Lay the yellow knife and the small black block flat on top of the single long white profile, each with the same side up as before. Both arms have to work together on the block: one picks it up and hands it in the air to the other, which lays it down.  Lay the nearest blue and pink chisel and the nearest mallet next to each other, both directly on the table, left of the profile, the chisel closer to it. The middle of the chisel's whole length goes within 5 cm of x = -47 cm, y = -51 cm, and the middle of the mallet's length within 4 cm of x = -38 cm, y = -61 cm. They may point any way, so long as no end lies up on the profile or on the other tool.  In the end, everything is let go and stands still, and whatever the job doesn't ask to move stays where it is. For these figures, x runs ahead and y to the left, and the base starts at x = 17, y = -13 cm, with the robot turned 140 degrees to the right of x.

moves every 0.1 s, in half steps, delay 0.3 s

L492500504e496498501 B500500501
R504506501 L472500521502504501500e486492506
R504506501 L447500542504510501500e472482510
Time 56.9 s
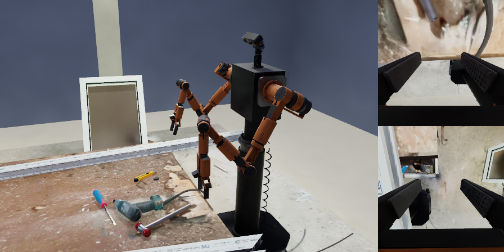C520 R475709790474596491470501595073e527692829 L519709596501600502471498596072e570681606 E500545

R504506499 L424500562506516502500e458472514
R504506499 L407498580506518502500e446462516
R504506501 L400496596506520500500e439452520
R504506501 L396496607506520500500e433444525
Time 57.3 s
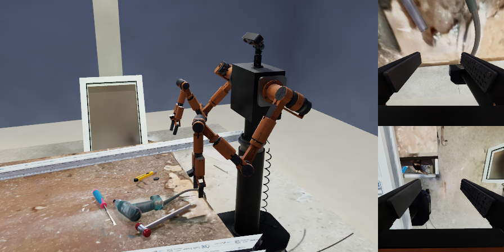C520 R475709790474596491470501595073e527692829 L509710602501600503478497598072e565677607 E500545

R506506500 L399496612504518501500e434438529
R504504499 L407496613502518501500e435432532
L417494608500514500500e436426534
L426494598498510499500e440422535
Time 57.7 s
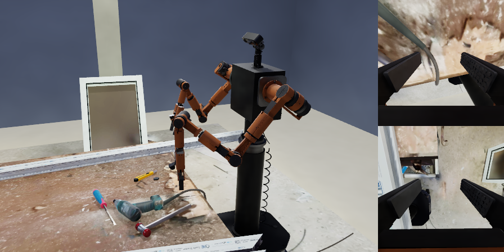C520 R475709790474596491470501595073e527692829 L490710621501600507490494599072e554668611 E500545

L435496584496508499500e447422535
L443496566496504501500e455426536
L450494551495500503500e464432533
L457494537492498504500e471440531
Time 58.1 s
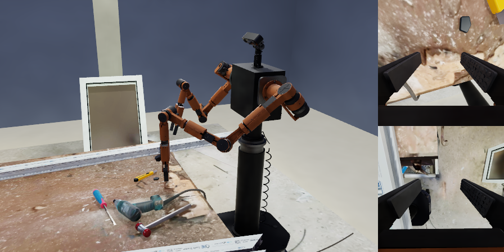C520 R475709790474596491470501595073e527692829 L473711642503600506500494600072e542653618 E500545

L465492524492496504500e477448526
L474492515e485462520
L485492508e492478512
L496494505e496492505
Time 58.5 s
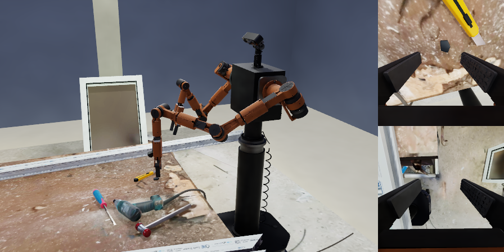C520 R475709790474596491470501595073e527692829 L462711651500600500499500600072e534639624 E500545

L501496504
L501498504
L501498504
L501498504
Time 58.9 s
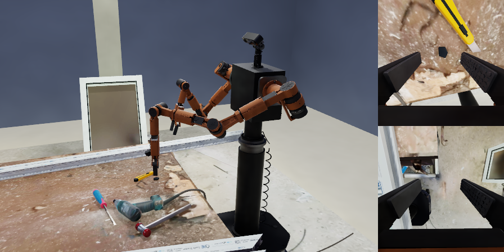C520 R475709790474596491470501595073e527692829 L460710651500600500498500600072e532635626 E500545

L503496505
L503496505
hold
hold
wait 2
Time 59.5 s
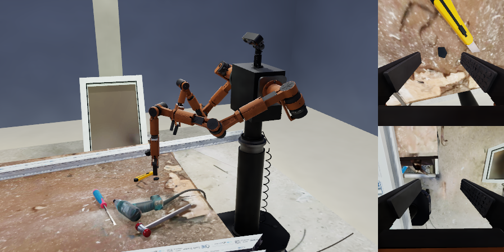C520 R475709790474596491470501595073e527692829 L460710652500600500498500600072e532635626 E500545

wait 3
L499518502500496500500e501506503
L496550505499488502500e503514509
L496554507499486502500e503514511
L501530504498494499500e501506511
L502508501
hold
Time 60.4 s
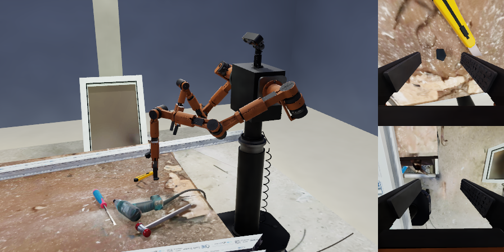C520 R475709790474596491470501595073e527692829 L460717653500600500492500600072e533637627 E500545

hold
hold
L498500499500500500495
L500500500500500500495
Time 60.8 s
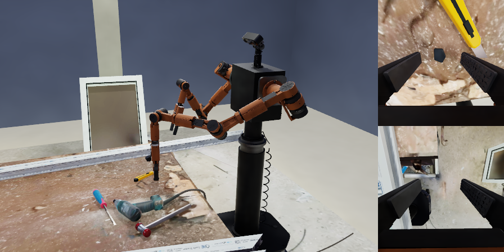C520 R475709790474596491470501595073e527692829 L460718653500600499491501600072e533637628 E500545

L500498500500500500491
L500500500500500500491
L500500500500500500491
L500500500500500500491
L500500500500500500491
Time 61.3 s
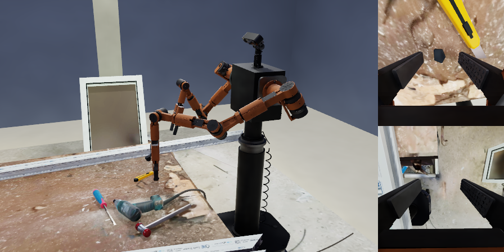C520 R475709790474596491470501595073e527692829 L460718654500600499491500600062e533637628 E500545

L500502500500500500491
L500502500500500500491
L500500500500500500491
L500500500500500500491
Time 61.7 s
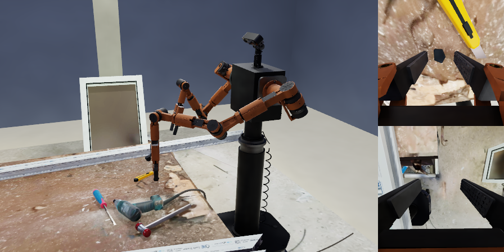C520 R475709790474596491470501595073e527692829 L460718654500600499491500600048e533637628 E500545

L500500500500500500491
L500500500500500500491
L499500502500500500491
L500500500500500500491
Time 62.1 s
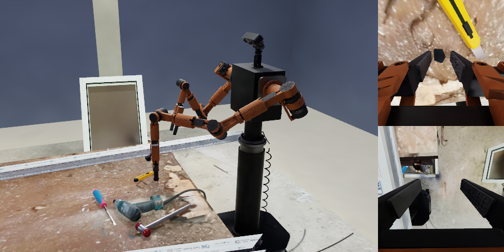C520 R475709790474596491470501595073e527692829 L460718654500600499491500600036e533637628 E500545

L500500500502500501491
L500502500500500500491
L500502500500500500491
L500500500500500500495
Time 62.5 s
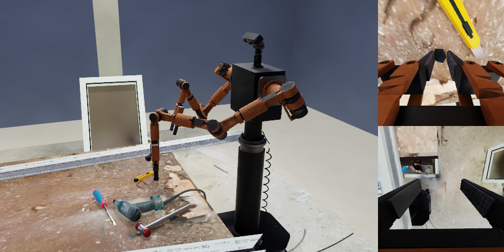C520 R475709790474596491470501595073e527692829 L460718654499600500492500600022e533637628 E500545

L500500500500500500495
R498496499499500502495 L500492500500500500495
R496490501499500502495 L500484500500500500505
R492480498499500504495 L500468500
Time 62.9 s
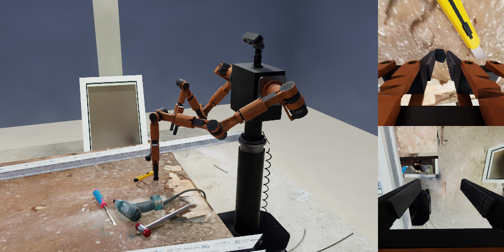C520 R475709790474596491470501595073e527692829 L460718653500600500491500600022e533637628 E500545

R490472497498500506491 L501454498
R487464496497500510491 L498438499
R483456495497500510491 L498428499
R483454495497500510500e465480505 L498422499
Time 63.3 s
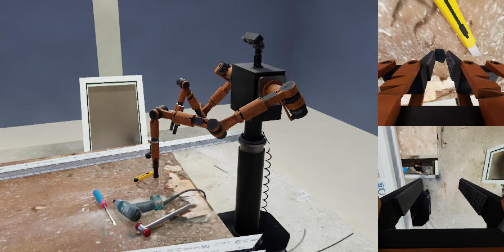C520 R474706790472595491469500595066e524691828 L460712654500600499492501600022e532635627 E500545

R483454495496500511500e466478508 L500422500
R490474499498500508500 L500454500
R496492499 L498488499
hold
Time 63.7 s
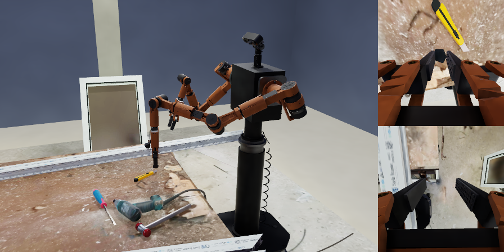C520 R471698788465593488469501595058e520688828 L460698653500600499492501600022e531629626 E500545

hold
hold
hold
B503498495
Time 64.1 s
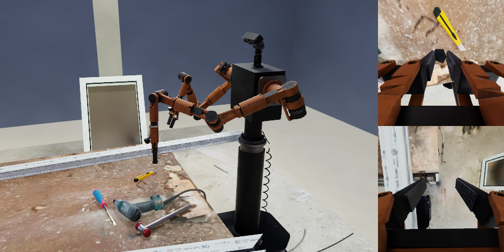C520 R470695788463592487469501595058e518687829 L459694653499600499492501600022e529626627 E500545

B505496489
B507494484
B509492483
B509491480
B510491480
B510491480
B510491480
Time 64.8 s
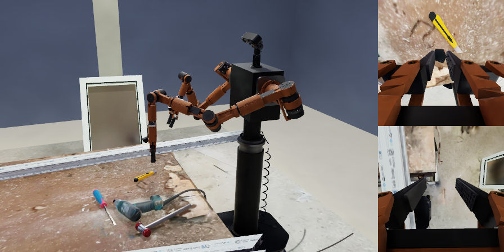C520 R470695792463592488472501596058e519687831 L455694658499600499494501600022e525626629 E500545

B510491480
B510491480
B510491480
B509491480
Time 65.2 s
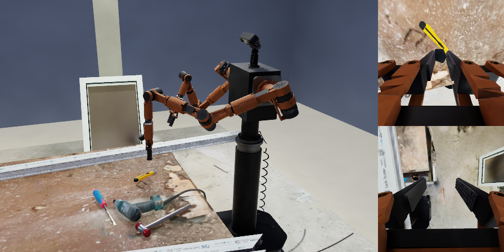C520 R469695799462592490476501597058e520687835 L450694665499600499498501600022e519626633 E500545

B509491480
B509492480
B510492480
B510492480
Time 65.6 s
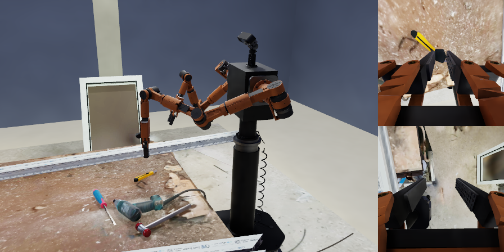C520 R469695804462592491479501598058e521687839 L446694671499600499502501600022e513626637 E500545

B510491480
B510491480
B510491480
B510491479
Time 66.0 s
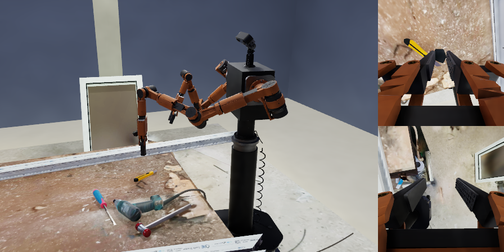C520 R470695810462592493483501598058e523687843 L441694678499600499505501600022e507626641 E500545

B510491479
B510491480
B510492480
B510492480
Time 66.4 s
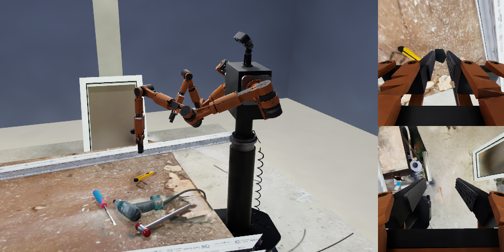C520 R470695816462592494487501599058e525687847 L436694685499600499509501600022e501626646 E500545

B510492480
B509491480
B509491480
B510491480
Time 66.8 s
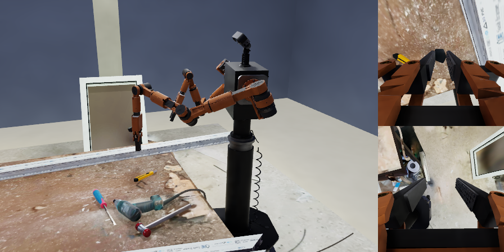C520 R471695823461592496491501600058e527687852 L431694694499600499514501599022e495626652 E500545

B510491480
B510492480
B510492480
B510492480
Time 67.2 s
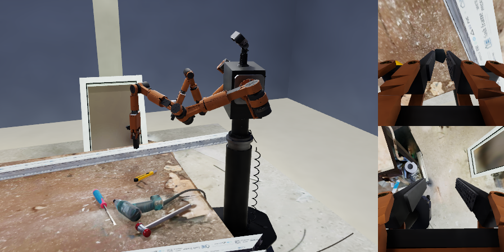C520 R472695829461592497495501600058e529687856 L428694702499600499518501598022e489626657 E500545

B510492480
B510491480
B510491480
B510491479
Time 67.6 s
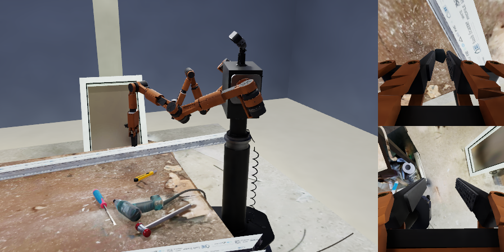C520 R474695835461592499498501600058e531687859 L424694709499600499521501598022e484626662 E500545

B510491480
B510492480
B510492480
B510492480
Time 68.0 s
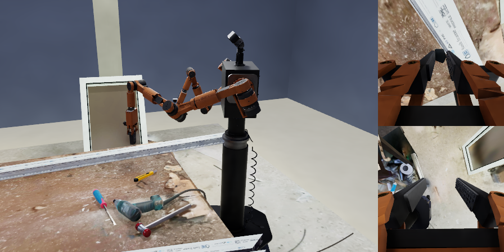C520 R475695842461592500503501600058e534687863 L421694718499600499525501597022e478626669 E500545

B510492480
B507494485
B505496491
hold
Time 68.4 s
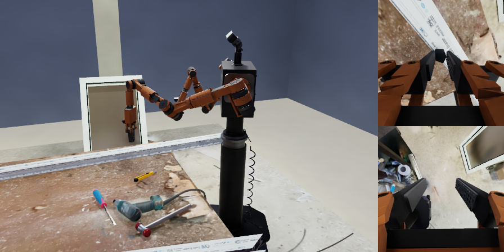C520 R477695847461592502506501600058e536687866 L418694725499600500529501596022e474626674 E500545

hold
hold
hold
hold
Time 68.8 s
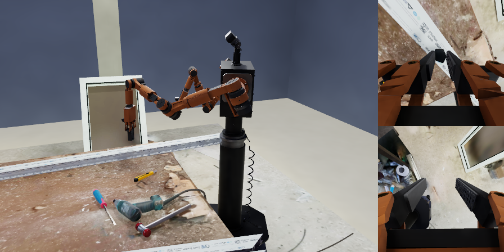C520 R478695850461592503508501600058e538687869 L416694729499600500531501595022e471626677 E500545

L506500501e500502500
L519500506500506498500e502512496
L535502509500514498500e503526494
L551504512500518498500e505540488
L565506509500522498500e509550483
L573504504500524500500e510556479
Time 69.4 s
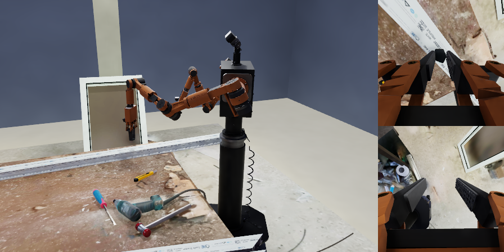C520 R478695850461592503508501600058e538687869 L419694730499600500533500594022e472628677 E500545

L578504499500526500500e512556479
L580504493500526500500e514554481
L573504490500522500500e514550481
L563504487500518500500e515542485
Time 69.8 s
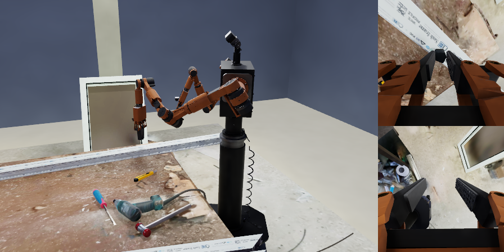C520 R478695850461592503508501600058e538687869 L435694732500600500551500586022e474639673 E500545

L549502488500516500500e511532489
L529502491500510500500e507520493
L512502497e502508498
hold
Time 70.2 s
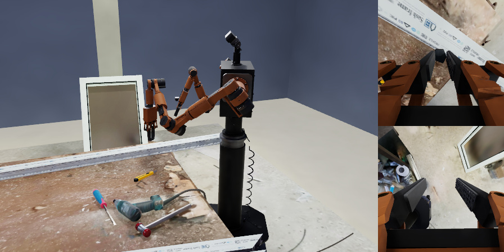C520 R478695850461592503508501600058e538687869 L447694730500600500562500579022e476647670 E500545

hold
hold
hold
R498502498e500500500
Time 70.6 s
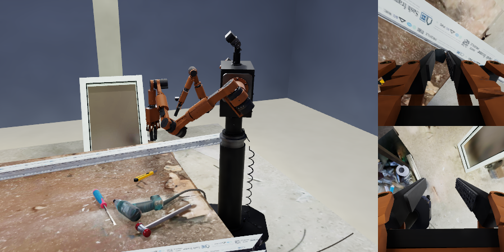C520 R478695850461592503508501600058e538687869 L450694730500600500564500577022e477649669 E500545

R487502491500496502500e500502500
R472502482502492506500e502502498
R459502471501488512500e504504498
R450502460501486514500e506506498
R442502451501482516500e504506496
R435502439502480520500e506506496
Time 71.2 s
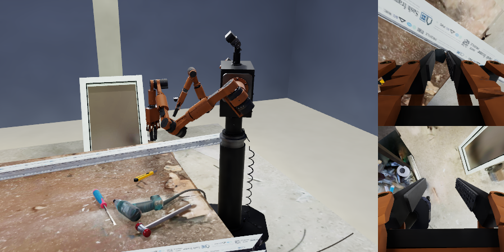C520 R474695848458591502505500600058e538687868 L450694730500600500564500577022e477649669 E500545

R433502425500478522500e508508495
R432502413498474522500e506506496
R435502401496472522500e506506496
R441502391496472524500e508508495
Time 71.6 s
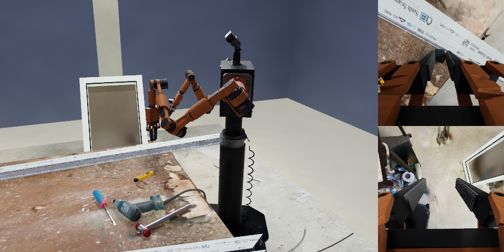C520 R461695836446584496491499600058e539688868 L450694730500600500564500577022e477649669 E500545

R448502382494472525500e508508495
R457500375492472525500e510508495
R467500370490472525500e510508497
R479500369488470525500e510508497
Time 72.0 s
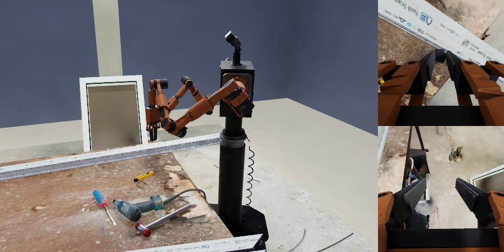C520 R447695814434573482471498596058e540690867 L450694730500600500564500577022e477649669 E500545

R491500370488472523500e512508497
R503498373486474521500e508506497
R514498376486474521500e510506499
R520498386486476519500e510506499
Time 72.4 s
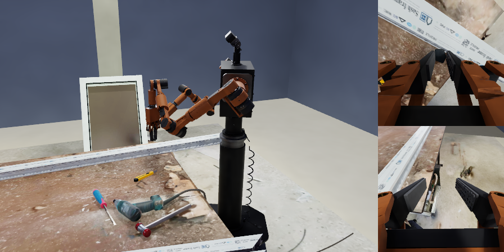C520 R441695784428556459450498586058e542692866 L450694730500600500564500577022e477649669 E500545

R527496395483478517500e508506499
R532496407483480517500e508504501
R537498417485482515500e508504501
R536496429487484513500e506504499
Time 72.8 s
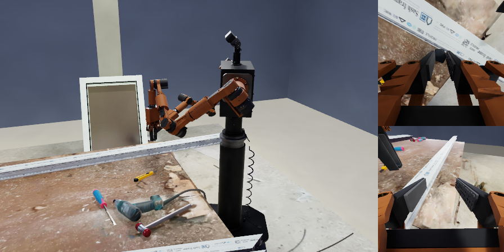C520 R444694762429542443437499577058e544693866 L450694730500600500564500577022e477649669 E500545

R535496441489486511500e504504498
R532496453489488509500e504502500
R527496464491492507500e504502500
R520498474494494504500e502502498
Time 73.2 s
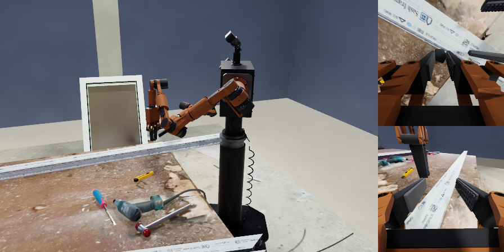C520 R451693745434528430427499569058e545693866 L450694730500600500564500577022e477649669 E500545

R511500485e500502500
R504500496e500500500
hold
hold
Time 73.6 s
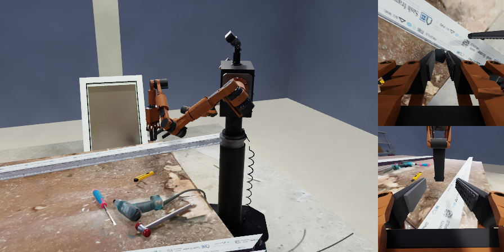C520 R457693737437521425423500564058e546694865 L450694730500600500564500577022e477649669 E500545

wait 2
R480504482e490504477
R449506446e472512430
R450504434e471510420
R477498462e484504457
R497496488
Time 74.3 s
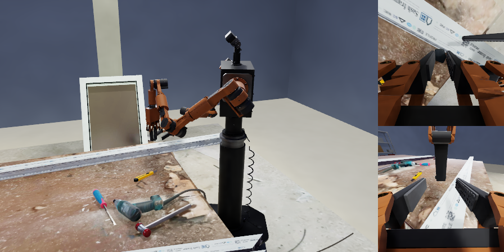C520 R454694735437521425423499564058e545694863 L450694730500600500564500577022e477649669 E500545

hold
hold
hold
R500500500500500500495
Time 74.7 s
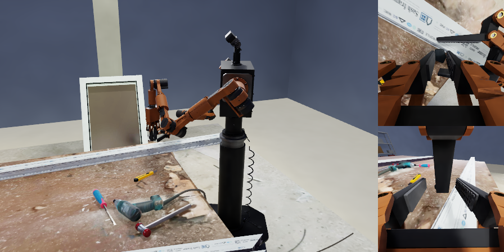C520 R449694728437521425423500564058e542695854 L450694730500600500564500577022e477649669 E500545

R500500500500500500495
R500500500498500500491
R500500500498500500491
R500502502500500500491
R500502500502500500491
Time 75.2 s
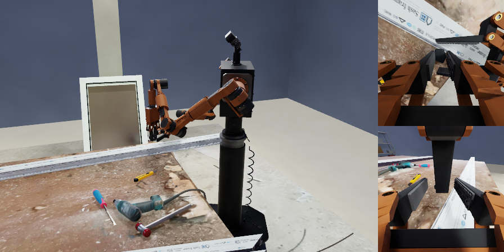C520 R449693728437520425423500564052e542695854 L450694730500600500564500577022e477649669 E500545

R500500500500500500491
R500500500500500500491
R500500500500500500491
R500500500500500500491
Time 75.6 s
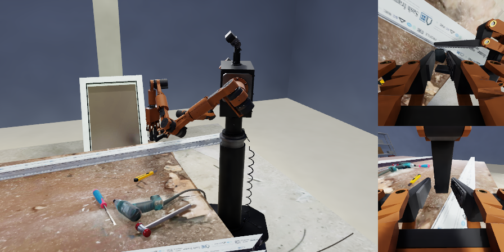C520 R449693728437520425423500564036e542695854 L450694730500600500564500577022e477649669 E500545

R500500500500500500491
R500500500500500500491
R500500500500500500495
R500502500500500500495
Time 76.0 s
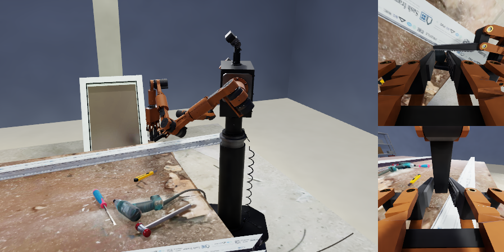C520 R449693728437520425423500564028e542695854 L450694730500600500564500577022e477649669 E500545

R500502500500500500495
R500500500500500500505
hold
hold
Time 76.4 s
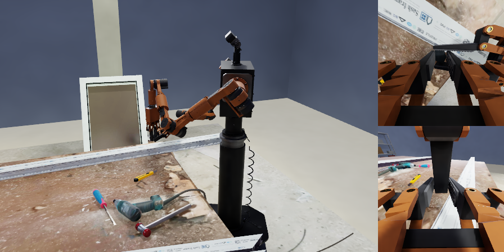C520 R449693728437520425423500564028e542695854 L450694730500600500564500577022e477649669 E500545

L500500500500500500514
L500500500500500500513
L500500500500500500510
hold
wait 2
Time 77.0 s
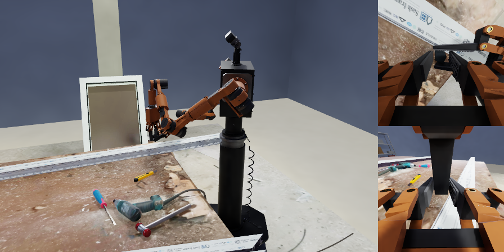C520 R449693728437520425423500564028e542695854 L450694730500600500564500577033e477649669 E500545

hold
L500492500500500500512
L500484500500500500512
L500468500500500500508
L500452502
L493444489
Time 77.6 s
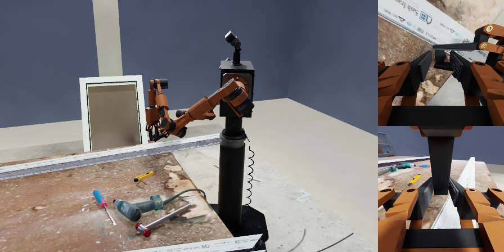C520 R449693728437520425423500564028e542695854 L450693729500600500564500577042e476648669 E500545

L486440475
L477444462
L472452452e479460464
L481474469e486474473
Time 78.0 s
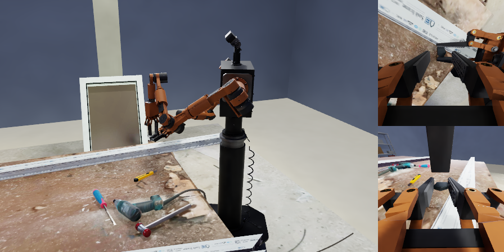C520 R449693728437520425423500564028e542695854 L449682727500600500564500577043e474643669 E500545

L493492491
hold
hold
R503504510
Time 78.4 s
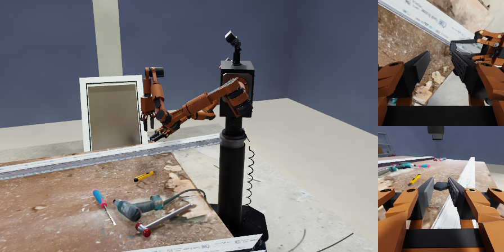C520 R449693728437520425423500564028e542695854 L445675721499600500564501577043e471637665 E500545

R506506522
R506508526
R506508526
R506510526
R504510526
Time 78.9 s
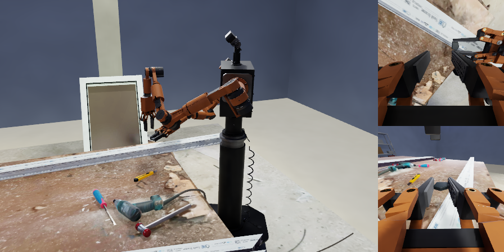C520 R449694730437520425423500564028e542695856 L445675721500600500564501577043e471637665 E500545

R506510524
R506512524
R506514524
R506514524
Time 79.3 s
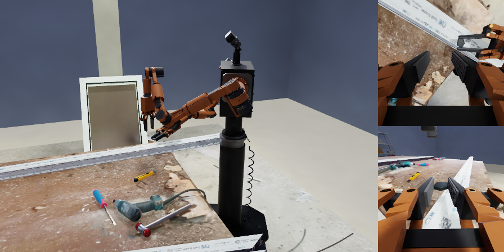C520 R450696736437520425423500564028e544694863 L445675721500600500564501577043e471637665 E500545

R504516520
R504520518
R503524510
R500526504
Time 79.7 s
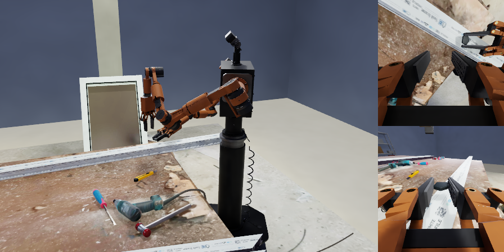C520 R452698740437520425423500564028e546693867 L445675721500600500564501577043e471637665 E500545

R500524500
R500520500
R500516500
R500510500
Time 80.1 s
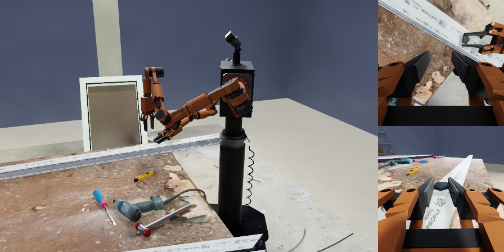C520 R452704741437520425423500564028e547693869 L445675721500600500564501577043e471637665 E500545

R500506500500500500518
R500502500500500500518
R500500500500500500514
hold
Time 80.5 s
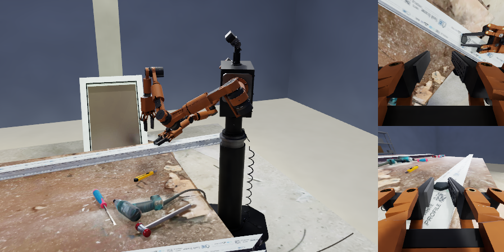C520 R452706741437520425423500564030e547693869 L445675721500600500564501577043e471637665 E500545

hold
hold
hold
R500492500
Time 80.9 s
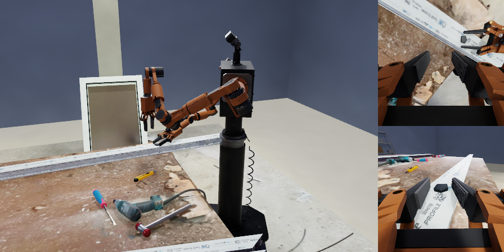C520 R452706741437520425423500564044e547693869 L445675721500600500564501577043e471637665 E500545

R500484500
R504468504e515508493
R507458507e518508494
R526448528
R540440551
R545446560
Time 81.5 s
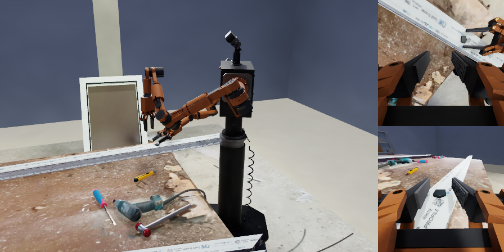C520 R453700742437520425423500564044e549693871 L445675721500600500564501577043e471637665 E500545

R545448560
R527472536
R507494511
hold
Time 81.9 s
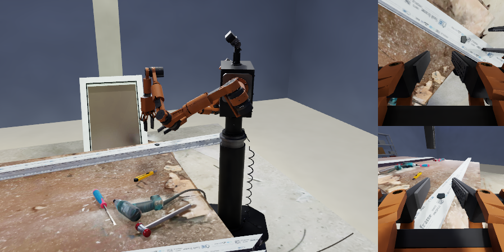C520 R461689752437520425423500564044e554692876 L445675721500600500563501577043e471637665 E500545

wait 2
L498504496500496500500e502504496
L494514482502484500500e503518486
L491528463504468498500e507534469
L487544441504454496500e514548453
L485554423504442496500e519560442
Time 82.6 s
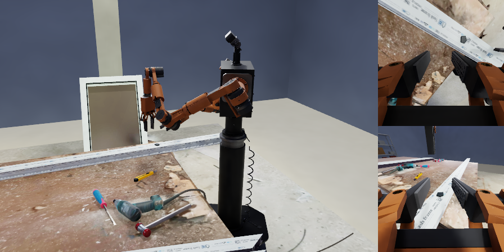C520 R463686755437520425423500564044e557691880 L445677720500600501560500580043e472640663 E500545

L486562407504434496500e528568433
L489566395502428496500e534570427
L494568386500422496500e541566422
L500566380498422496500e545562422
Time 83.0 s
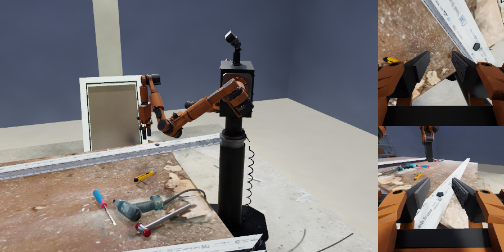C520 R463686755437520425423500564044e557691880 L442685708502600504529496596043e475649654 E500545

L505562375496426496500e550556423
L510554381494430499500e550550429
L513546392494438501500e549540438
L514536406494448501500e542532448
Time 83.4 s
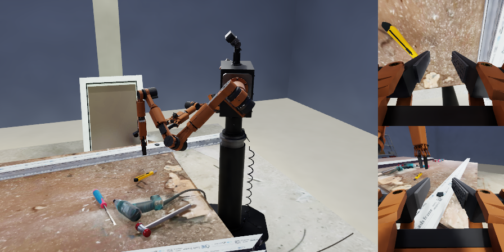C520 R463686755437520425423500564044e557691880 L441699684502600505472496596043e483662638 E500545

L512524429494462501500e533522461
L508514459496478500500e520512476
L503506484500492500500e509506491
L500502496
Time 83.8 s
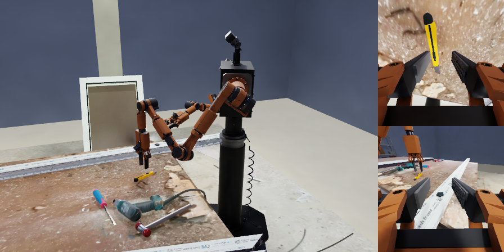C520 R463686755437520425423500564044e557691880 L444707663500600501435500576043e492670627 E500545

hold
hold
hold
L498520500e511516511
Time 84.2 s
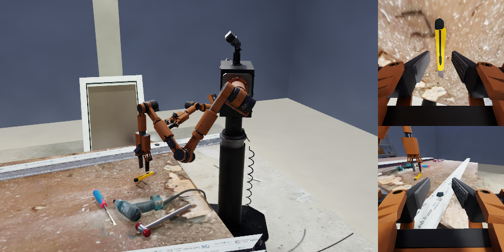C520 R463686755437520425423500564044e557691880 L444708659500600500430500571043e495672625 E500545

L496556498e531542531
L500564498e537548535
L504536500e522526518
L502510500
hold
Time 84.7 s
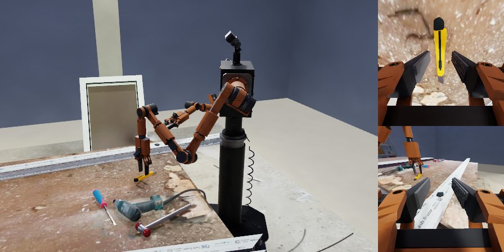C520 R463686755437520425423500564044e557691880 L444717658501600500430501571043e498676628 E500545

hold
hold
L500500500500500500460
L502500500500500500460
L500500500500500500469
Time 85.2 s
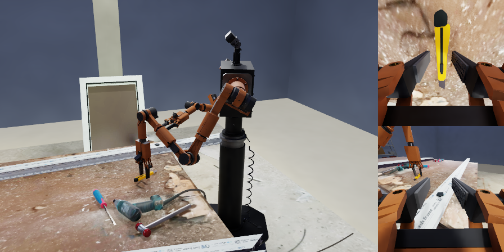C520 R463686755437520425423500564044e557691880 L444718658501600500430501571043e500678629 E500545

L500500500500500500481
L500500500500500500481
L500502500500500500481
L500494500
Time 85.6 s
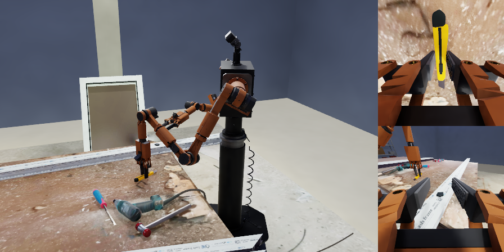C520 R463686755437520425423500564044e557691880 L444718658501600500430500571021e499678630 E500545

L500484500
L498466502
L498454504
L488446527500504502490
L480444546500508500490
L475444558500510500490
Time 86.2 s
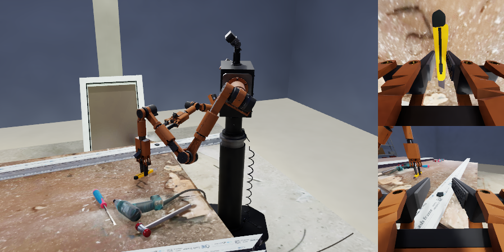C520 R463686755437520425423500564044e557691880 L444713658501600500430501571021e497676631 E500545

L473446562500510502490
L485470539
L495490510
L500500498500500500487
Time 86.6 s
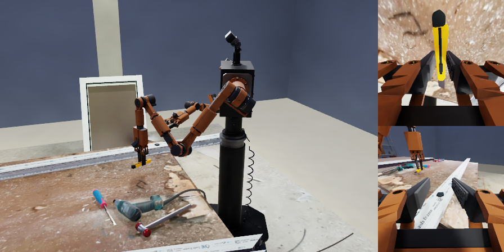C520 R463686755437520425423500564044e557691880 L440702668500600500434500575021e490670637 E500545

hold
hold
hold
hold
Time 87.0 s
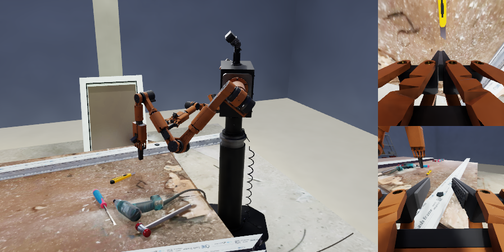C520 R463686755437520425423500564044e557691880 L438699672499600500436499577000e487667641 E500545

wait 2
L500500500500500500540
L500500500500500500540
L500500500500500500537
L500500500500500500517
L500500500500500500505
hold
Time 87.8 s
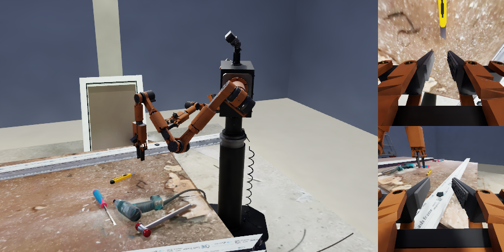C520 R463686755437520425423500564044e557691880 L438699672499600500436499577033e487667641 E500545

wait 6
L490506495e497496494
L460516479e490486483
L430526458500496498500e483472471
L412532435500494498500e479460464
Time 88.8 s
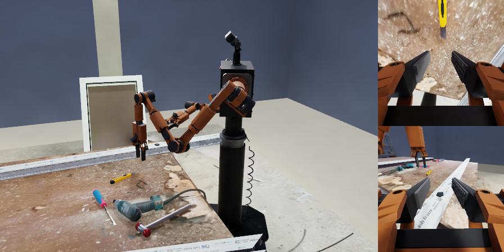C520 R463686755437520425423500564044e557691880 L438699672499600500436500576042e486666640 E500545

L409534424500494500500e480458460
L425530424498492502500e485464465
L453518446498494502500e490476477
L480506478e495490490
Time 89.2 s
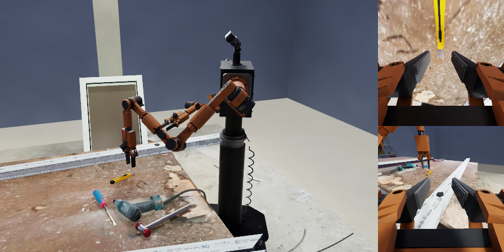C520 R463686755437520425423500564044e557691880 L424705662501600500434501575042e484661635 E500545

L496500496
hold
hold
hold
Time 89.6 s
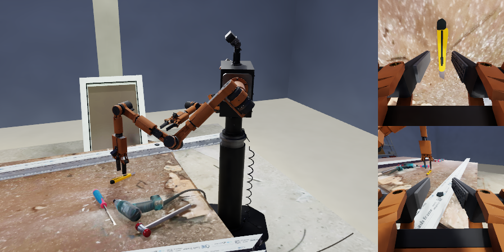C520 R463686755437520425423500564044e557691880 L415709653500600499432501573042e482657630 E500545

L498520500e504506500
L494554503e510518501
L494560503e510520503
L500532500e506510501
L500506500
hold
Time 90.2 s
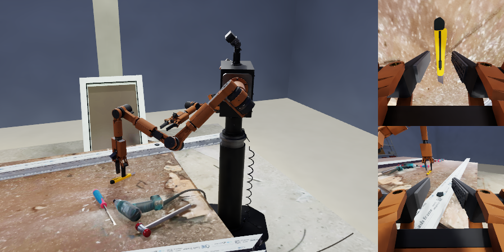C520 R463686755437520425423500564044e557691880 L415716653500600500432500573042e483658630 E500545

hold
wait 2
L500500500500500500460
L500500500500500500460
L500502500500500500470
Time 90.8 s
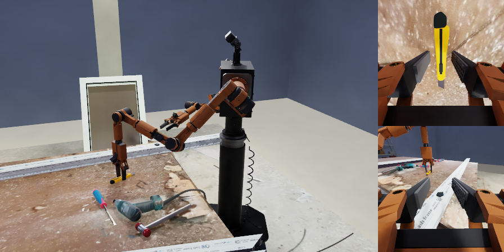C520 R463686755437520425423500564044e557691880 L415717653500600499432501573042e483659631 E500545

L500502500500500500481
L500500500500500500481
L500500500500500500481
L500492500
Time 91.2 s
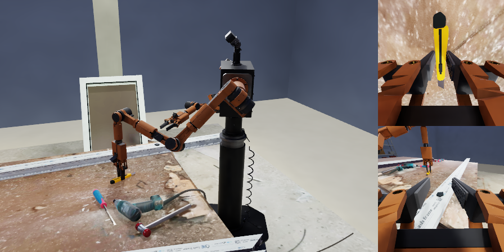C520 R463686755437520425423500564044e557691880 L415717653500600499432500573021e483659631 E500545

L500484500
L500468502
L500454504
L500450522500504500490
L499450540500506500490
L498472528
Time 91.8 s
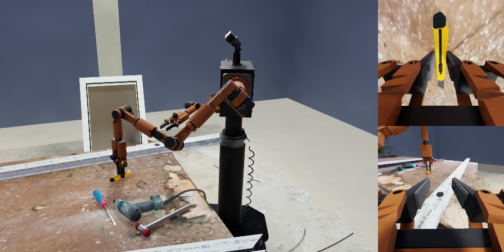C520 R463686755437520425423500564044e557691880 L414711653500600499432501573021e482657631 E500545

L499492508
hold
hold
hold
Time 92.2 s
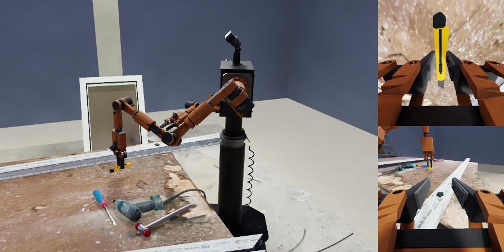C520 R463686755437520425423500564044e557691880 L414704659499600499434500575021e479654635 E500545

L498502524502504500490e495496510
L491504583504512498490e484482542
L489504654506522495490e469462581
L491498705506530496490e463442611
L501488725504530498490e467428629
L508478714500528502490e477420630
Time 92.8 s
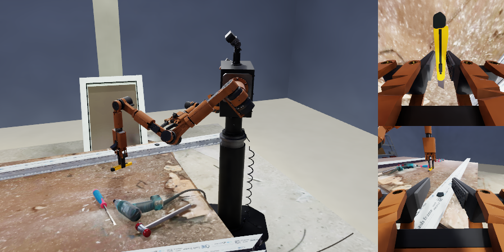C520 R463686755437520425423500564044e557691880 L414706669501600501438500579021e477651640 E500545

L513476682497524506490e490422619
L511476636497518506490e498434595
L507482580496510504490e501456560
L503490530e502482524
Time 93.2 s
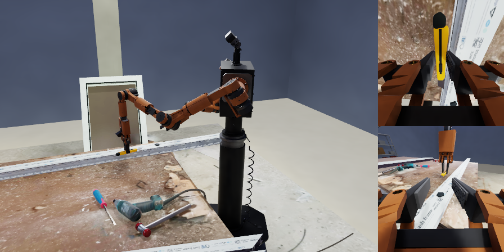C520 R463686755437520425423500564044e557691880 L414704713502600501456500590021e472637664 E500545

L501498506
hold
hold
hold
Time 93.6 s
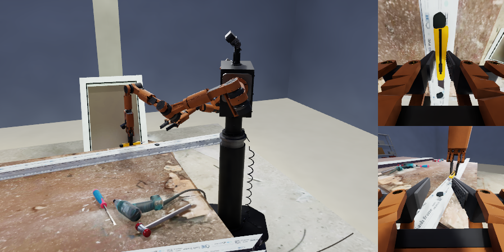C520 R463686756437520425424500564044e557691880 L416701728500600500462500592021e471629677 E500545

hold
L500510496
L499518492
L499522494
L500524496
L500520498
L500516500
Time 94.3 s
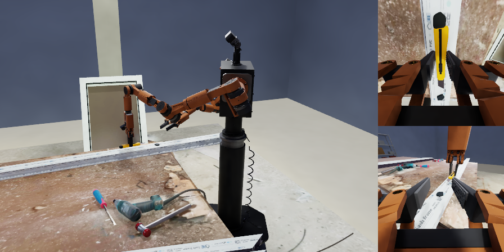C520 R463686756437520425424500564044e557691880 L415704727500600500462501592021e471630676 E500545

L500512500
L500510500e501512494
L500504500502500500533
L500500500502500500533e499506492
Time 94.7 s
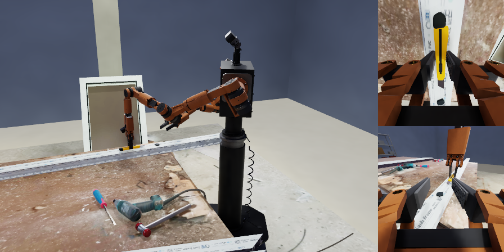C520 R463686756437520425424500564044e557691880 L415707727500600500461500592021e472632676 E500545

L502502500500500500529
L502502500500500500510
hold
hold
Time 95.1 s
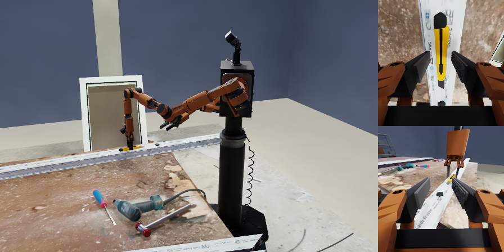C520 R463686756437520425424500564044e557691880 L415708727500600500462500592046e472633675 E500545

hold
L500492500
L500484500
L500468498
L498452496500498500500
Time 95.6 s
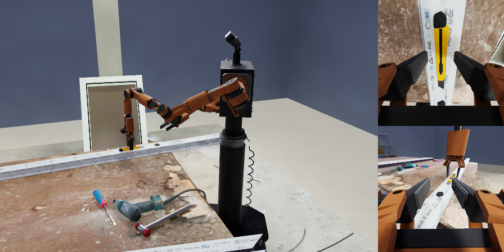C520 R463686756437520425424500564044e557691880 L415708727500600500462500592051e472633675 E500545

L496450480500492500500
L495454466502486500500
L496476476502492500500
L497494492
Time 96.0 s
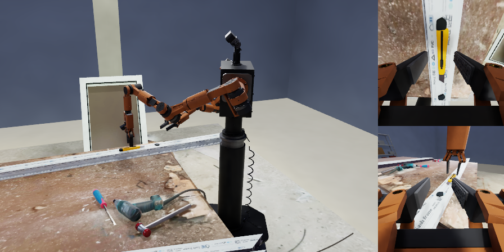C520 R463686756437520425424500564044e557691880 L415701726500600500460500592051e471630674 E500545

hold
hold
hold
L494506482500492500500e499504488
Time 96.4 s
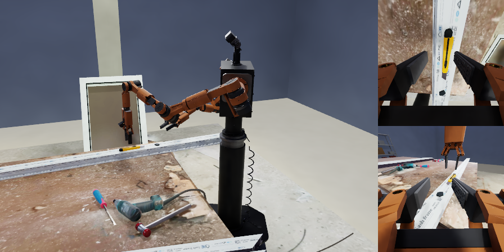C520 R463686755437520425424500564044e557691880 L414696722500600501456499590051e469630668 E500545

L474518436504472496500e494510456
L452534370505446491500e492516416
L438542309507422491500e495520378
L438542259509404491500e504522347
L444536222511394491500e517516332
L459524205511392493500e531506331
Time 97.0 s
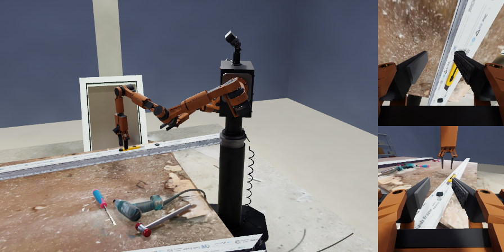C520 R463686756437520425424500565044e558691880 L406701698503600506426498568051e469631654 E500545

L479508205510394497500e543498335
L497494221508400499500e553492351
L510484256506416501500e553488377
L515478314506436503500e546488407
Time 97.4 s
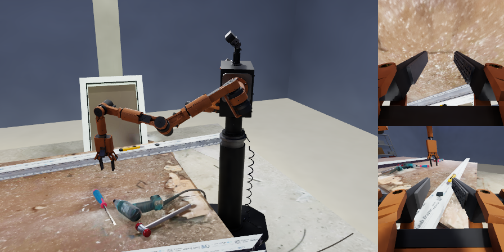C520 R463686756437520425424500565044e557691880 L397706639499599516400500494051e474633622 E500545

L512484388504462504500e531492445
L506494457500486502500e512498479
L501500492
hold
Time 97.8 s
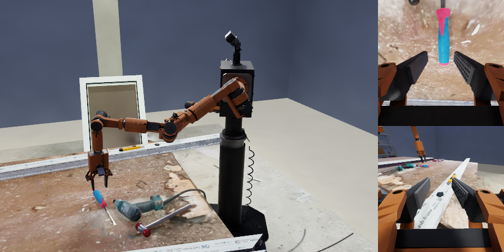C520 R463686755437520425423500564044e557691880 L400703600490598517413500450051e483631602 E500545

hold
hold
L498512502
L498522504500502500500
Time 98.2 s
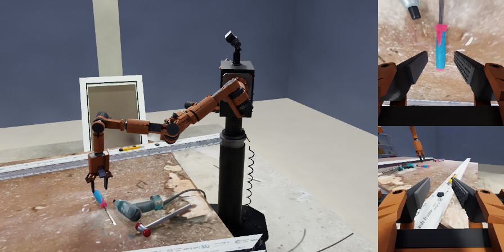C520 R463686755437520425423500564044e556691880 L401702597489598517415499447051e485632599 E500545

L498516504
L498516504
L498520504500502498500
L498518504
L498516504
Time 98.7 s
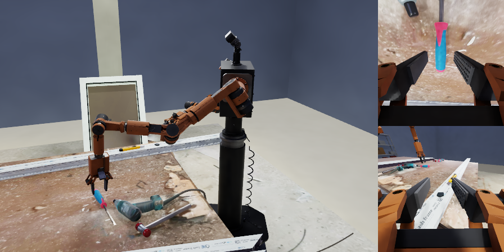C520 R463686755437520425423500564044e556691880 L400706598488598517415499447051e484632600 E500545

L498516502
L498514500
L500512500
L500512500
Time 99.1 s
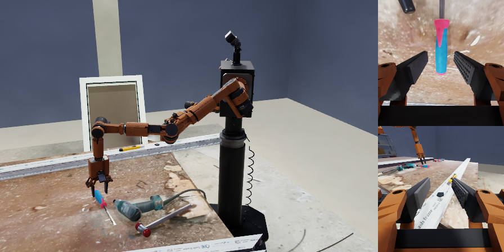C520 R463686755437520425423500564044e557691880 L400709598489598517415500448051e484633602 E500545

L500512500
L498510502
L498510502
L500508500
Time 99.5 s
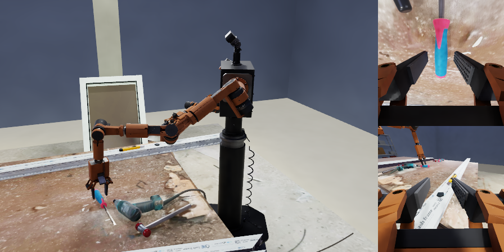C520 R463686755437520425423500564044e557691880 L400712598489598517415500448051e484633602 E500545

L500508500
L500506500
L500504500
L500506502
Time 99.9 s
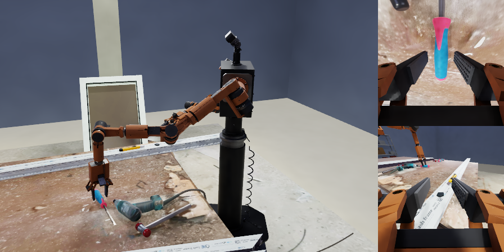C520 R463686755437520425423500564044e557691880 L400713598489598517415500448051e484634602 E500545

L500506502
L498506500
L498506500
L498504502
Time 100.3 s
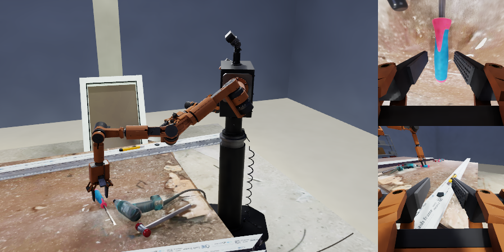C520 R463686755437520425423500564044e557691880 L400715598490598517415500448051e484634603 E500545

L500504500
L500504500
L500506500
L500506500
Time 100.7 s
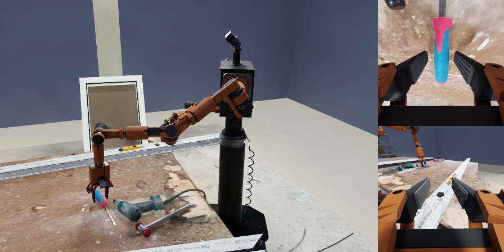C520 R463686755437520425423500564044e557691880 L400716598490598517415500448051e484635603 E500545

L500506500
hold
hold
hold
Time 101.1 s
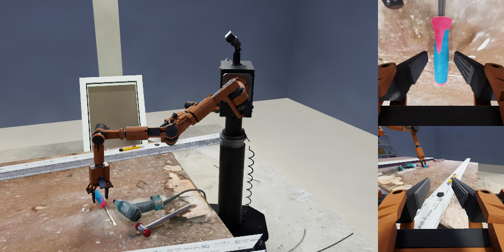C520 R463686755437520425423500564044e557691880 L400717598489598517415500448051e484635603 E500545

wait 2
L498500502500502500460
L498500502500500500460
L500500502502500500460
L500502500500500500472
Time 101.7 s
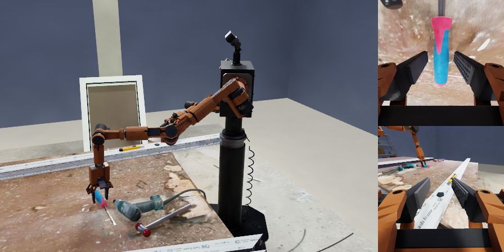C520 R463686755437520425423500564044e557691880 L400717598490598517414500448046e483635603 E500545

L500500500500500500472
L500500500500500500472
L498492500
L498484500
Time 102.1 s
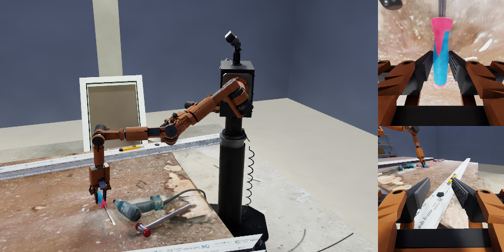C520 R463686755437520425423500564044e557691880 L400717598490598518414500449029e483634603 E500545

L500468504
L500454506500502500490
L506450522500512500490
L509450537500518500490
L506474526500512500490
L502494506
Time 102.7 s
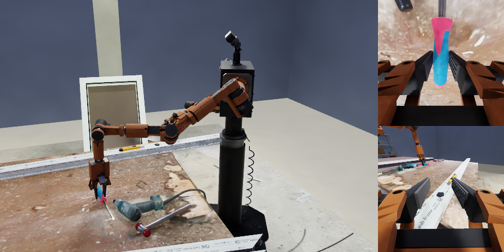C520 R463686755437520425423500564044e557691880 L401710600490598517413500451029e484633602 E500545

hold
hold
hold
hold
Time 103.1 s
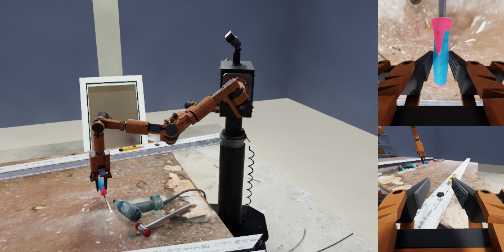C520 R463686755437520425423500564044e557691880 L401705604491598519410500456029e484633602 E500545

L498504518500506500490e497504506
L497508564500526500490e488506523
L498514623498552500490e476508544
L504520674498574500490e465510567
L519520711498590498490e461510586
L537518732500600498490e460508598
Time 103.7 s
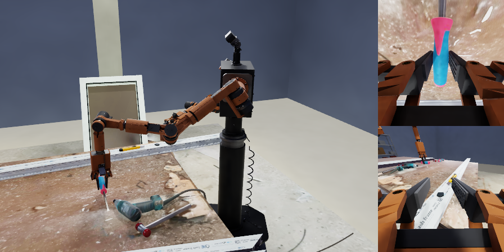C520 R463686755437520425423500564044e556691880 L401706612494598518405500469029e482634605 E500545

L556514734502604500490e464506603
L573510721502602500490e472504603
L581506696502596498490e476500600
L580502660502582498490e483498588
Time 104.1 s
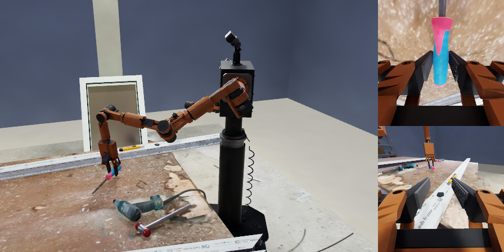C520 R463686755437520425423500564044e557691880 L409711662509598516411500546029e474636625 E500545

L566500617502562500490e491498565
L540500567500536500490e495498539
L516500525500512500490e498498518
L503498506
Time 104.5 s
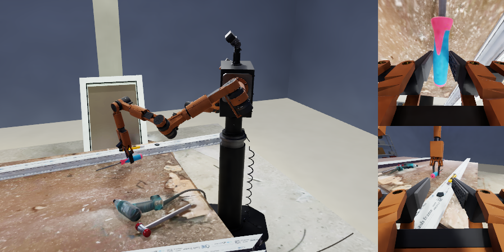C520 R463686755437520425423500564044e557691880 L425712697519598510454500589029e470636641 E500545

hold
hold
hold
L502512496
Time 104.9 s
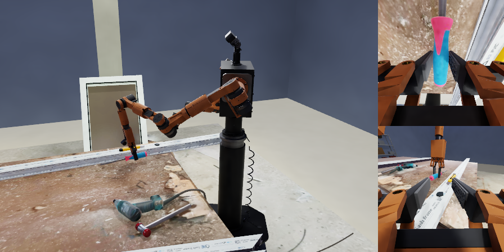C520 R463686755437520425424500564044e557691880 L426712701519598508460500592029e470637645 E500545

L501522492
L499524492
L500522498e510528517
L500516500e510528519
L500512500
L500506502500500498524
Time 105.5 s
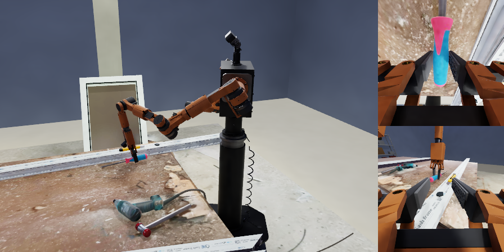C520 R463686755437520425424500564044e557691880 L426715700519598508460500591029e470638645 E500545

L500502502500500498524
L500500502500500500522
L500500500500500500507
hold
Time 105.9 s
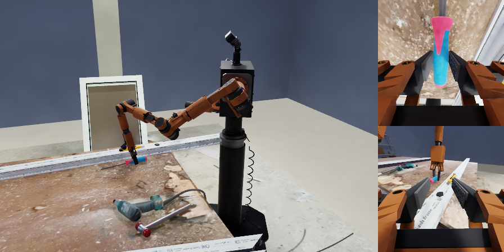C520 R463686755437520425424500564044e557691880 L426717699520598508460501591037e471641646 E500545

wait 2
L500492500
L500484500
L500468496
L502454496
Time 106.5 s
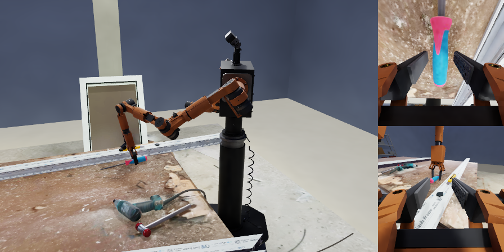C520 R463686755437520425424500564044e557691880 L426717699520598508460501592050e471641647 E500545

L506450477498498502500e500498478
L510450457e505504461
L513452445498498502500
L515456440498496502500
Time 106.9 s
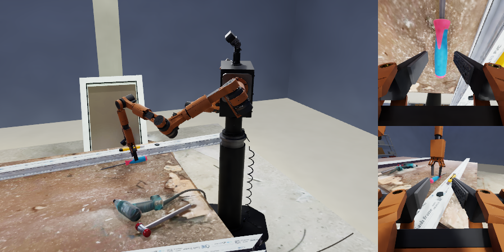C520 R463686756437520425424500564044e557691880 L427707698519598508460500591050e471639643 E500545

L509476465
L501494490
hold
hold
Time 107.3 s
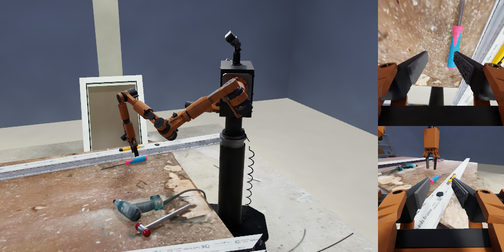C520 R463686755437520425424500564044e557691880 L429700688517598507458501591050e471639636 E500545

hold
L501504490502498498500e503506492
L505510461506496495500e511518469
L507518423507490493500e525530442
L512526384509486493500e539540416
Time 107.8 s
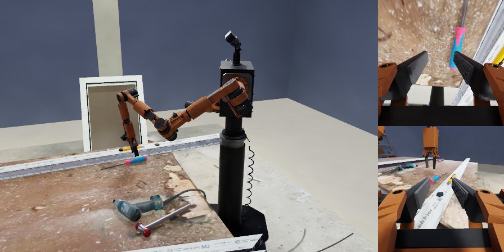C520 R463686755437520425423500564044e557691880 L429699687517598508457501590050e473640632 E500545

L519528350511482493500e555546399
L528526319510478495500e570544385
L540516298508478497500e583536380
L549504287504478502500e594524381
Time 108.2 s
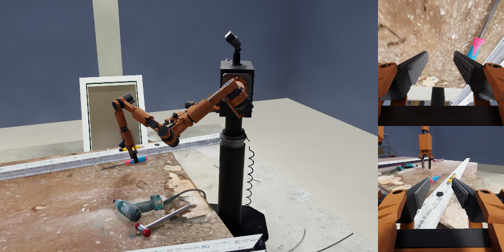C520 R463686756437520425424500565044e558691880 L431704665521596517449496586050e480646618 E500545

L558490282498478504500e598512385
L565476287495482507500e597498395
L567462305491484509500e592486407
L563454332489486511500e583480422
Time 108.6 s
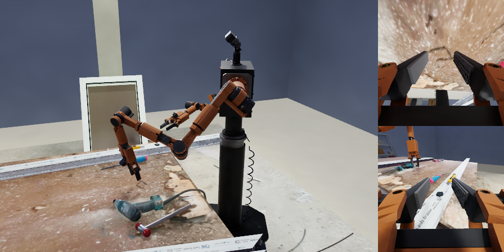C520 R463686756437520425424500565044e558691880 L441704621517596523437493577050e498651595 E500545

L556452364489492509500e567476440
L543458402491496507500e549478459
L527474443492498503500e528486477
L510490479e511494491
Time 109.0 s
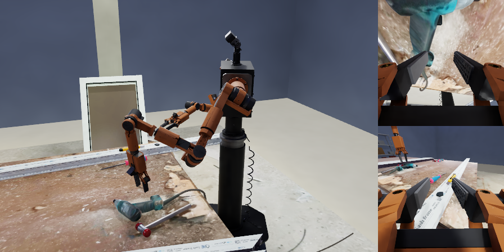C520 R463686755437520425424500564044e557691880 L452696589509598519431493572050e513649580 E500545

L502498496
hold
hold
hold
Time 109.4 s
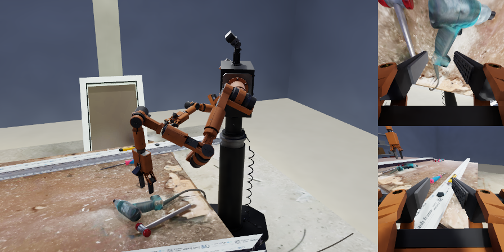C520 R463686755437520425423500564044e557691880 L458692578506599515430494571050e520646574 E500545

L505512486498498502500e512508497
L516538450494498504500e539518489
L532564409489498507500e567524480
L546568382481498508500e580522477
L550554383478500506500e576514479
L537532418484500503500e551506485
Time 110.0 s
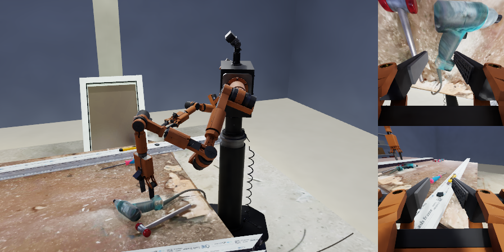C520 R463686755437520425423500564044e557691880 L460699569503599511430494572050e526648573 E500545

L517512466494500501500e520502494
L503502494
hold
hold
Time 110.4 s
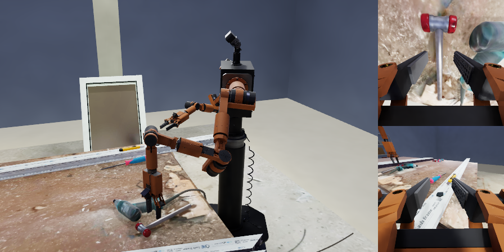C520 R463686755437520425423500564044e557691880 L468706552500600500430500572050e537651570 E500545

hold
L500510500
L498518500
L498518500
L500518500498500500494
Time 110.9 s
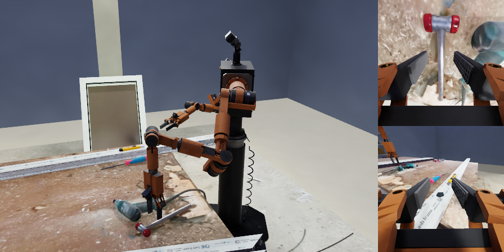C520 R463686755437520425423500564044e557691880 L468706552500600500430500572050e537651570 E500545

L500516500498500500494
L500516500500500500495
L500514500
L500512500
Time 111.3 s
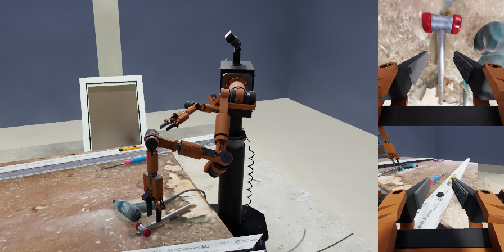C520 R463686755437520425423500564044e557691880 L468710552500600499430500572045e538652570 E500545

L500512500
L500510502
L502510502
L500510500
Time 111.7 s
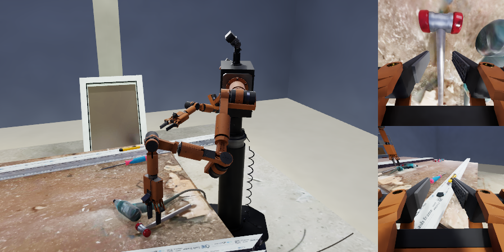C520 R463686755437520425423500564044e557691880 L467712552499600499430500572045e538653571 E500545

L500508500
L500506500
L500506500
L500506500
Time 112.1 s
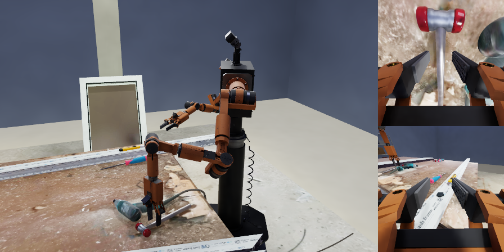C520 R463686755437520425423500564044e557691880 L467714552499600499430500572045e539654571 E500545

L502506500
L502506500
L500506500
L500504500
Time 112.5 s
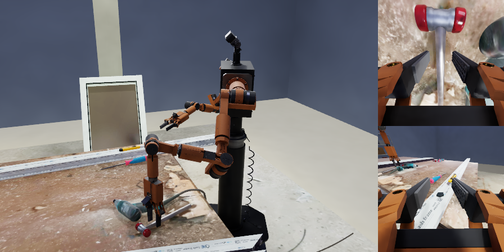C520 R463686755437520425423500564044e557691880 L468715552500600499430500572045e539655572 E500545

L500504500
L500506500
L500506500
L500506500
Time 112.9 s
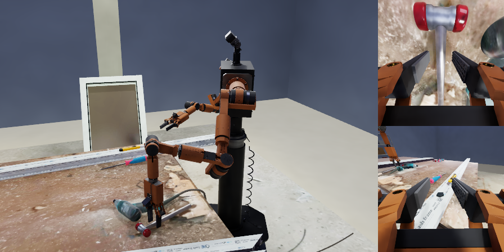C520 R463686755437520425423500564044e557691880 L468716552499600499430500572045e539655572 E500545

L500506500
L500504500
hold
hold
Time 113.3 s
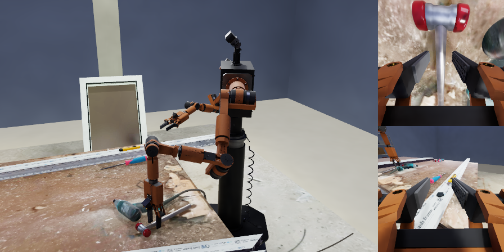C520 R463686755437520425423500564044e557691880 L467717552499600499430500572045e539655572 E500545

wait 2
L500500500500500500460
L500502500500500500460
L500502500500500500468
L500500500500500500483
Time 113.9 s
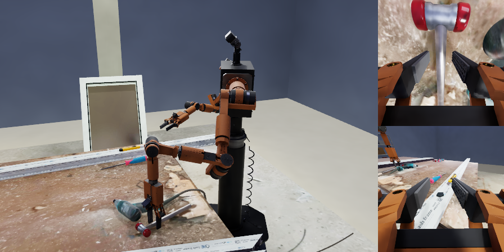C520 R463686755437520425423500564044e557691880 L468717552499600499430500572039e539656572 E500545

L500500500500500500483
L500500500500500500483
L500492500
L500484500
L498468502
L498454504
L480438530500504500490
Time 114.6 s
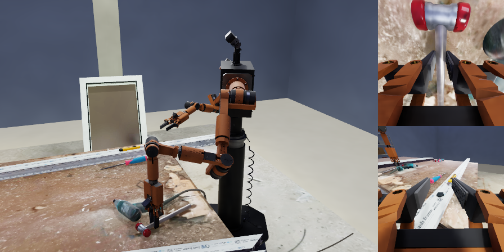C520 R463686755437520425423500564044e557691880 L468717552500600499430500572019e539655572 E500545

L467430557500506500490
L456428570500508500490
L456432572500508500490
L454432574500508502490
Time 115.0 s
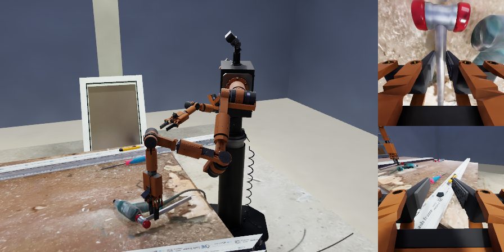C520 R463686755437520425423500564044e557691880 L465705558501600499432501573019e534651571 E500545

L454434574500508502490
L456434574500508502490
L456432574500508502490
L471458543
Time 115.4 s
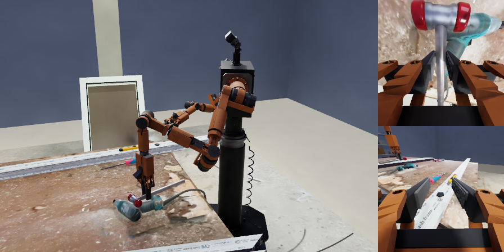C520 R463686755437520425423500564044e557691880 L457693572501600499435501576019e524646572 E500545

L489486511
hold
hold
hold
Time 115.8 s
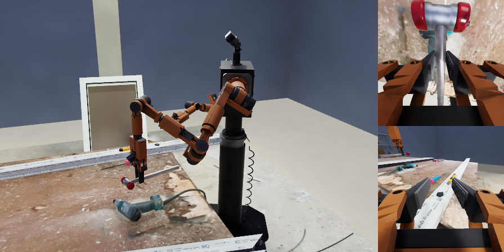C520 R463686755437520425423500564044e557691880 L450683584500600500439500579019e514641575 E500545

hold
L493508509e493504507
L471532535504502498490e474518524
L444558569510504497490e452532551
L421578607512506497490e432542576
L406586640510510495490e416542599
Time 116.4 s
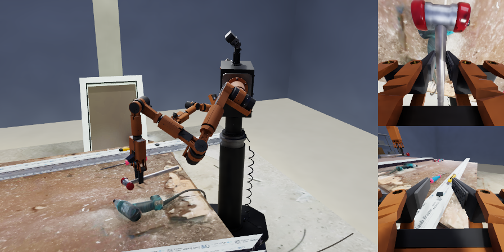C520 R463686755437520425424500564044e557691880 L448685585501600500439500579019e512642577 E500545

L397582667506514498490e408534620
L399568683502518500490e409522632
L407552688498522502490e415508639
L419534679494522504490e425494635
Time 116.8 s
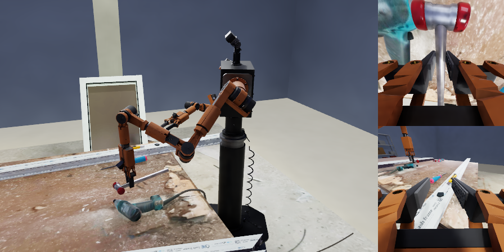C520 R463686755437520425423500564044e556691880 L433702608504600506442497582019e499650593 E500545

L431516658491522507490e442486621
L450504623491518507490e458482596
L470496575495512506490e477488556
L488496529e492496521
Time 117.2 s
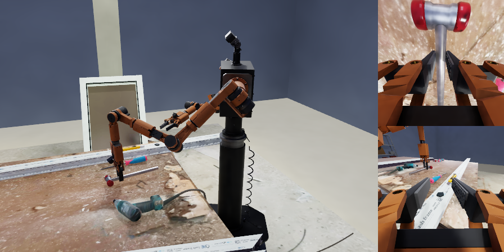C520 R463686755437520425423500564044e557691880 L413713648503600502457500590019e482651621 E500545

L498500504
hold
hold
hold
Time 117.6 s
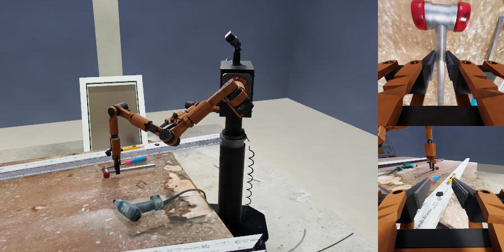C520 R463686756437520425424500565044e558691880 L408713659500600500463500593019e477650632 E500545

hold
L498510496500498498490
L497518492
L499520492
L500518498
L500514500
L500510500
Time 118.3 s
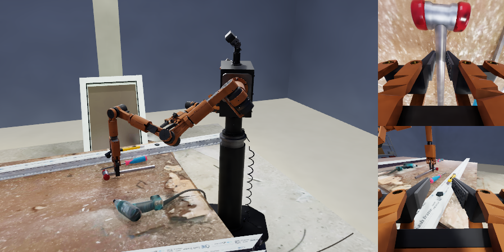C520 R463686756437520425424500565044e558691880 L408715658501600499462501592019e477650632 E500545

L502506500502500500527
L500502500502500500527
L500500500500500500524
L500500500500500500507
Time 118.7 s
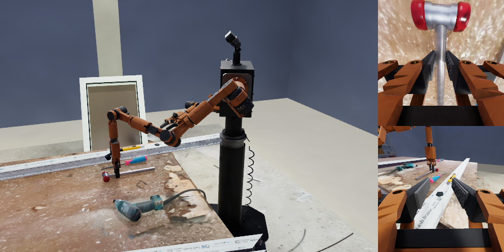C520 R463686756437520425424500565044e558691880 L408717658501600500462501592020e478651631 E500545

hold
hold
hold
L502494500
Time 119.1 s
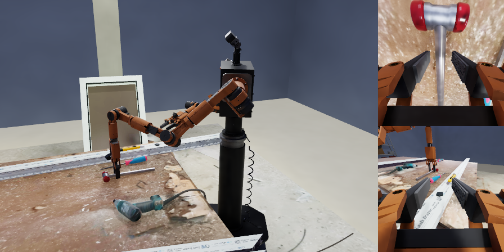C520 R463686756437520425424500565044e558691880 L408717658500600500462500592043e477650631 E500545

L502486498
L500468498
L500452500
L498438498
L495432492
L488438475
L480448460
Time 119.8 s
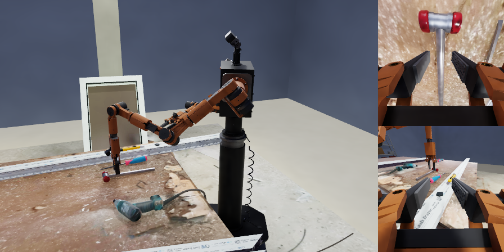C520 R463686756437520425424500565044e558691880 L408708658501600500462500593043e476646631 E500545

L477454450
L475454448
L485474469
L495492492
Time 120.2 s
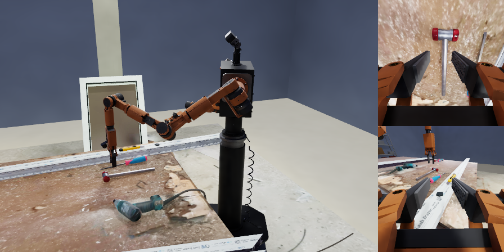C520 R463686756437520425424500565044e558691880 L405697652500600500462500592043e473640629 E500545

hold
hold
hold
hold
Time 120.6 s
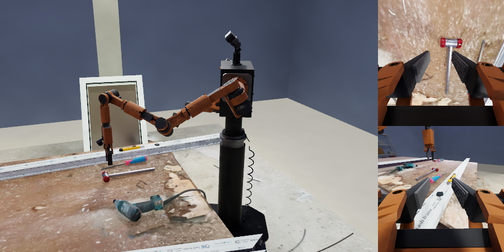C520 R463686756437520425424500565044e558691880 L402692646500600500461500592043e472634627 E500545

hold
hold
hold
hold
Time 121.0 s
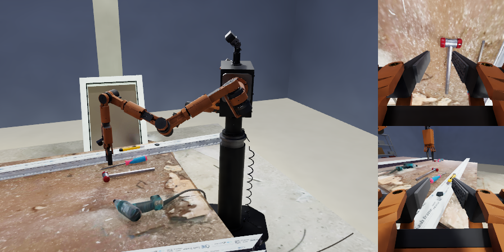C520 R463686756437520425424500565044e558691880 L402692646500600500461500592043e472634627 E500545

hold
hold
hold
hold
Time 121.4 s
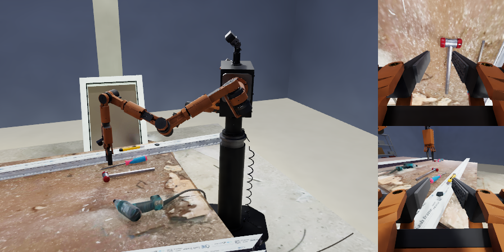C520 R463686756437520425424500565044e558691880 L402692646500600500461500592043e472634627 E500545

done
